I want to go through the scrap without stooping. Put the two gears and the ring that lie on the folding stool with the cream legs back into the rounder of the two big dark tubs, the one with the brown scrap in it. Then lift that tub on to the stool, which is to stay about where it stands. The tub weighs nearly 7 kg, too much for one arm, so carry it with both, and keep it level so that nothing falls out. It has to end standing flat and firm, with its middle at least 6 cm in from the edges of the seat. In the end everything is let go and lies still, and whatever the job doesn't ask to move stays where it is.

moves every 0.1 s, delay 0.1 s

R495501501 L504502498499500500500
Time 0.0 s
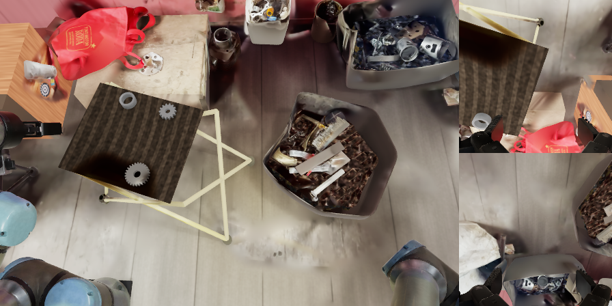C566 R638684342500589546400499502088 L376686350502588547400501502088

R489501502500498500500 L508503496498499500500
R474503505499496500500 L520508491494498500500
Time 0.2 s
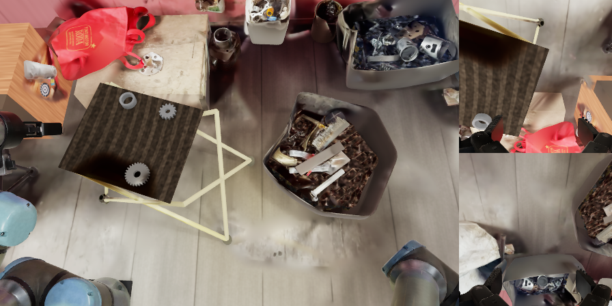C566 R637684342500589546400499502088 L377687350502589546400501502088

R464504508499494499500 L528511488492498500500
R446507512499493499500 L539514484489498500500
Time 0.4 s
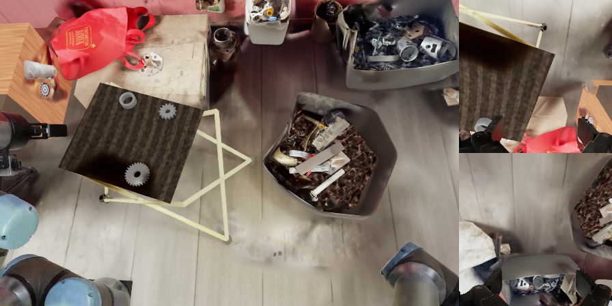C566 R628685343498589546400500497088 L384690347502592540400502500088

R436508514499491499500 L542516482488497500500
R424509516498489500500 L545517481487496500500
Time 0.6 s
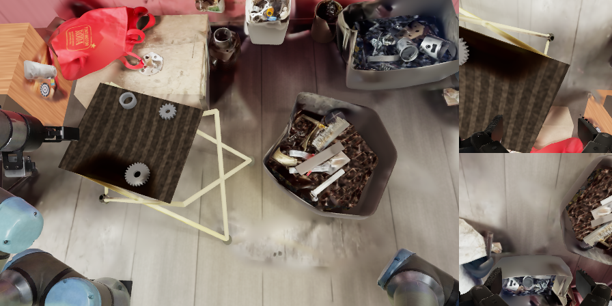C566 R616687346496589545400500491088 L392693344501595532400502498088

R422509517498489499500 L545518481488496501500
R420509517498489499500 L545517481488497501500
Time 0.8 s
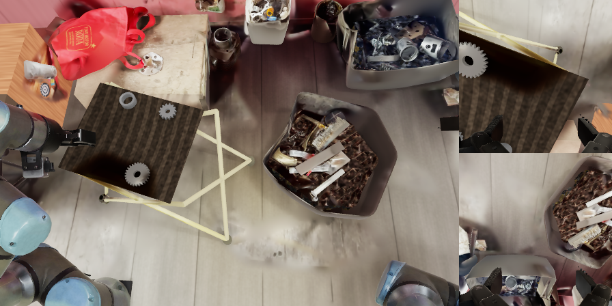C566 R605688347494590544401500486088 L398695342500596527400502496088

R420508517498489499500 L545517481488497500500
R420508517498488499500 L545517481487497500500
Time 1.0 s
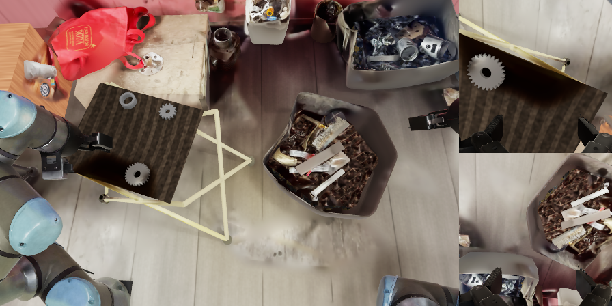C566 R591689350492590542402501479088 L406698338500598519400501494088

R420508517498488499500 L545518480487497500500
R420509517498488499500 L542516482488497500500
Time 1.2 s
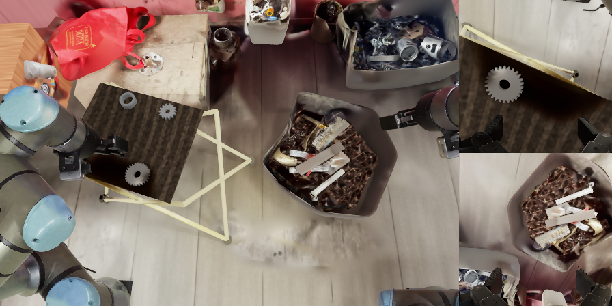C566 R572691353488591540405501470088 L416703334500600509400500492088

R419509517498489499500 L538514484490497500500
R419509517498489499500 L527509489493498500500
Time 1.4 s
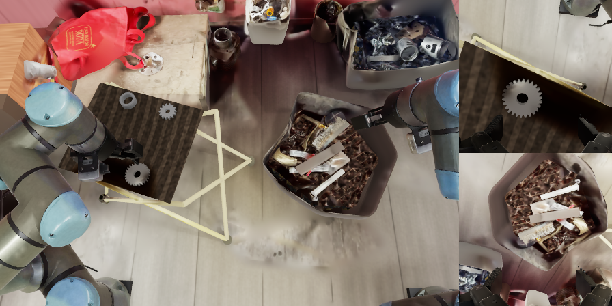C566 R561693355487592538407501464088 L421705332500600504400500490088

R419508517499489499500 L518506492495499500500
R420509517499488499500 L507502497
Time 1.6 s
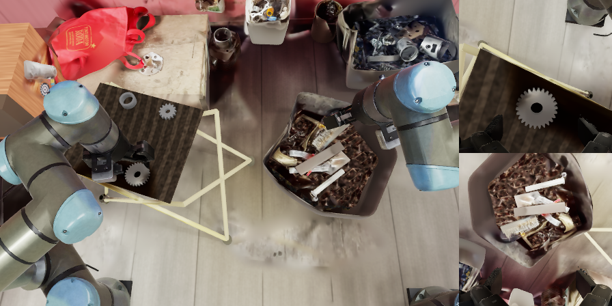C566 R546694357485592536409501458088 L425706331500600501401500489088

R420509517499488499500 L504500499
R420509517498488499500 L501499500
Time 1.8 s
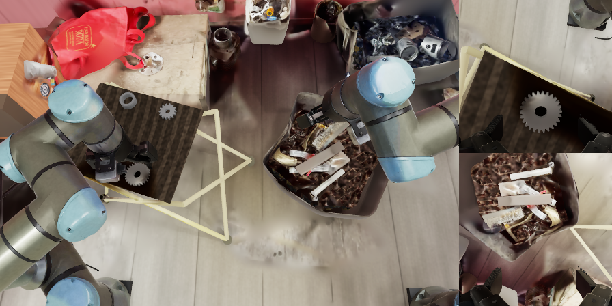C566 R528696360482592534414502449088 L426706331500600500401500489088

R419509517498489499500
R419509517498489499500
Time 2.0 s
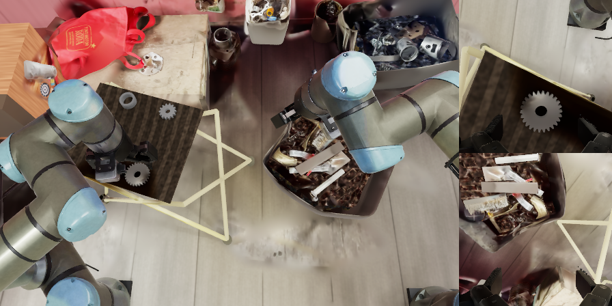C566 R517697362481593532417502445088 L426706331500600500401500489088

R420510517498489499500
R420509517498488499500
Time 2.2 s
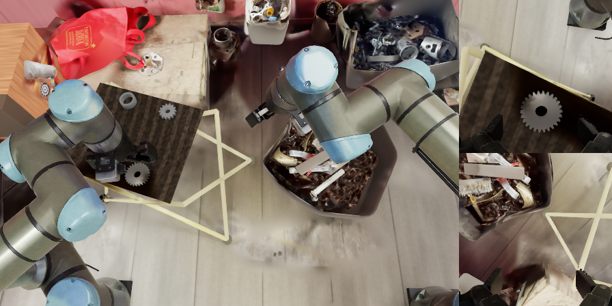C566 R503699365479593529421502439088 L426706331500600500401500489088

R419510516498488499500
R419510516498488499500
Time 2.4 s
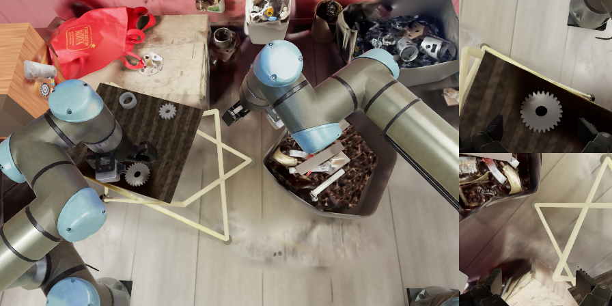C566 R488700367478594527425501433088 L426706331500600500401500489088

R419510516498489499500
R423510515498489499500
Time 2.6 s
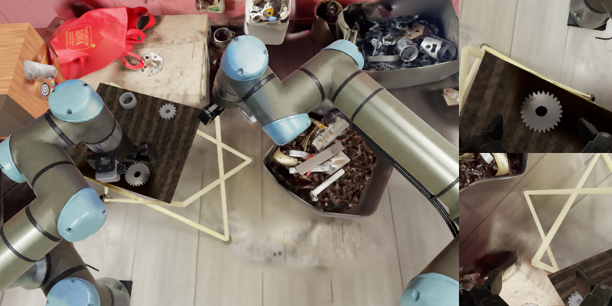C566 R470702370476594523432501427088 L426706331500600500401500489088

R425509514498489499500
R438509512498491499500
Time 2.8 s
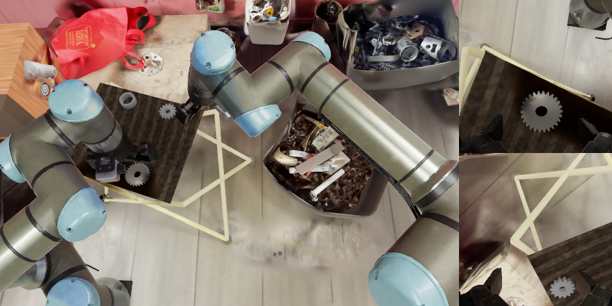C566 R460704372476595521435501424088 L426706331500600500401500489088

R447507510499492499500
R467506506499495499500
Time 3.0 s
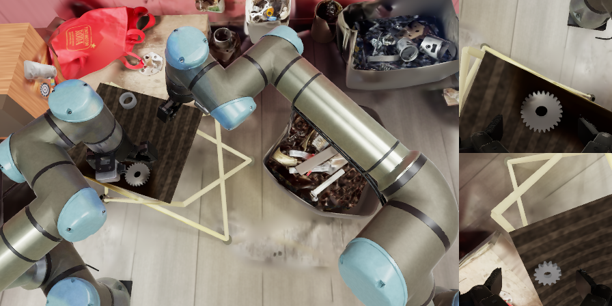C566 R450705374475595519439500421088 L426706331500600500401500489088

R477504504499496500500
R490503502
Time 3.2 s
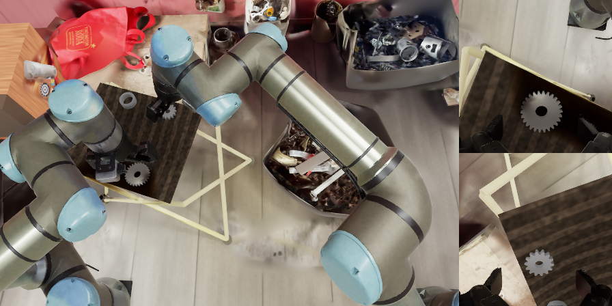C566 R445705375475595518441500419088 L426706331500600500401500489088

R494502501
R499501499
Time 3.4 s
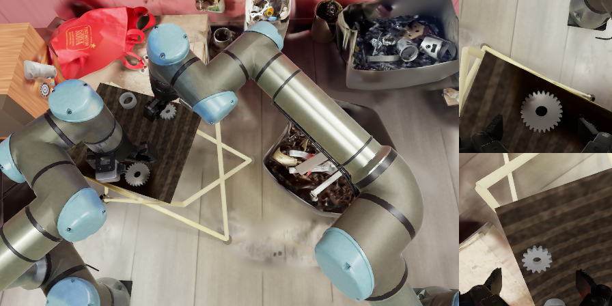C566 R444706375475595518442500419088 L426706331500600500401500489088

hold
hold
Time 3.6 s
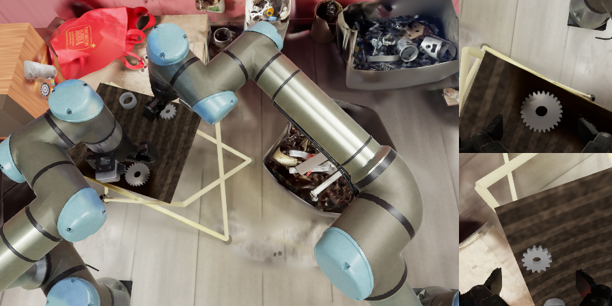C566 R444706375475595517442500419088 L426706331500600500401500489088

hold
hold
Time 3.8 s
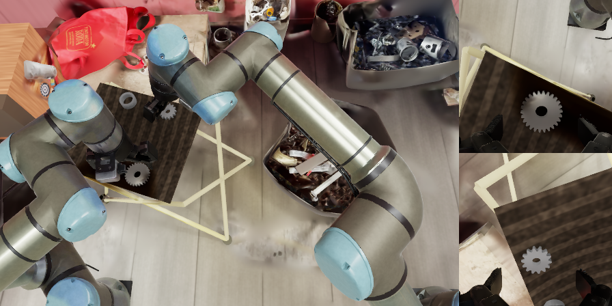C566 R444706375475595517442500419088 L426706331500600500401500489088

R499503501500500499480 L499504500
R498507503500500499480 L498508500
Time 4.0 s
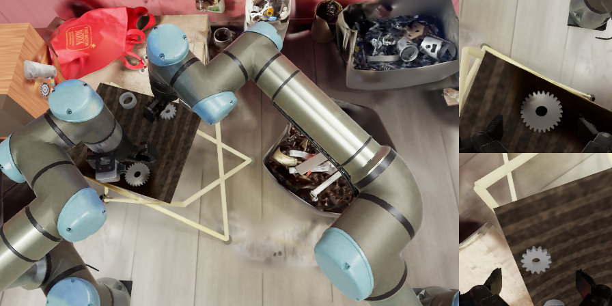C566 R444706375475595518442500419080 L426707331500600500401500489088

R496517506499500498480 L497518499
R495526507498500498495 L497524499
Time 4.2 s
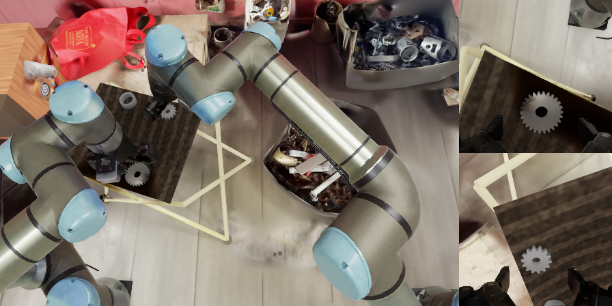C566 R443709376476596517442500419067 L426710330500600500401500489088

R495526507 L498525499
R496522505 L499521500
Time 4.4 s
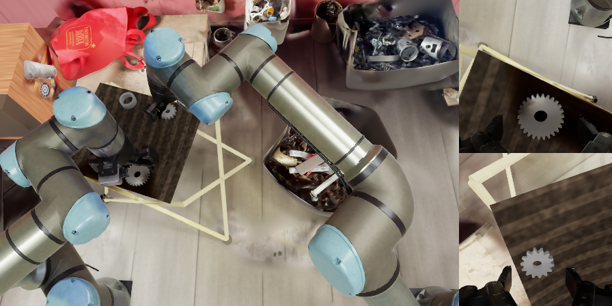C566 R442713376477596516442500419067 L426713330500600500401500489088

R497516504 L499515500
R498515503 L499512500
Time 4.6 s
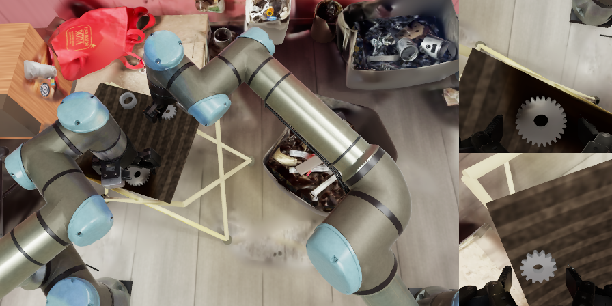C566 R441715377477596516442500419067 L426716330500600500401500489088

R499509502500500500460 L499507500500500500460
R499505501500500500460 L499504500500500500460
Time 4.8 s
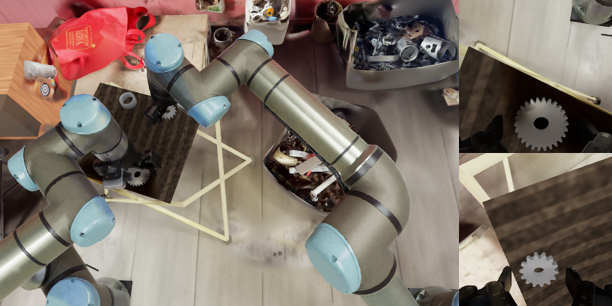C566 R441717377477596516442500419067 L426718330500600500401500489087

R500502501500500500460 L499501500500500500460
R500501500500500500460 L499501499500500501460
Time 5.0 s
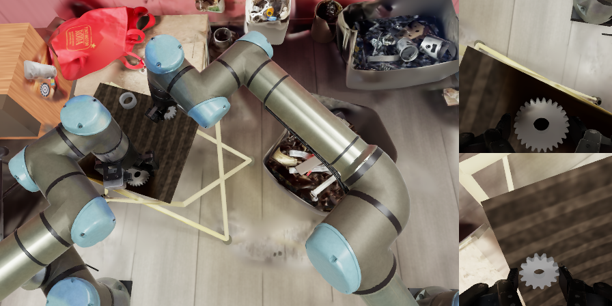C566 R441717377477596516442500418048 L426718330500600500401500489064

R500501500500500500460 L499501499500500501460
R500501500500500500460 L499501499500500501460
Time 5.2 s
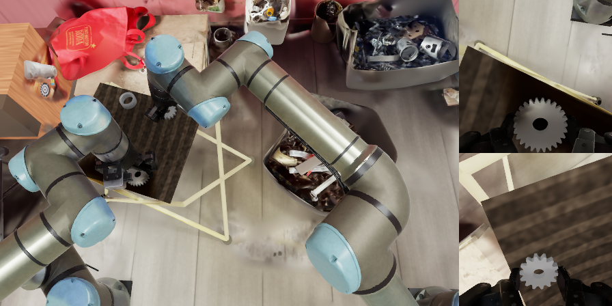C566 R441717377477596516442500418048 L426718330500600500401500489064

R500501500500500500460 L499501500500500500460
hold
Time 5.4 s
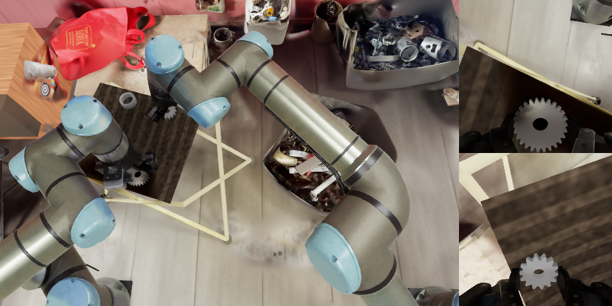C566 R441717377477596516442500418048 L425718330500600500401500489064

R501496499
R503491498
R508477496 L499495500
R513466494501500501490 L499490500
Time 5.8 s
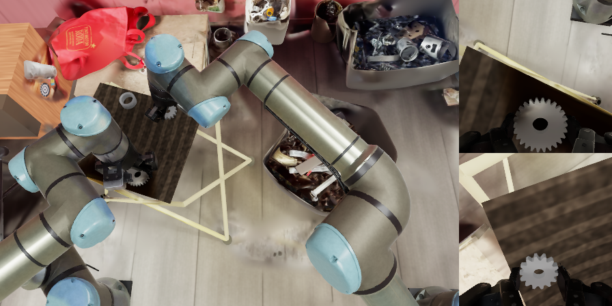C566 R442713376477596516442500418048 L425717330500600500401500489064

R528466493 L504476500
R540474491 L509467501
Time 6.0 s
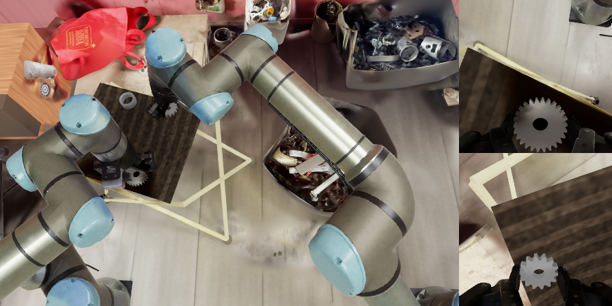C566 R445708375476596517442500418048 L425715330500600500401500489064

R559485491 L523469501
R569491490500499500490 L533479502500498499490
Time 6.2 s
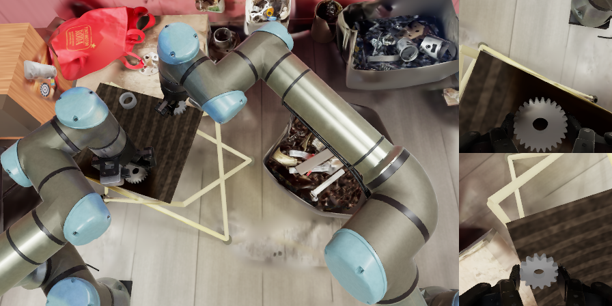C566 R455705374476596517442500418048 L428708330500600500401500489064

R578497490 L542491502
R578497490500498500490 L544495502
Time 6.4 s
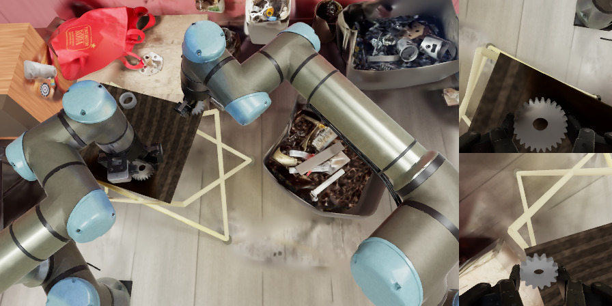C566 R469705373477596516443500418048 L435706331500600500401500487064

R579502490 L545498502501499499490
R580505490500498500490 L546497502
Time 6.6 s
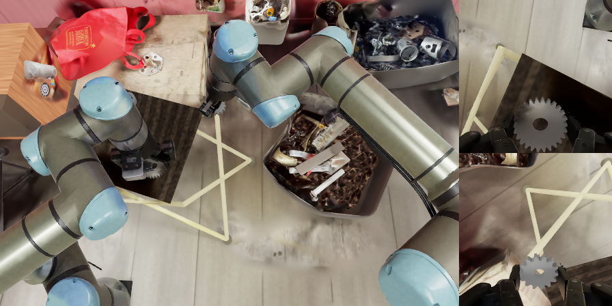C566 R483705371476596516444500417048 L443706332500600500401500487064

R579512489 L545498502501498499490
R578515489 L546498502
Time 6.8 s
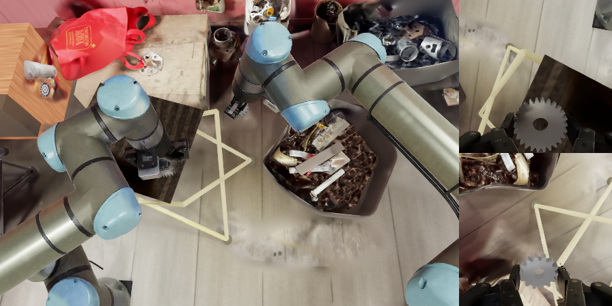C566 R498707370476596515445500417048 L451706332501600501401501486064

R576521489500499500490 L545498502500498499490
R575524491 L545498502501498499490
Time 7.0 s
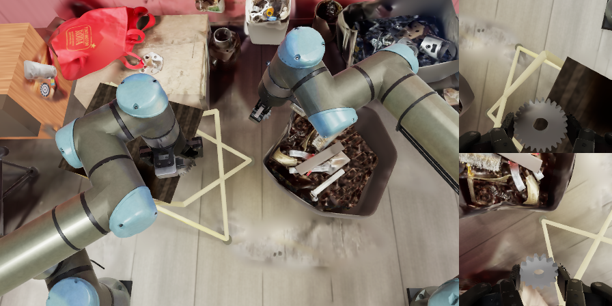C566 R512711368476596515445499417048 L459706333501600501401501485064

R574528491500498500490 L545499502
R573531491 L545500502501498499490
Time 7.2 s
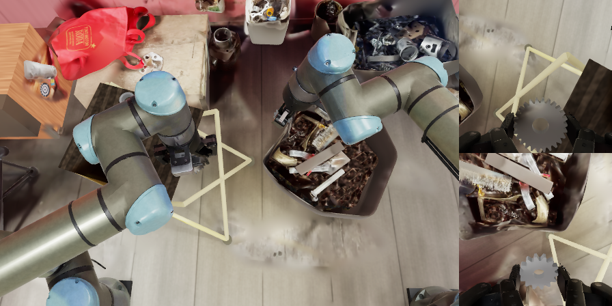C566 R525716367476596515446499416048 L467706333501600501401501484064

R572532490501498500490 L546502502
R572533490 L545503501500498499490
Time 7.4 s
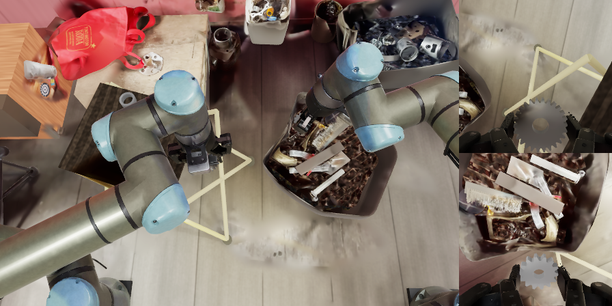C566 R538722366476596514447499415048 L475706334501600501402502483064

R572532490501498500490 L545505501500498499490
R573532491 L545505501
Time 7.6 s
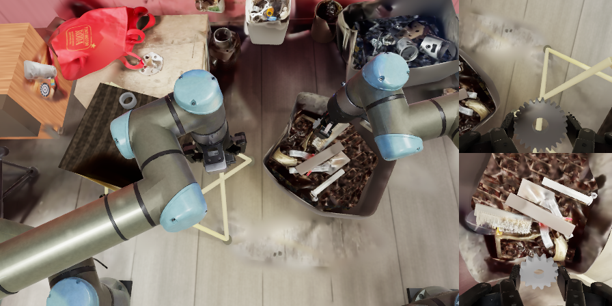C566 R555730364476596515448500415048 L485707335502600501402502481064

R571534491 L545507500501498499490
R571536491500499500490 L545508500
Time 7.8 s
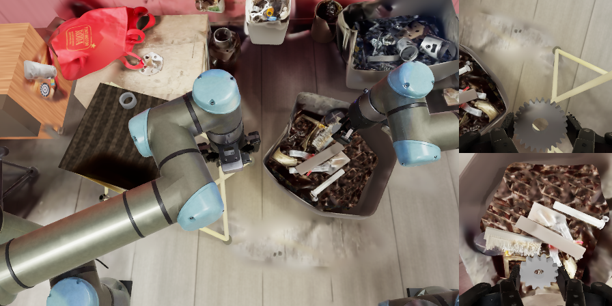C566 R565734364476596515448500414048 L491708335502600502402502481064

R558545492 L544510500500498499490
R546552494 L544511500
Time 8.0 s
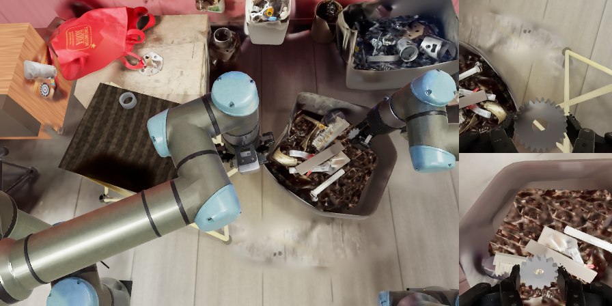C566 R577742362476596514449500414048 L499710335502600502402502480064

R525557496 L543513499
R513555498 L543514499500499499490
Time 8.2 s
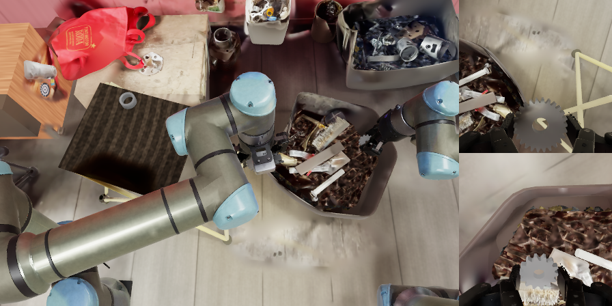C566 R583752362476596514449500414048 L506713335502600502402503479064

R503544499 L542515500
R501533500 L542516499500498499490
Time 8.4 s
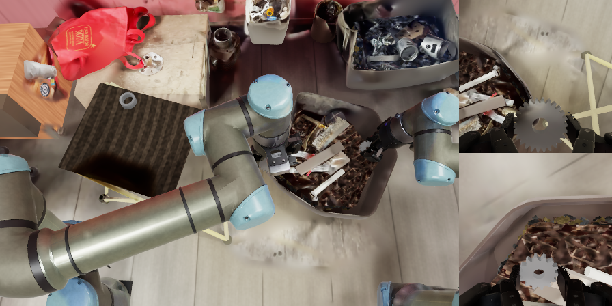C566 R583762362476596514449500414048 L516716336503600502402503478064

R501521500 L542517499
R500516500 L542517498500498499490
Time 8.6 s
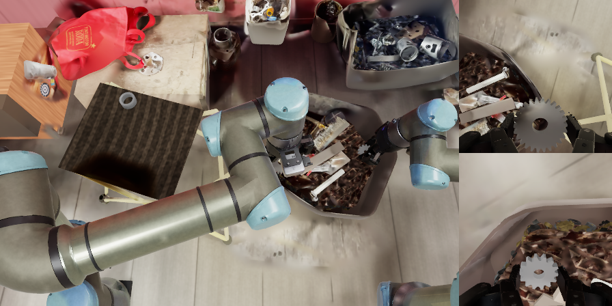C566 R583765362476596514449500414048 L521719336503600502403503477064

R500508500500499500514 L542517499
R500504500500499500513 L541518499500498499490
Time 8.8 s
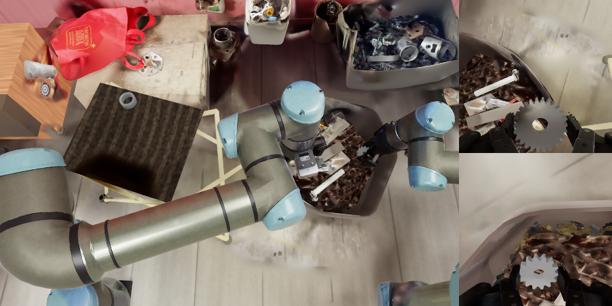C566 R583767362476596514449500414048 L528722336503600502403503476064

R501495501499502500513 L541518499
R501489501498505500508 L541518498
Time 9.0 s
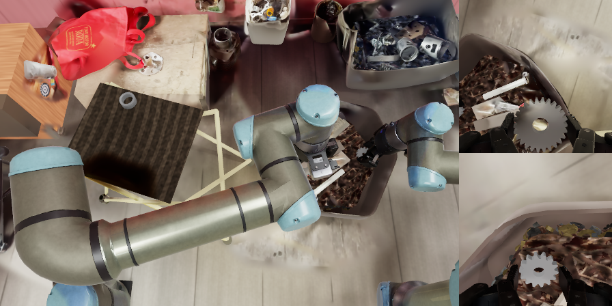C566 R583767362476596514448499414061 L537726336503600502403504475064

R503473502495510500500 L542518498500499499490
R503461503493514500500 L542518499
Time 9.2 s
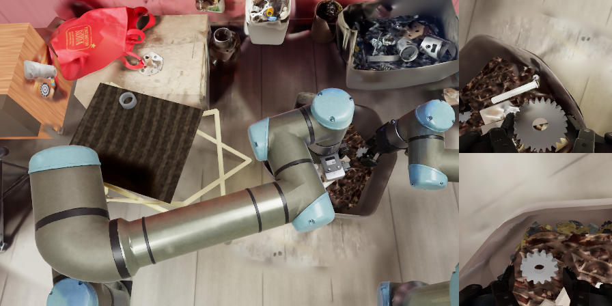C566 R584764362476596513445498416060 L543729336504600502403504475064

R507456507492517500500 L542518499500498499490
R509461508491518499500 L541518499
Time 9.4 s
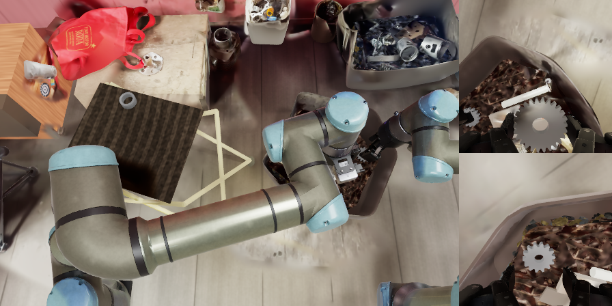C566 R585754363478597509434492425060 L552733336504600502404504474064

R511475509493515499466 L541519498500498500490
R510484509494513499466 L540519498
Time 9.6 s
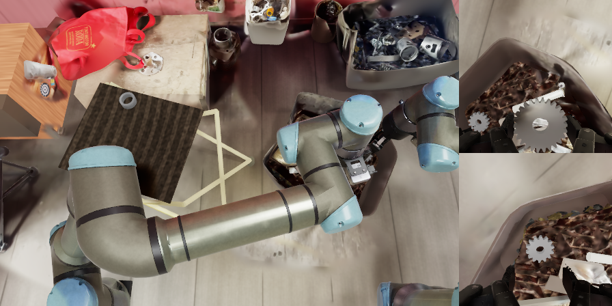C566 R586750364480598507429490431060 L557735336504600502404504473064

R516495514492516500467 L538523498500498500490
R524497521489522500482 L535526499
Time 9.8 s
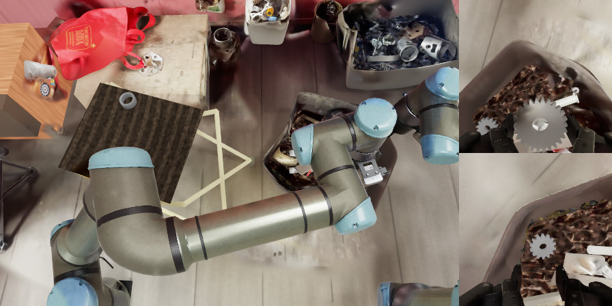C566 R588748366480598505424488437030 L565739336504600502404504473064

R532504528487526500500 L529534499
R533509529487526499500 L525539499
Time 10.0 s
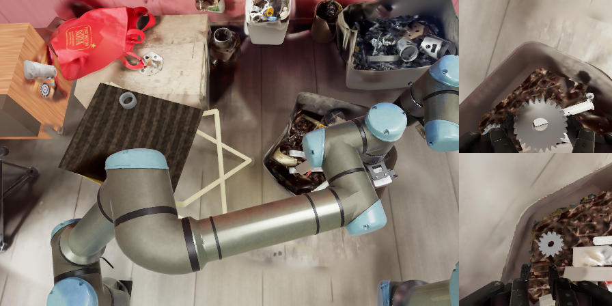C566 R593749371481598500414483451027 L570745336504600502404504472064

R526509523490520499500 L515545500
R518506515493513499500 L510547500
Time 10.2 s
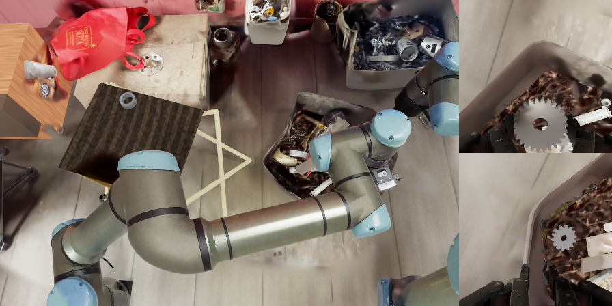C566 R599751377482598495407481467027 L574755336504600502404504472064

R508502507497505500500 L503541500
R504501503 L502535500
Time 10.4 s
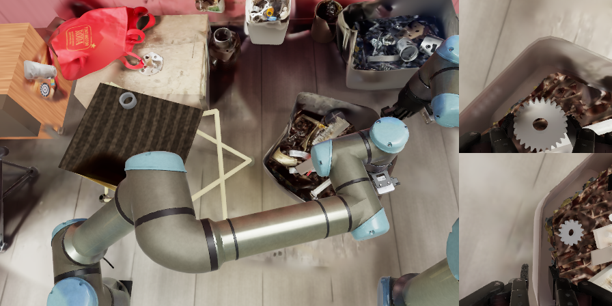C566 R600751378481598494406480471027 L574762336504600502404504472064

L501523500
L501518500
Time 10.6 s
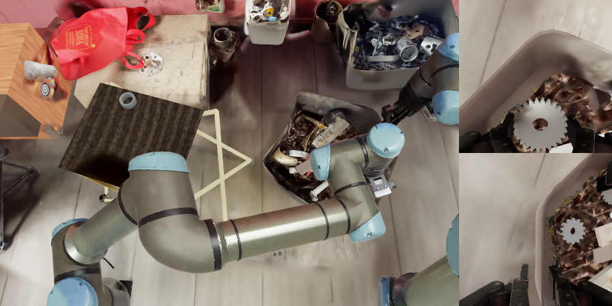C566 R600751378481598494406480471027 L574766336504600502404504472064

L500509500
L500504500
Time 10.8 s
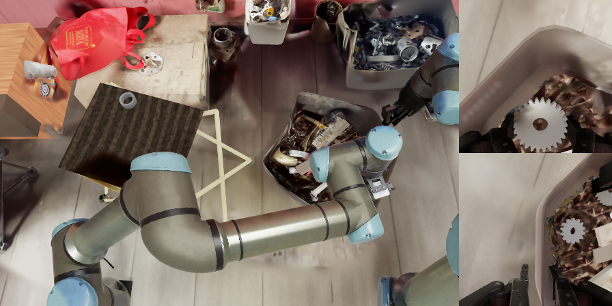C566 R601751378481598494406480471027 L574768336504600502404504472064

hold
hold
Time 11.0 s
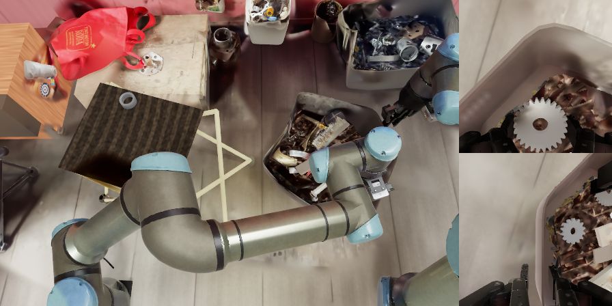C566 R601751378481598494406480471027 L574768336504600502404504472064

hold
L501495500500499499514
L501489500500499499512
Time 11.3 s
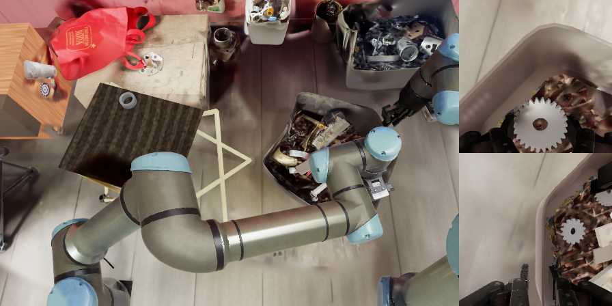C566 R601751378481598494406480471027 L574768336504600502404504472064

L501473500500499499512
L501460500500500500509
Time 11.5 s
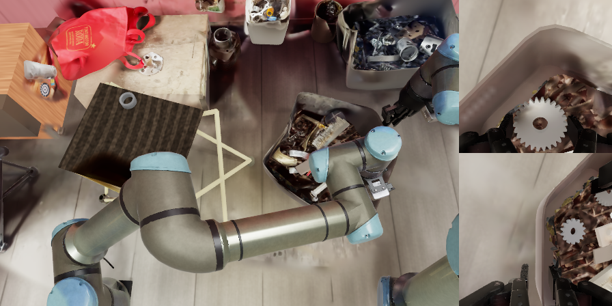C566 R601751378481598494406480471027 L574765336504600502404504471076

L494443502
L487436505
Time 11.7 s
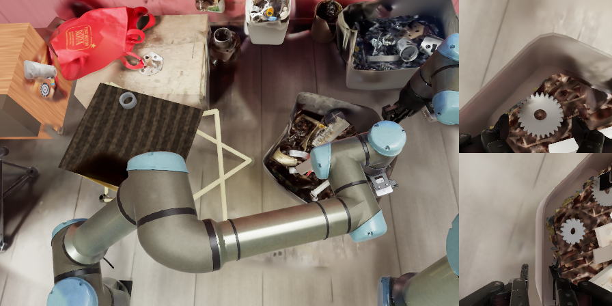C566 R601751378481598494406480471027 L574757336504600502404504471076

L468437512500502499500
L454444517500504499500
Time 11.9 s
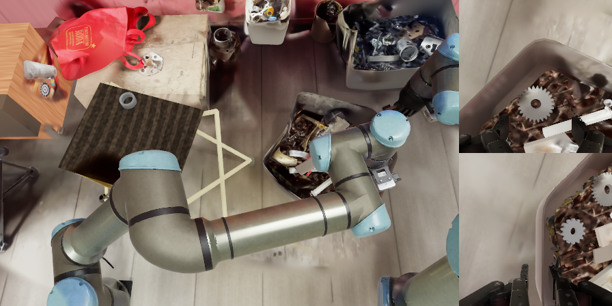C566 R601751378481598494406480471027 L567742338504600502404504472076

L437455521500505500500
L433460523500505501500
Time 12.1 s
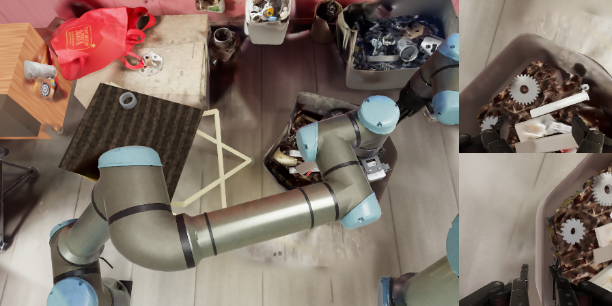C566 R601751378481598494406480471027 L556734342504600501403504475076

L429465525500505501500
L430464525500505500500
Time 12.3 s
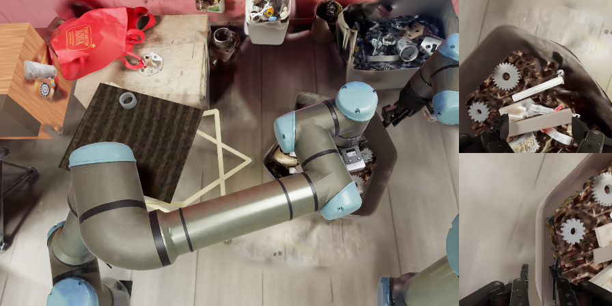C566 R601751378481598494406480471027 L546730345503600501403503478076

L429464525500505500500
L430464524500505500500
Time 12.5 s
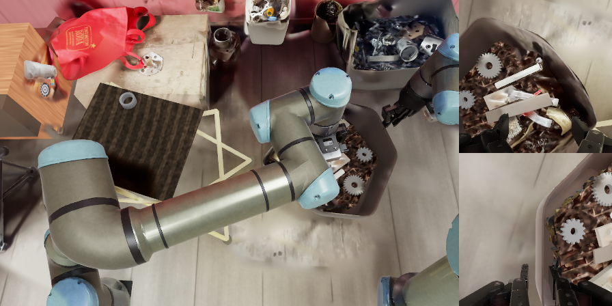C566 R601751378481598494406480471027 L530722350503600501402503481076

L429466525500505500500
L428468524500505500500
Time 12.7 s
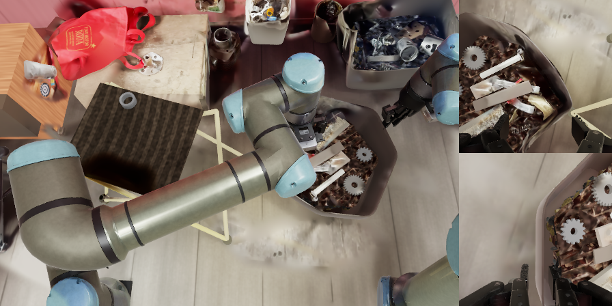C566 R601751378481598494406480471027 L517716354503600501401503484076

L426472525500505501500
L425475525500505501500
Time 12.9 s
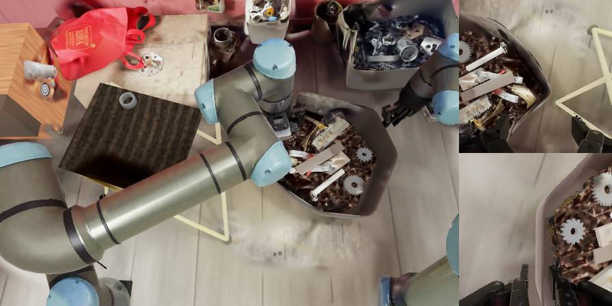C566 R601751378481598494406480471027 L506712357503600501401503487076

L424481527500505501512
L424484527500505500512
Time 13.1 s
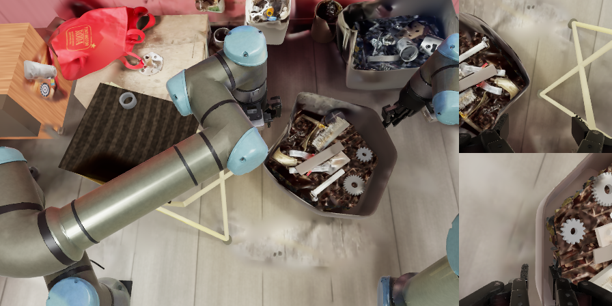C566 R601751378481598494406480471027 L493708361502600501401502490076

L423490527500505500512
L423494526500505500500
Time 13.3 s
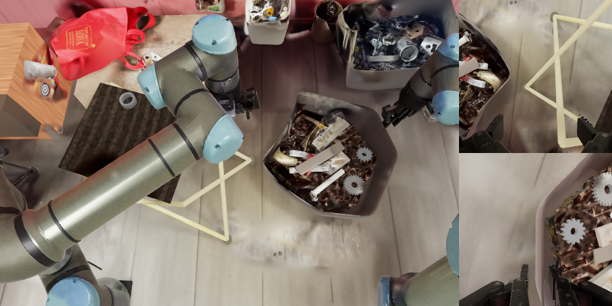C566 R601751378481598494406480471027 L479706365502600501400502493087

L422499526500505501500
L422501526500506501500
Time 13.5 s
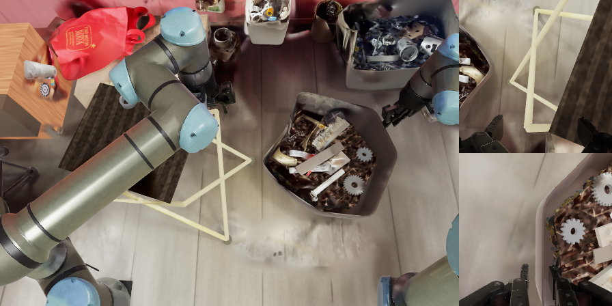C566 R601751378481598494406480471027 L461706371501600500400501497087

L422501527500506501500
L422501527500506500500
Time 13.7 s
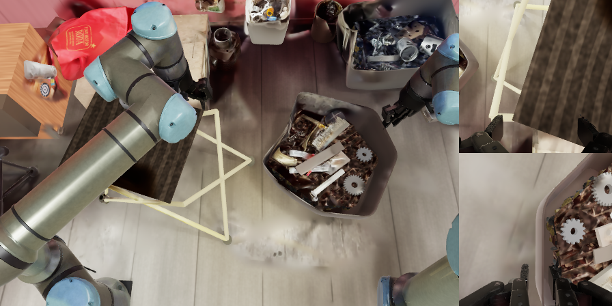C566 R601751378481598494406480471027 L450706374501600500400501500087

L425501526500505500500
L428502524500505500500
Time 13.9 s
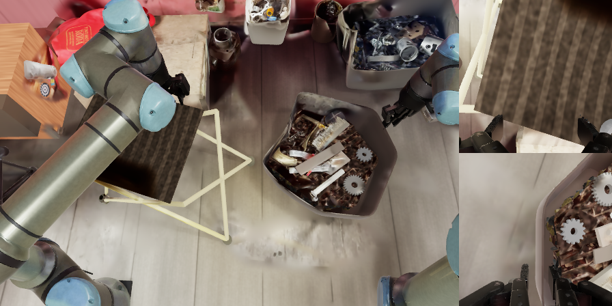C566 R601751378481598494406480471027 L436707378501600500400501503087

L440501521500504501500
L450501517500503501500
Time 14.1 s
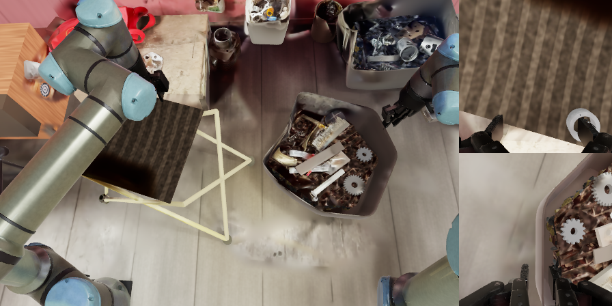C566 R601751378481598494406480471027 L424707382500600500400500506087

L468500511
L478501508500501500500
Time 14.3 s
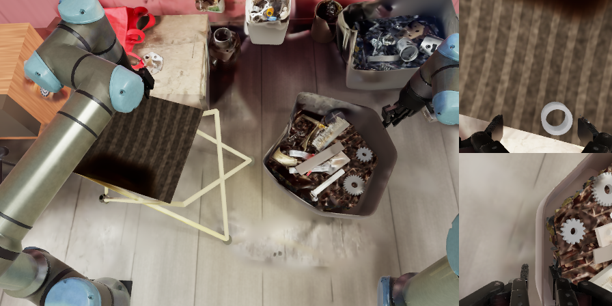C566 R601751378481598494406480471027 L416707384500600500400500507087

L491500504
L496500502
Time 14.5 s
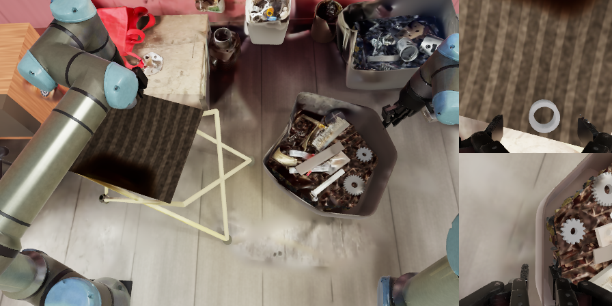C566 R601751378481598494406480471027 L414707385500600500400500508087

hold
hold
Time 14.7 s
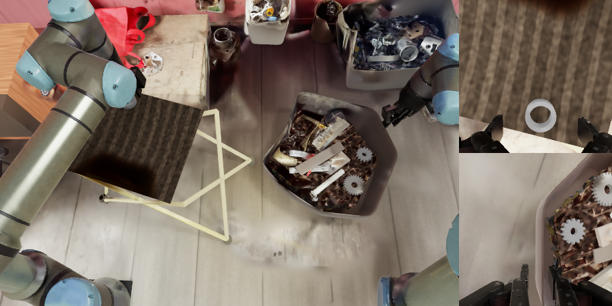C566 R601751378481598494406480471027 L414707385500600500400500508087

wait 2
L499505501500500500478
L498511502500500500478
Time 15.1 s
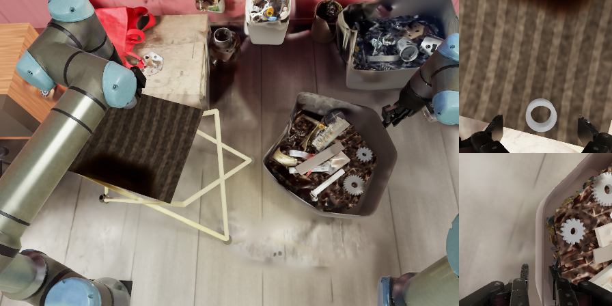C566 R601751378481598494406480471027 L414707385500600500400500508087

L498519501500500500478
L499523500499500500493
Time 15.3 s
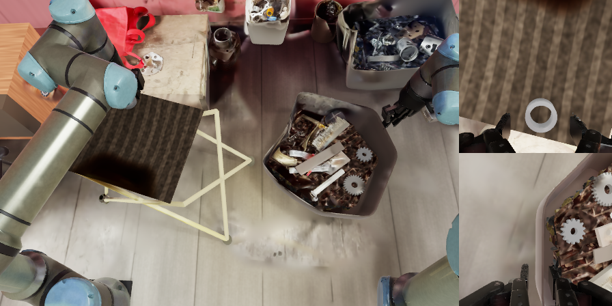C566 R601751378481598494406480471027 L414710385500600500400500508065

L499521499
L499516499
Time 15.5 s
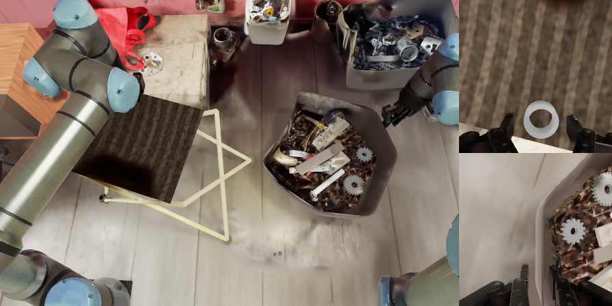C566 R601751378481598494406480471027 L414715385500600500400500508065

L499508499500500500460
L499504500500500500460
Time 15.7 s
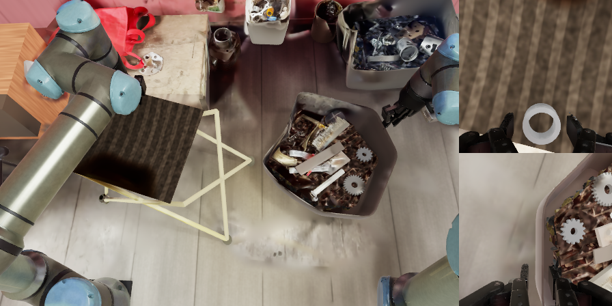C566 R601751378481598494406480471027 L414716385500600500400500508058

L499501500500500500460
L499501500500500500460
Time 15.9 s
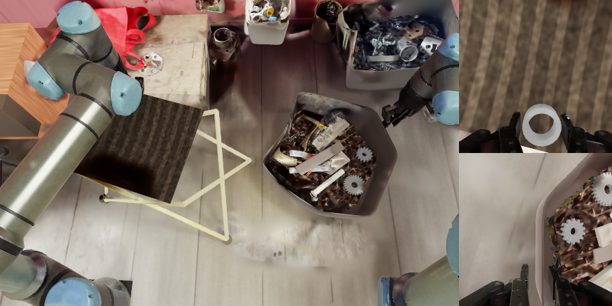C566 R601751378481598494406480471027 L414716385500600500400500508044

L499501499500501500460
L499501499500501500460
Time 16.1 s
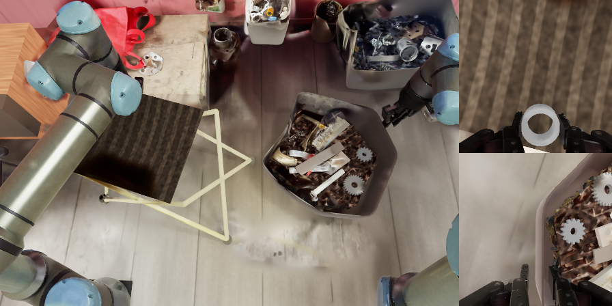C566 R601751378481598494406480471027 L414716385500600500400500508044

L499495499500500500460
L499490499
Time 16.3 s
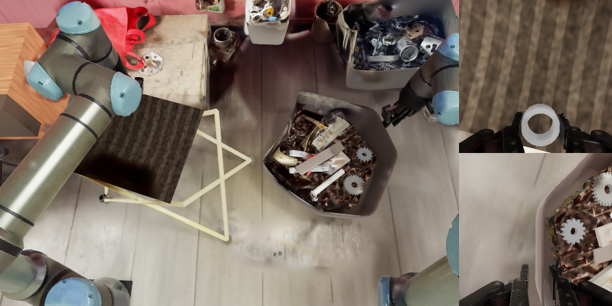C566 R601751378481598494406480471027 L414716385500600500400500509044

L503477498
L507467497
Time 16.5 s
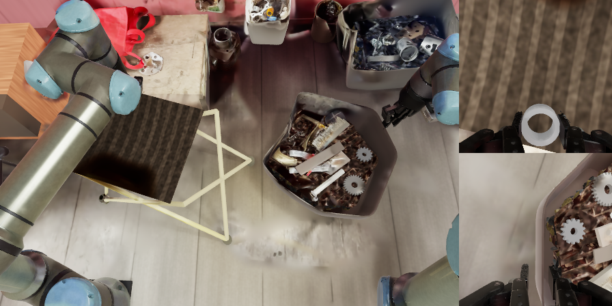C566 R601751378481598494406480471027 L414713385500600500400500508044

L522469490
L533478485
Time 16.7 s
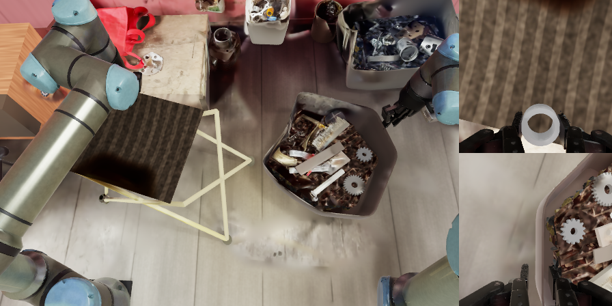C566 R601751378481598494406480471027 L416707384500600500400500508044

L552490476500501500490
L561493472
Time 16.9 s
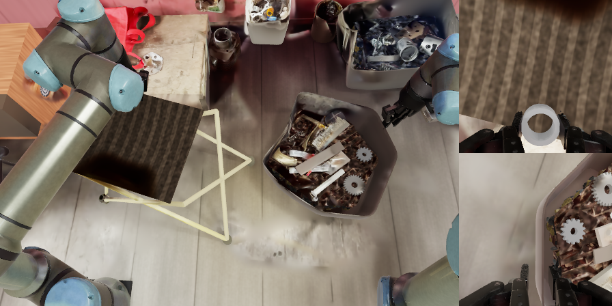C566 R601751378481598494406480471027 L428705380500600500400500509044

L571497467500502500490
L572498466
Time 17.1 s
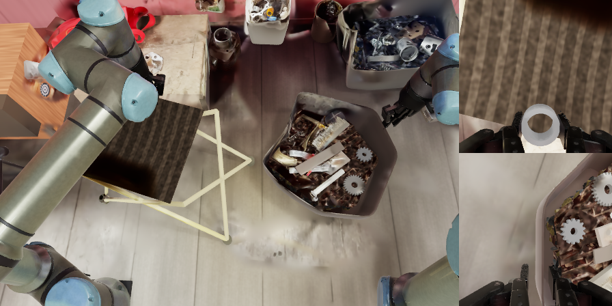C566 R601751378481598494406480471027 L438704375500600500400500509044

L574499466
L574499467
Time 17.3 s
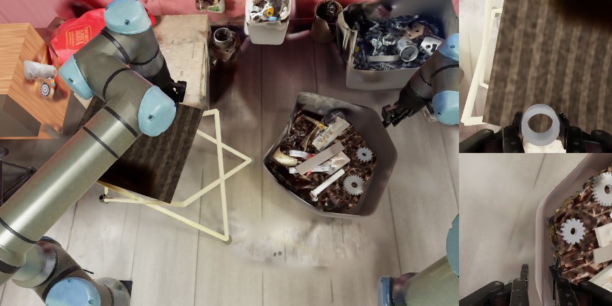C566 R601751378481598494406480471027 L455704368500600500401500510044

L573501467500501500490
L573503467
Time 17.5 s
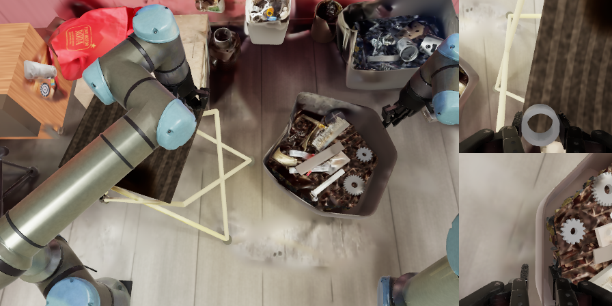C566 R601751378481598494406480471027 L465704364500600500401500510044

L573508467500502500490
L574512467
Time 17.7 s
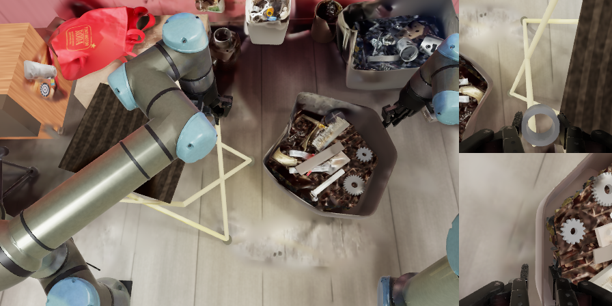C566 R601751378481598494406480471027 L482706357500600500401500512044

L572518468
L572521468500501500490
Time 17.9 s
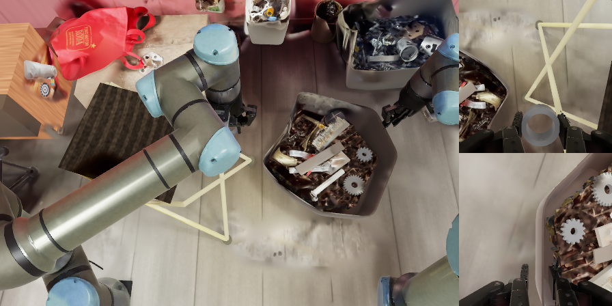C566 R601751378481598494406480471027 L492708353500600500401500512044

L570527469
L569530469
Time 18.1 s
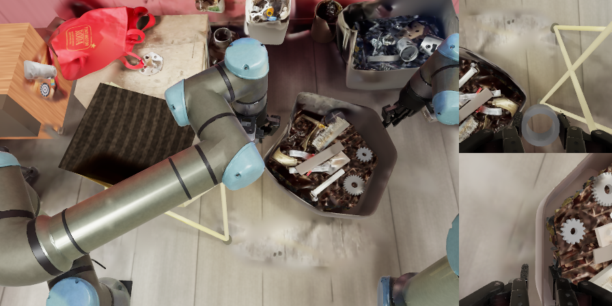C566 R601751378481598494406480471027 L505712348500600499401500513044

L567535470500501500490
L567535470
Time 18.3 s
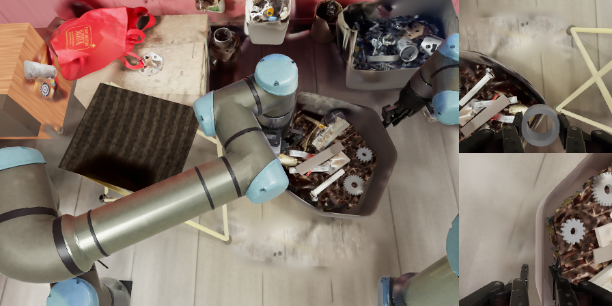C566 R601751378481598494406480471027 L521720342500600499401500514044

L566537470
L566536470501501500490
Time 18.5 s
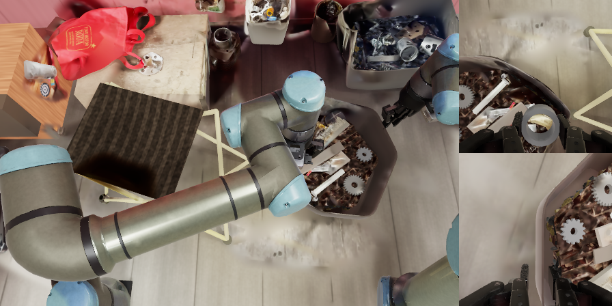C566 R601751378481598494406480471027 L530725338500600499401500514044

L565538471
L565539471500502500490
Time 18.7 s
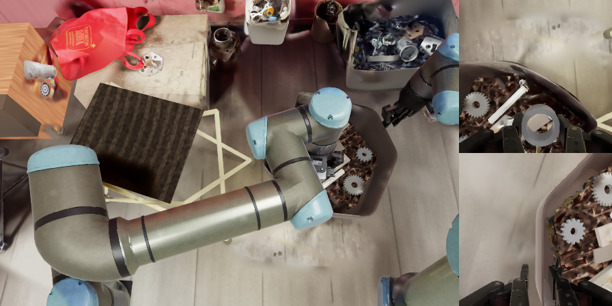C566 R601751378481598494406480471027 L542732333500600500401500515044

L555548476
L545555480
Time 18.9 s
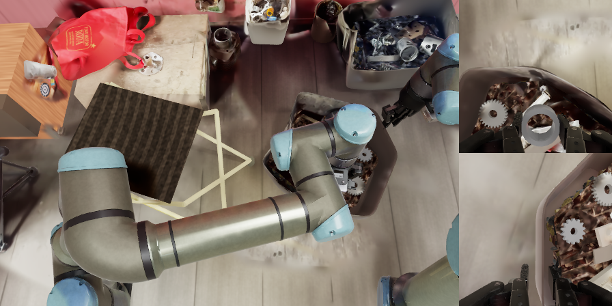C566 R601751378481598494406480471027 L554740329500600500401500516044

L525559489
L513557493
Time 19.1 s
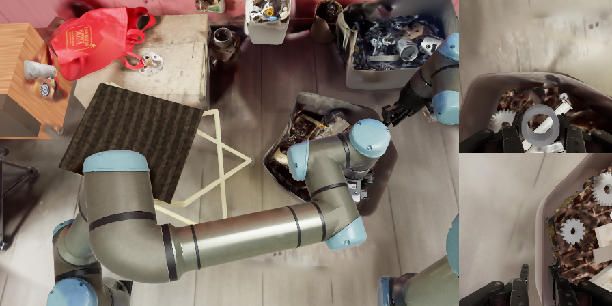C566 R601751378481598494406480471027 L560751326500600500401500516044

L502546498
L501536499
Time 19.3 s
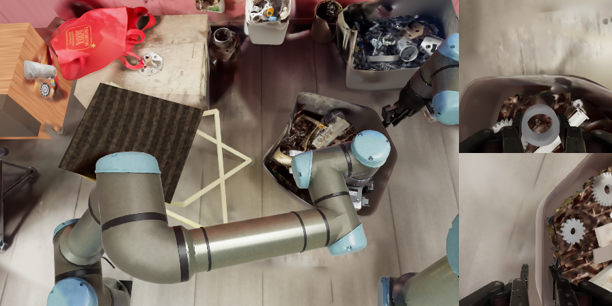C566 R601751378481598494406480471027 L560761326500600500401500516044

L500522500
L499518500
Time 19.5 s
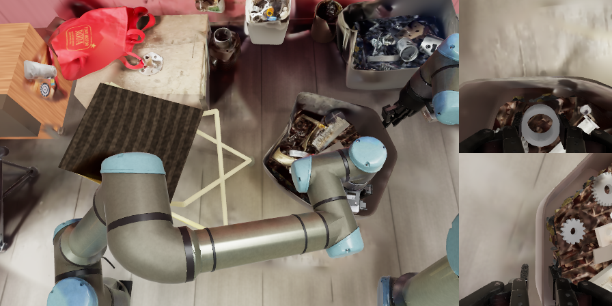C566 R601751378481598494406480471027 L560764326500600500401500516044

L499509500
L499505500
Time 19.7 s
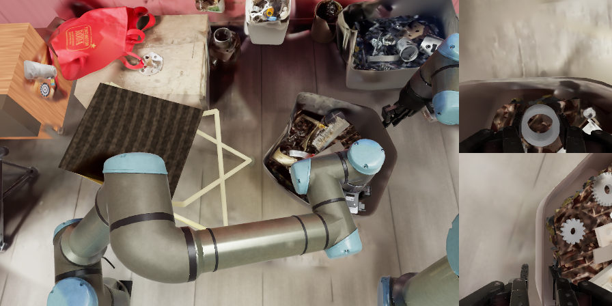C566 R601751378481598494406480471027 L560767326500600500401500516044

hold
hold
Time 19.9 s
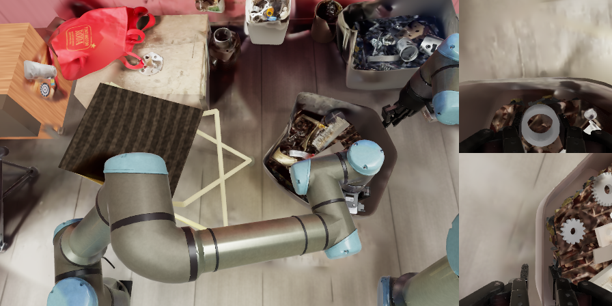C566 R601751378481598494406480471027 L560767326500600500401500516044

L499496500501499500514
L498490501502498500512
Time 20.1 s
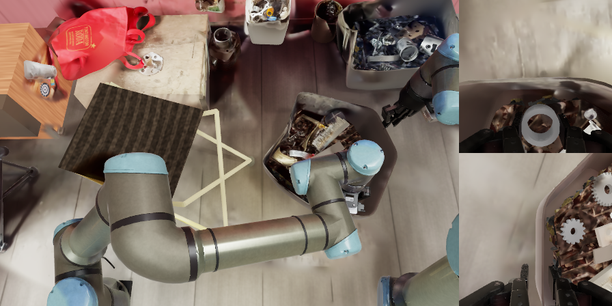C566 R601751378481598494406480471027 L560767326500600500401500516044

L496474501504496500512
L495461502505494500509
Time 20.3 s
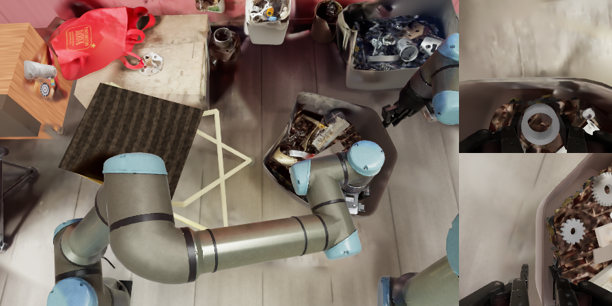C566 R601751378481598494406480471027 L560764326500600502401499514057

L491456504507493499500
L487460506507492499500
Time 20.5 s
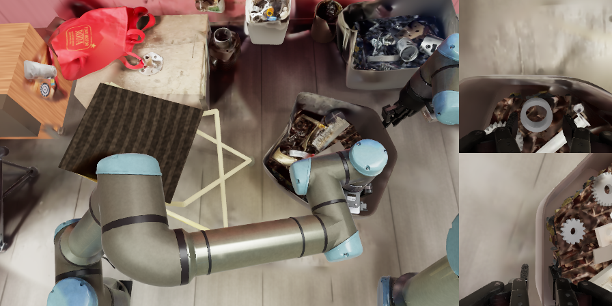C566 R601751378481598494406480471027 L558754327500600507400499508057

L484472505507493499470
L485482505506493499470
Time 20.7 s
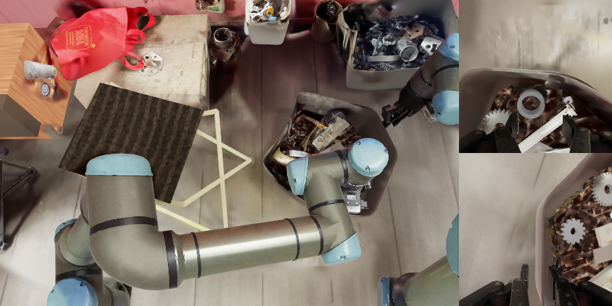C566 R601751378481598494406480471027 L555750328500599511400499503049

L478490507510489499470
L470491511514484498485
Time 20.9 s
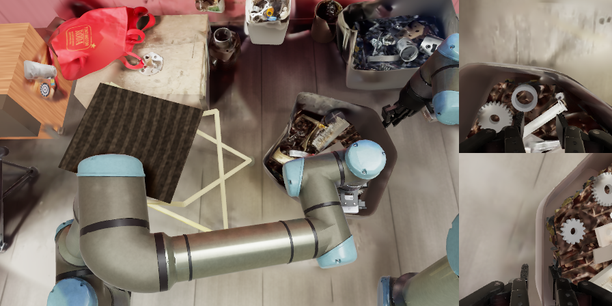C566 R601751378481598494406480471027 L552748329499599515400499499027

L452497517520477498500
L440503522524473497500
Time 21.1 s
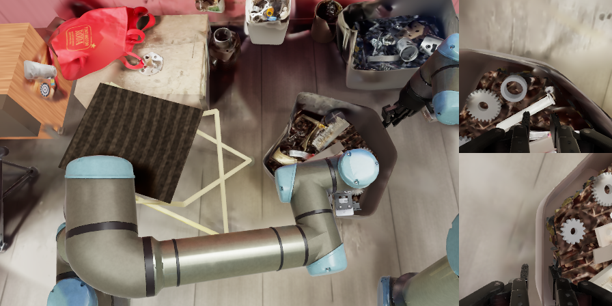C566 R601751378481598494406480471027 L545748331497597526401501486026

L431507524526470498500
L432507524526471497500
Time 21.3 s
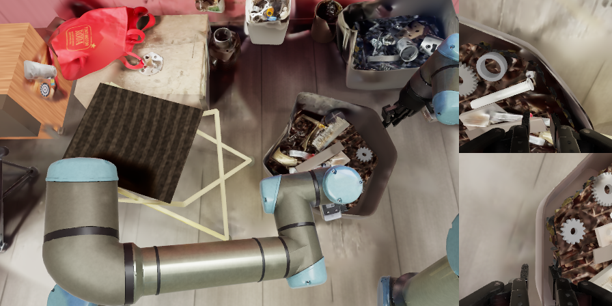C566 R601751378481598494406480471027 L532749335492591541405506468026

L441505521522475498500
L450504517519479498500
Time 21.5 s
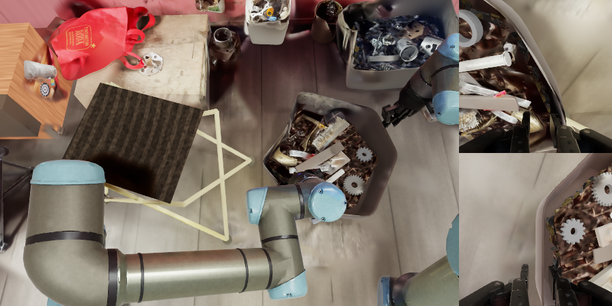C566 R601751378481598494406480471027 L520751339484584552412512454026

L468502511512486499500
L478502507508491499500
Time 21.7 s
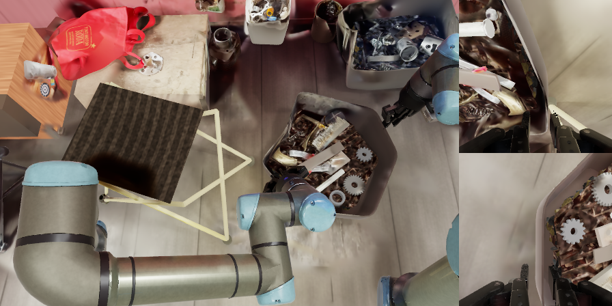C566 R601751378481598494406480471027 L512751341478578558418518445026

L491500503503497499500
L495499501
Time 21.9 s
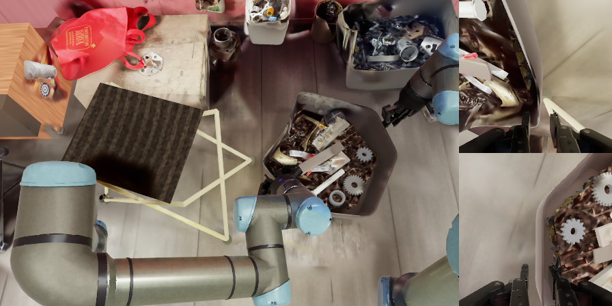C566 R601751378481598494406480471027 L511752342477577559419519444026

hold
hold
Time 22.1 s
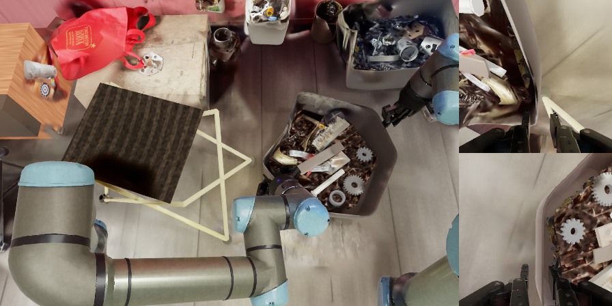C566 R601751378481598494406480471027 L511751342478577559419519444026

hold
R497504500 L501504502
R493509500 L502509504
R490522499 L505521506
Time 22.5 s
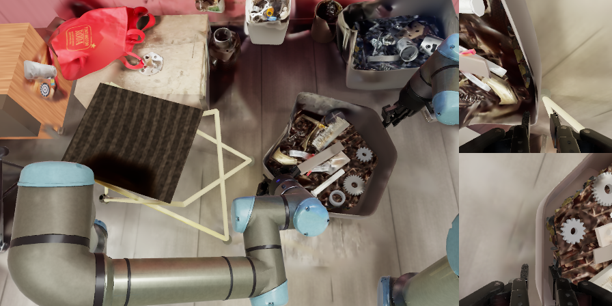C566 R600752378481598494406481471027 L511752342478577559419520444026

R489531499 L505529506
R491531498 L505529505
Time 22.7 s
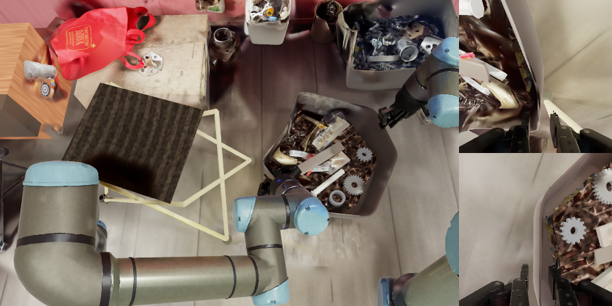C566 R598757378482598494406481471027 L512757343478577559419520444026

R493525499 L503523503
R496518499 L502517502
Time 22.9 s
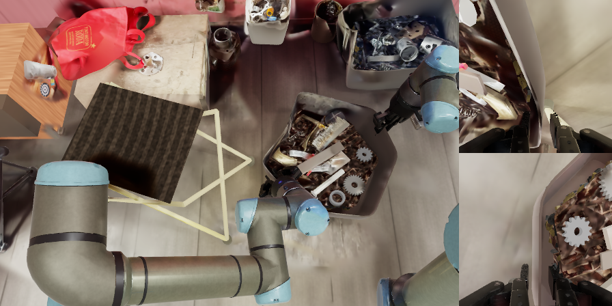C566 R597763378482598494406481471027 L513762344478577559419520444026

R496516499 L501515502
R497509499 L501509502
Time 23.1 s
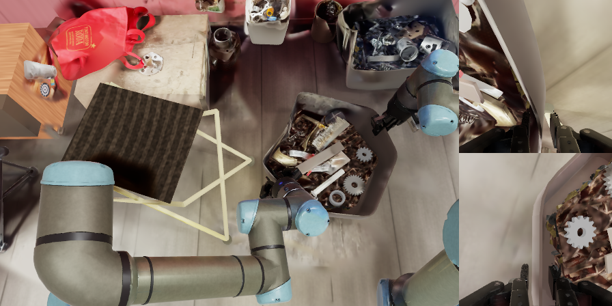C566 R596765378482598494406481471027 L513764344478577559419520444026

R498505499 L500504501
hold
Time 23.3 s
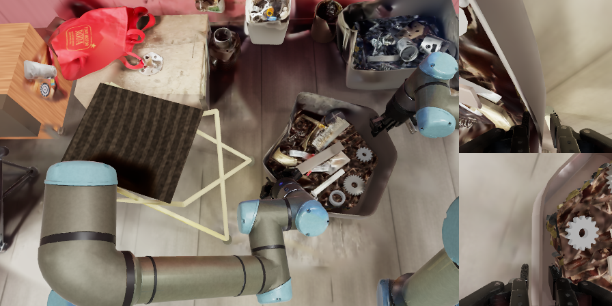C566 R596766377482598494406481471027 L513765344478577559419520444026

hold
R499500500500500500474 L500500501500500500473
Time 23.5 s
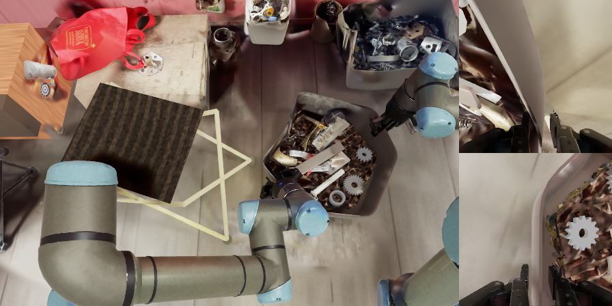C566 R596766377481598494406480471027 L513765344478577559419520444026

R500500500500500500474 L500500501500500500473
R500500500500500500475 L500500501500500500474
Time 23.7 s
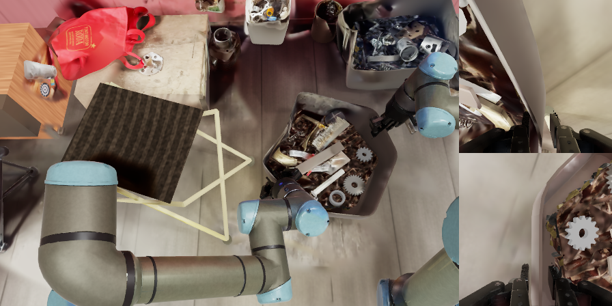C566 R596766377482598494406481471009 L513765344478577559419519444009

R500500500500500500489 L500500500500499500489
R499500500500500500494 L500499499500499500494
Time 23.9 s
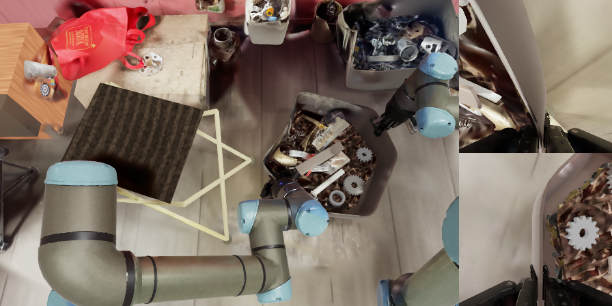C566 R596766377482598494406481471006 L513765344478577559419520444006

R500500500500500500494 L500499500500500500494
R500500500500500500494 L500499500500500500494
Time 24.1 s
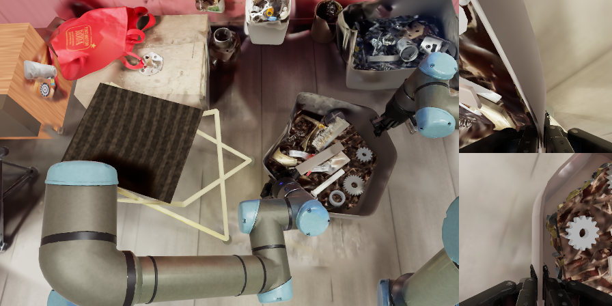C566 R596766377482598494406481471006 L513765344477577559420519444006

hold
hold
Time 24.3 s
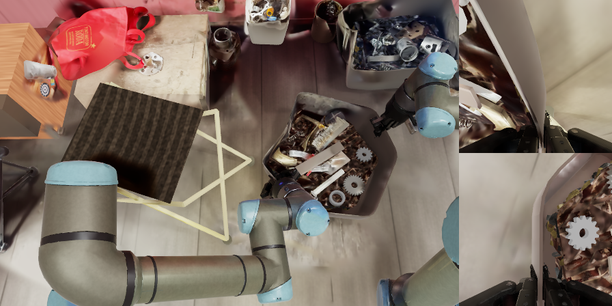C566 R596766377482598494406481471006 L513765344477577559420519444006

hold
hold
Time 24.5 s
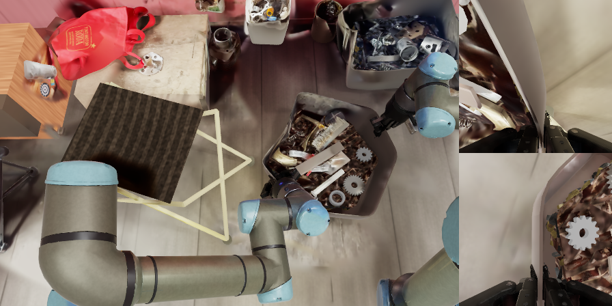C566 R596766377482598494406480471006 L513765344477577559420519444006

hold
R500499501 L500498500
L500498500
R500498501 L500497500
R501498502 L501497500
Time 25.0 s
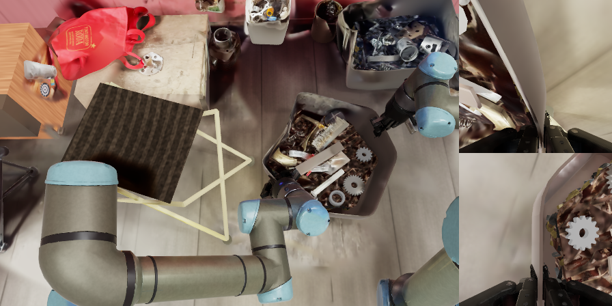C566 R596766377481598494406480471006 L513765344477577559420519444006

R501497502501500500494 L501496500
R501497503 L502496500
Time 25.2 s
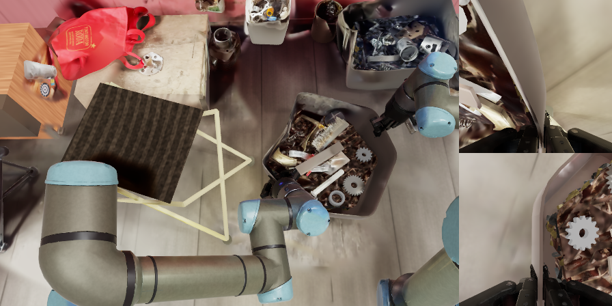C566 R596766377481598493406480471006 L513765344477577559420519443006

R501496503 L502496501
R501496503 L502495501
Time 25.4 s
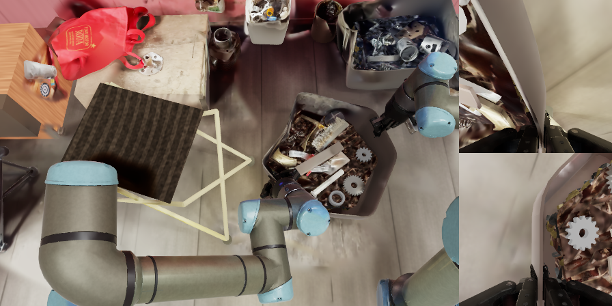C566 R596766377481598493406480471006 L513765344477577559420519443006

R501496503 L503495501501501498494
R501495504 L503495501
R501495504502500500494 L503494501
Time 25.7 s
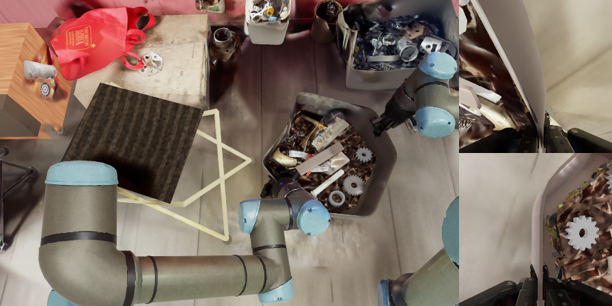C566 R596766377481598493406480471006 L513765344477577559420519444006

R501493504 L503492501
R501492504 L502490501
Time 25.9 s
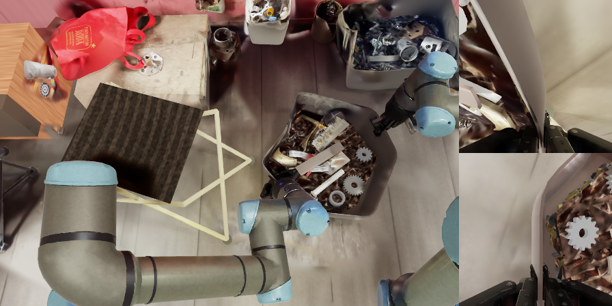C566 R596765377481598494407480471006 L513764344477577559420519444006

R501489503 L502488501
R501487504 L503486501
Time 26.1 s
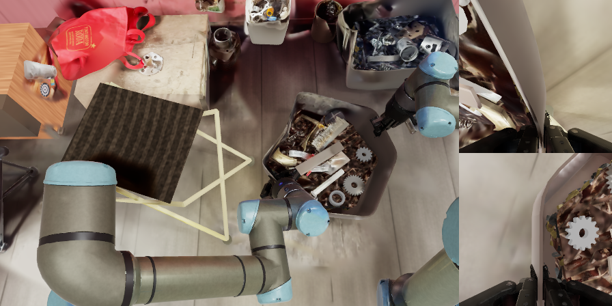C566 R596765377481598494407480471006 L513763344477577559419519444006

R502482504 L503482502
R502478504 L503478502
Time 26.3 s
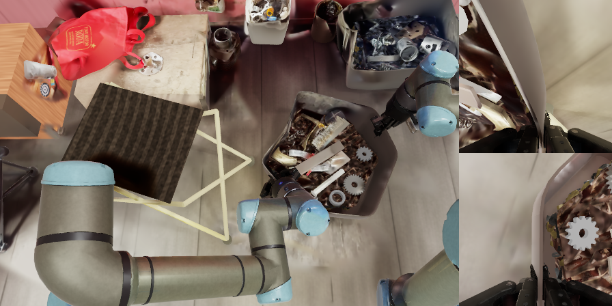C566 R596762377481598494407480471006 L513761344477577559419519444006

R501470503 L502470502
R501466503 L502466501
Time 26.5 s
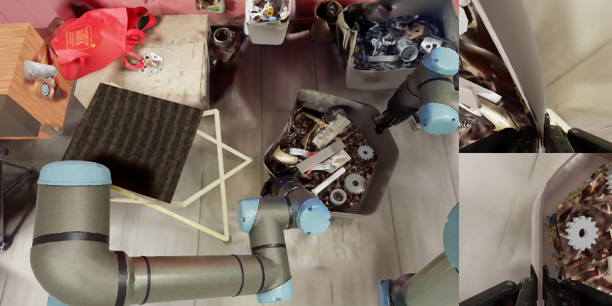C566 R596759377481598494407480471006 L513758344477577559419519444006

R501459504 L502458501
R500455504 L501455502
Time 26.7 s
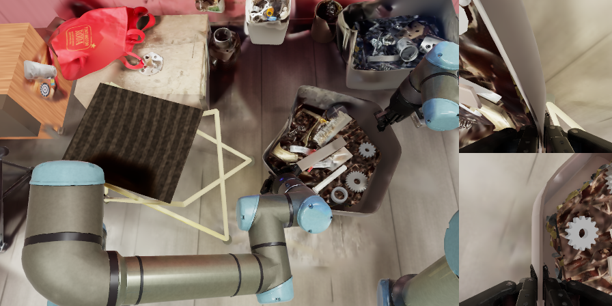C566 R596754377481598494407480471006 L513752344477577559419519444006

R499451503 L500451502
R498450502502501499494 L498450502
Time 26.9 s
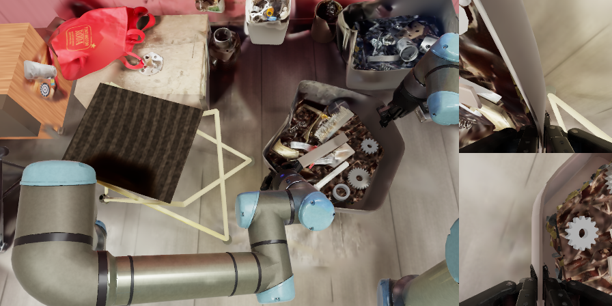C566 R596746377481598494407480470006 L513745344477577559419519444006

R497448501502502500494 L496448504501502499494
R496446500502503500494 L494446506
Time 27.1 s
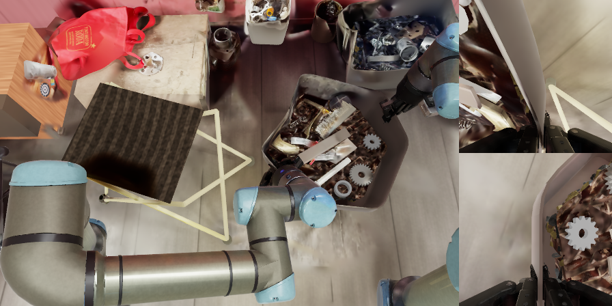C566 R595735377481598494406480472006 L512734344478577559419519445006

R495445499502503500494 L493445507501503499494
R494446498502503499494 L492445507500503499494
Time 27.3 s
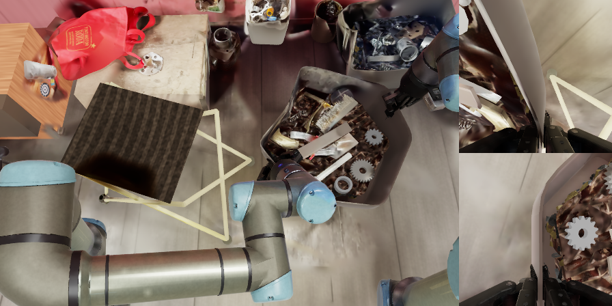C566 R594726376481598495406480473006 L510725345479577560418519446006

R493446498502503499494 L491445507500504499494
R493446497501503500494 L491445507501503498494
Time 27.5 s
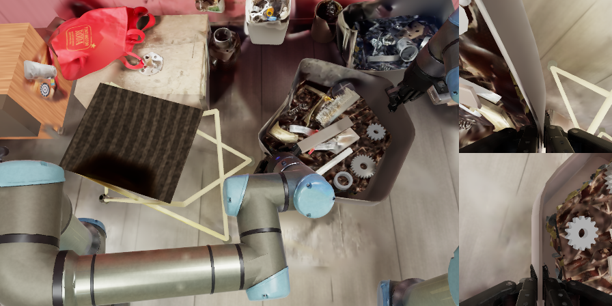C566 R593720376481598495405481475006 L509719346480578560417519447006

R491446497501503500494 L489445506501503498494
R489446497501503500494 L487445507501503498494
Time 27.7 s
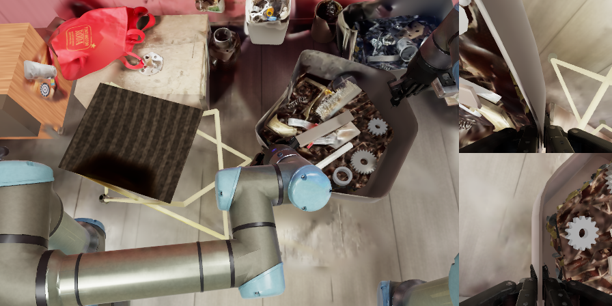C566 R592711375481598495405480477006 L507710346481577560416519449006

R484448497502504500494 L481447507501504499494
R481450496502504500494 L478449507501504499494
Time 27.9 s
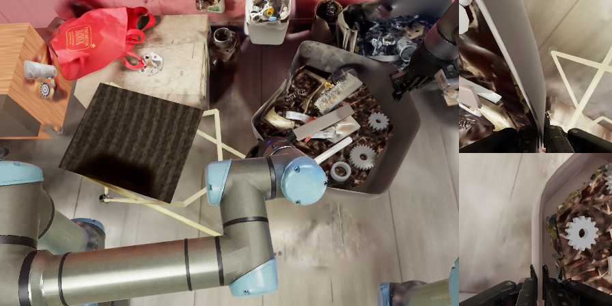C566 R589702374481598495404481478006 L504701347482578561415519451006

R473455495502504500494 L470454508501504499494
R468458495502504500494 L466458509501504499494
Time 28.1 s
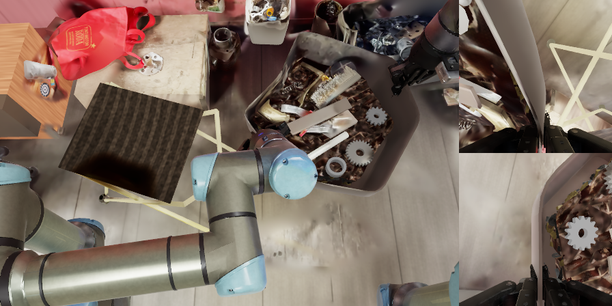C566 R585695373481598496404481481006 L499694348484578561414519453006

R459466493502505500494 L457466510501505498494
R454471493501506501494 L452471511501506499494
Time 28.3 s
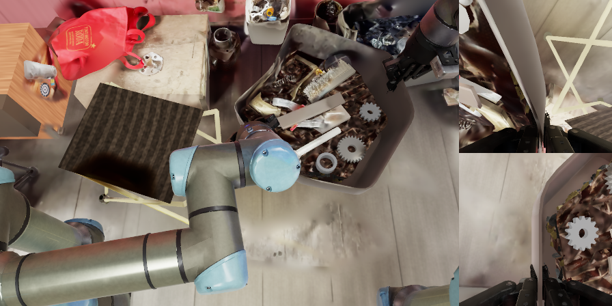C566 R576688371481598497403481485006 L490687349486578562412519456006

R449481493501505501494 L446480511501506499494
R448485494501505501494 L446485510501505499494
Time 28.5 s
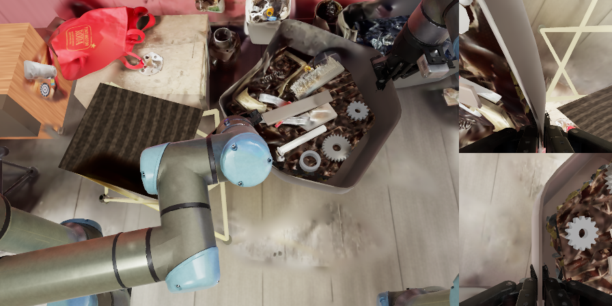C566 R570685370481598498403480487006 L482684351488578562411519458006

R446492494501505500494 L444493509501505499494
R446493495502505500494 L445494509501504499494
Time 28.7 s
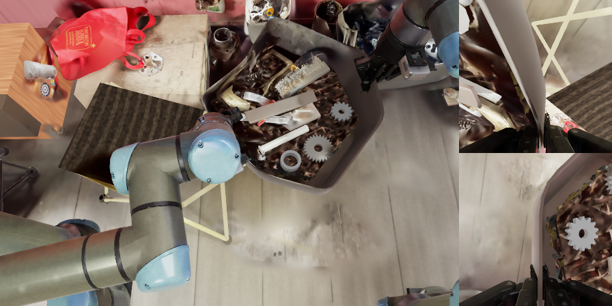C566 R560684368481598498402480490006 L472683352490577562410519461006

R445495495502504500494 L445496509501504499494
R446495495502504501494 L445495509501504498494
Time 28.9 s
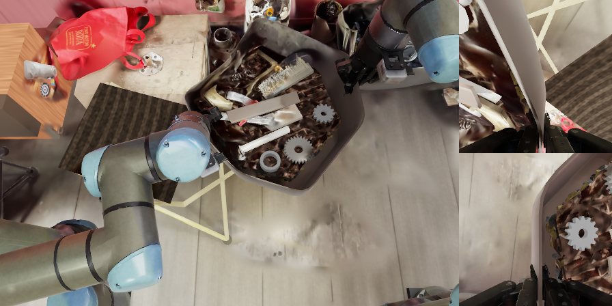C566 R551685366481598499402481493006 L462684352491577563409519463006

R445494495501505501494 L445495509501505498494
R445494494501505501494 L445495509501505499494
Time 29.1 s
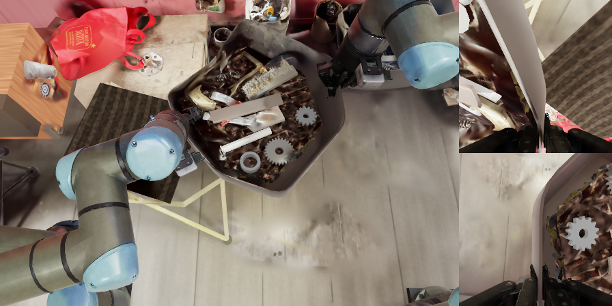C566 R541685365480598499402480495006 L452683353493578563408520466006

R445494495501505501494 L445495509501505499494
R445494495502504501494 L445495509501504499494
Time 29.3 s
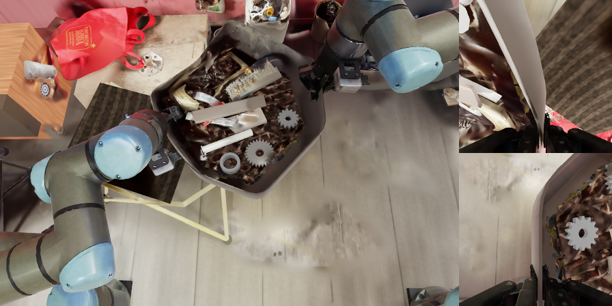C566 R528685363480598500402480499006 L439683355496578563407519470006

R445493495502504501494 L446495508501504499494
R446493495502504501494 L446495509501504499494
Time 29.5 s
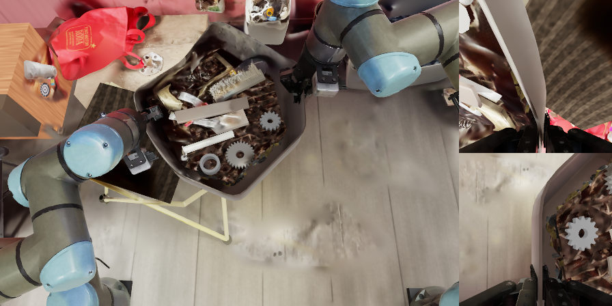C566 R521684362480598500402480501006 L432683355497578563406519471006

R445493494501505501494 L446496509501505499494
R445494494501505501494 L445496509501505499494
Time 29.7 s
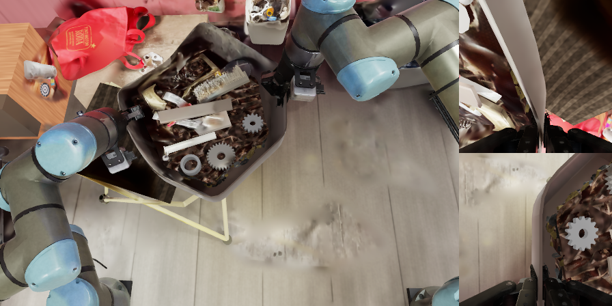C566 R511684360480598501402480504006 L422683356499578563405519474006

R445493495501505501494 L445495508502505499494
R445494494502504501494 L446494508502504499494
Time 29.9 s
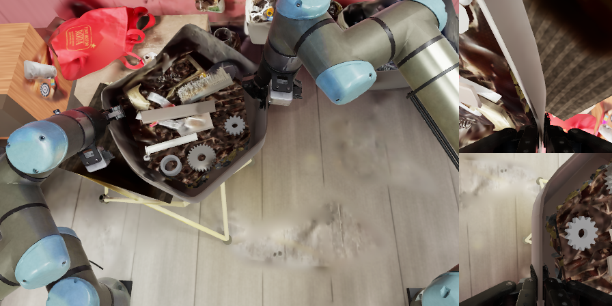C566 R501684358480598501402480507006 L412683357501578563405519477006

R446493495502505501494 L447494509502504499494
R446494494501505501494 L447494509502504499494
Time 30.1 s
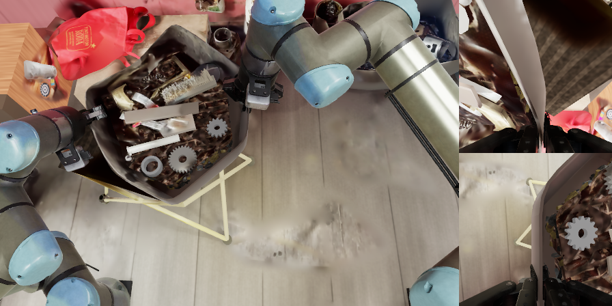C566 R492684357480598502402480509006 L402683358502578563404519479006

R450493495501504501494 L451494508502504499494
R454493494501503501494 L455494507502504499494
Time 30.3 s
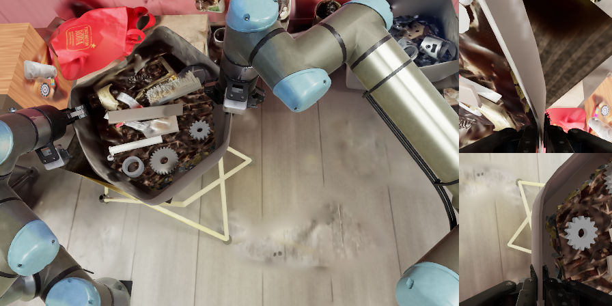C566 R482684356480598502403480512006 L393683359504577563404520482006

R462494495501503501494 L463495507502503499494
R466495496501503501494 L467496507502503500494
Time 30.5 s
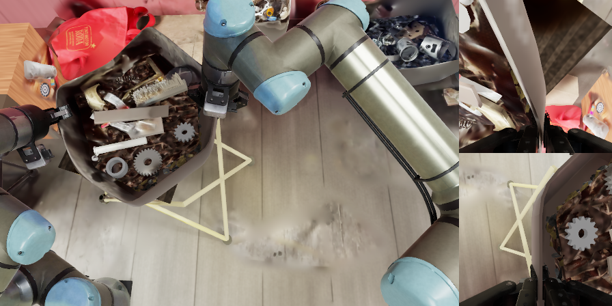C566 R475684354480598503403480514006 L385683360506578563403520484006

R475501498501503501494 L476502505
R481505498 L481506504
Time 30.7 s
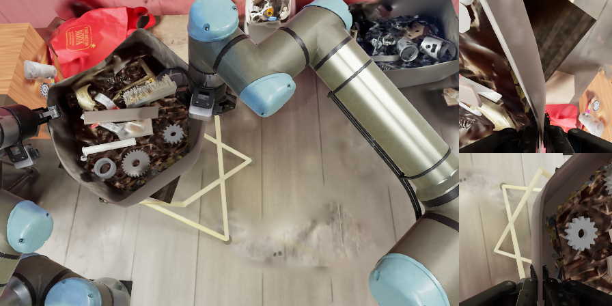C566 R470685353480598503403480516006 L380684360506578563403519486006

R490509500 L490510503
R493510500 L494509502
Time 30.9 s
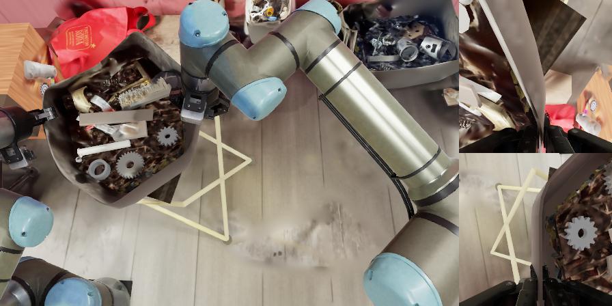C566 R467688353480598503403480516006 L378687361506578563403519486006

R498507501 L498507502
R499503500 L499504501
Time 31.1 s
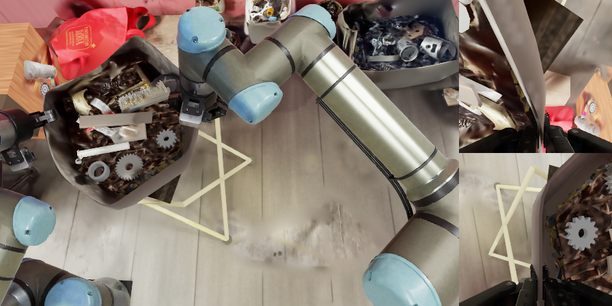C566 R467691353481598503403481517006 L378690361506578562403519486006

R500497500 L500500502
R500497500 L501500501
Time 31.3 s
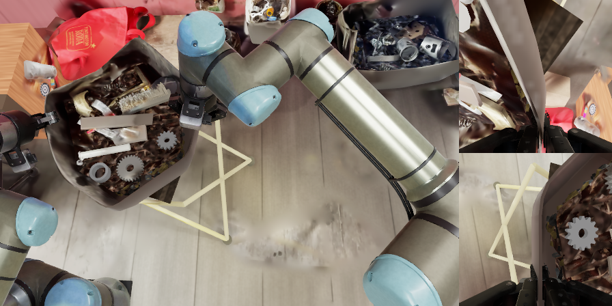C566 R467693353481598503403481516006 L378692361506578563403519486006

R500496500 L500498502
R499496500 L500498502502501499494
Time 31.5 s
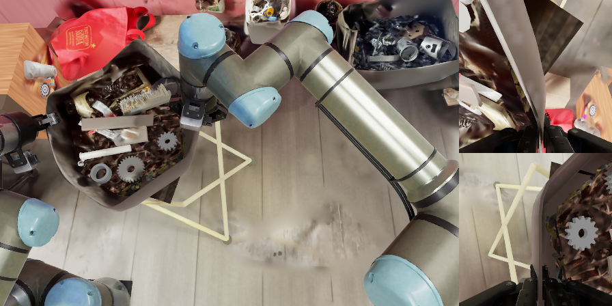C566 R467694353481598503403481516006 L378692361506578563403519486006

R499496500501500501494 L500497502
R499497500 L500497501501501500494
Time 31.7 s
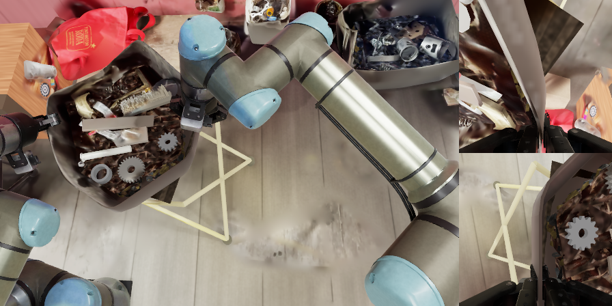C566 R467694353481598503403480516006 L378693361507578563403520486006

R500497500500500500521 L500496501501500500520
R500496501501500500521 L500496501501500500520
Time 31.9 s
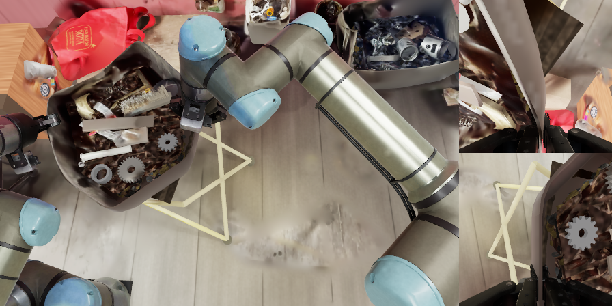C566 R467694353481598503403480516011 L378693361507578563403519487011

R500495500500500500521 L500495502502500500520
R500500500500500500510 L500499500500500500511
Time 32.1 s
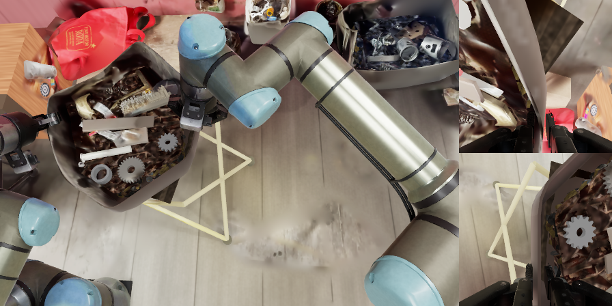C566 R467693353481598504403480516027 L377692361507577563403520487026

hold
hold
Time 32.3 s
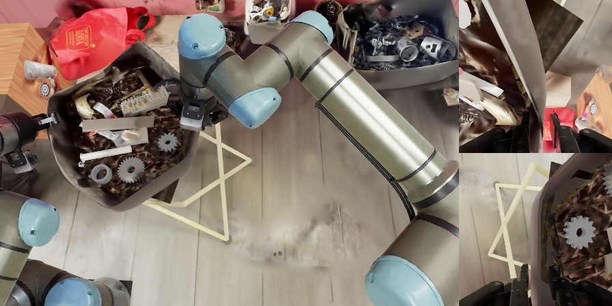C566 R467693353481598503403480516027 L377692361507577563403520487026

hold
hold
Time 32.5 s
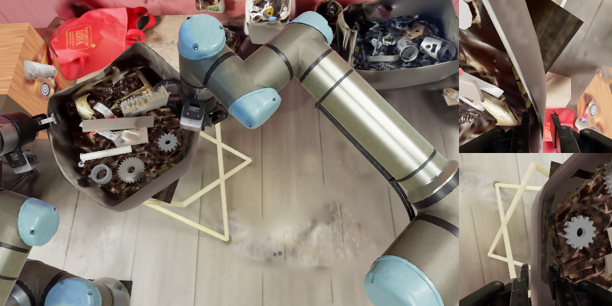C566 R467693353481598503403480516027 L378692361507577563403520487027

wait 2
R501495500 L500496500
R502491500 L499492500
R504479499 L496480500
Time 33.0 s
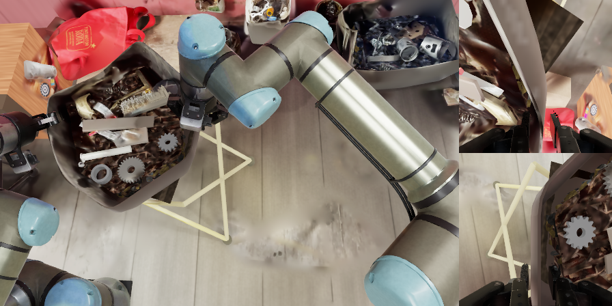C566 R467692353481598504403480516027 L377691361507577563403520487027

R506471499 L494471500
R509462498 L490460499
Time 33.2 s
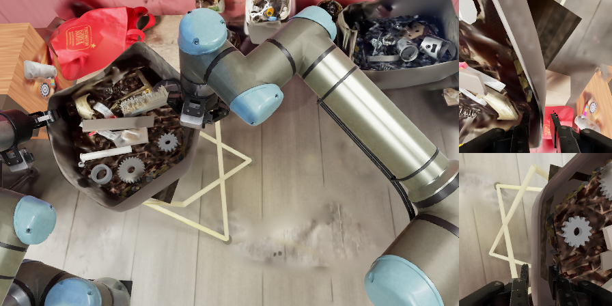C566 R468686353480598504403480516027 L376686361507577563403520486027

R512459498 L488457499
R519467496 L480464498
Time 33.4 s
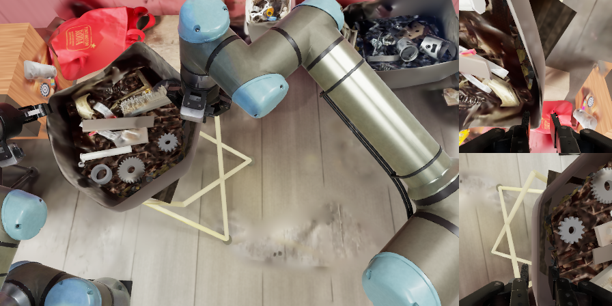C566 R470679353480598504403480516027 L374678361507577563403520486027

R524476496 L475474497
R522490496 L477487497
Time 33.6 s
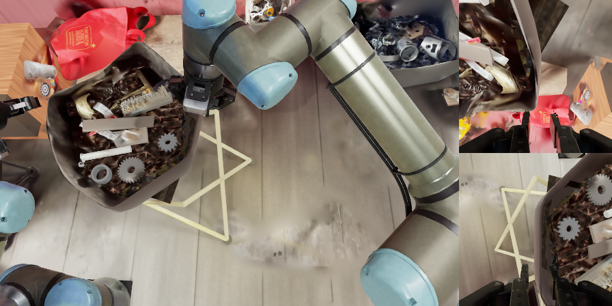C566 R475674352481598504403480516027 L369672360507577563403520486027

R516492497 L484492498
R508499498 L493498500
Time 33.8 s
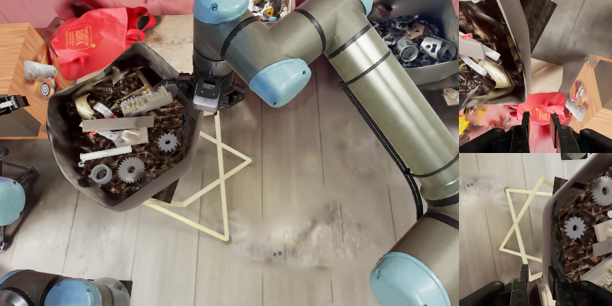C566 R477673352481598503403480516027 L367671359507577563403520487027

R503499499 L497498500
hold
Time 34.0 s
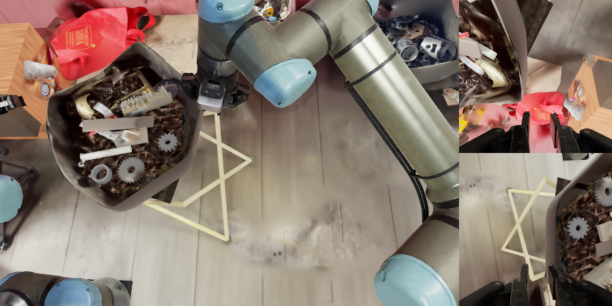C566 R478672351481598503403480516027 L366671359507577563403520486027

hold
hold
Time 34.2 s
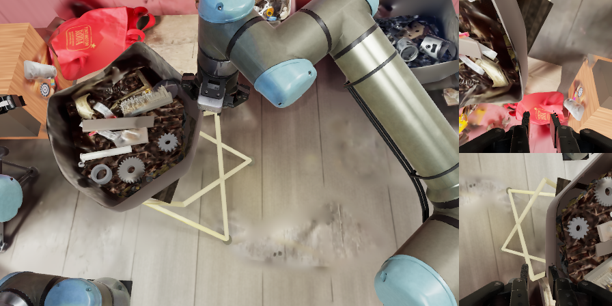C566 R478672351481598503403480516027 L366671359507577563403520486027

hold
hold
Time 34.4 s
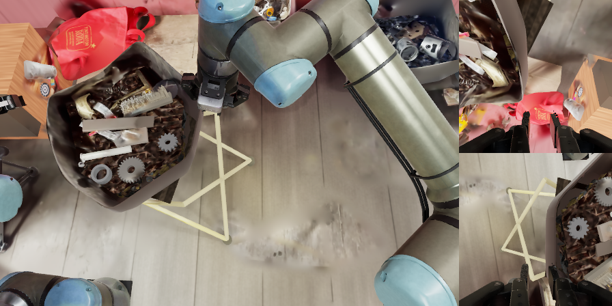C566 R478672351481598503403480516027 L366671359507577563403520486027

hold
hold
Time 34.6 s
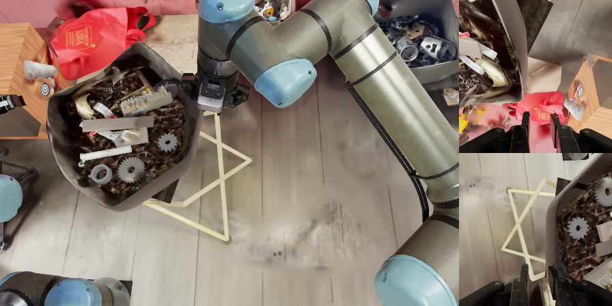C566 R478672351481598503403480516027 L366671359507577563403520487027

hold
hold
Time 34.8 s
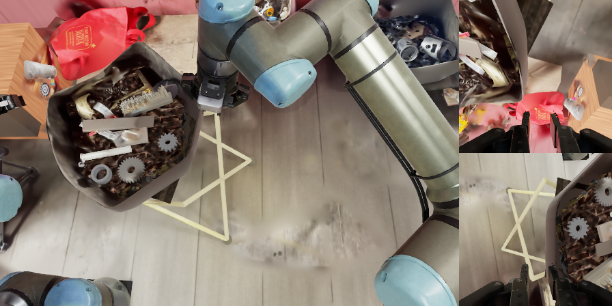C566 R478672351481598503403480516027 L366671359507577563403520487027

hold
hold
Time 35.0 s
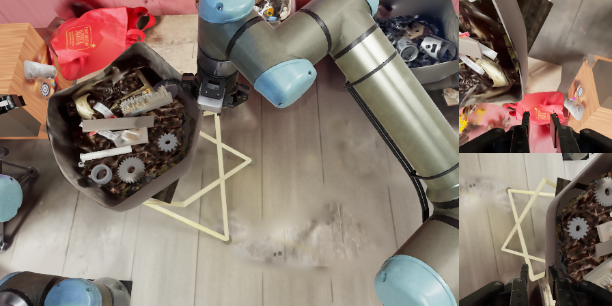C566 R478672351481598503403480516027 L366671359507577563403520487027

hold
hold
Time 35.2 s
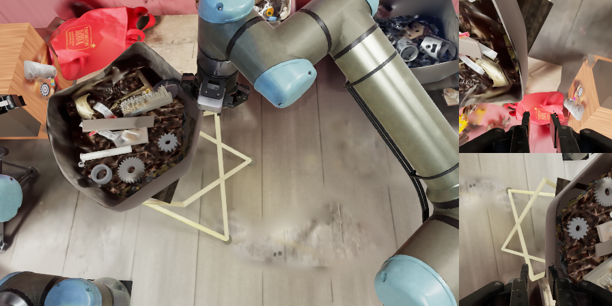C566 R478672351481598503403480516027 L366671359507577563403520487027

done
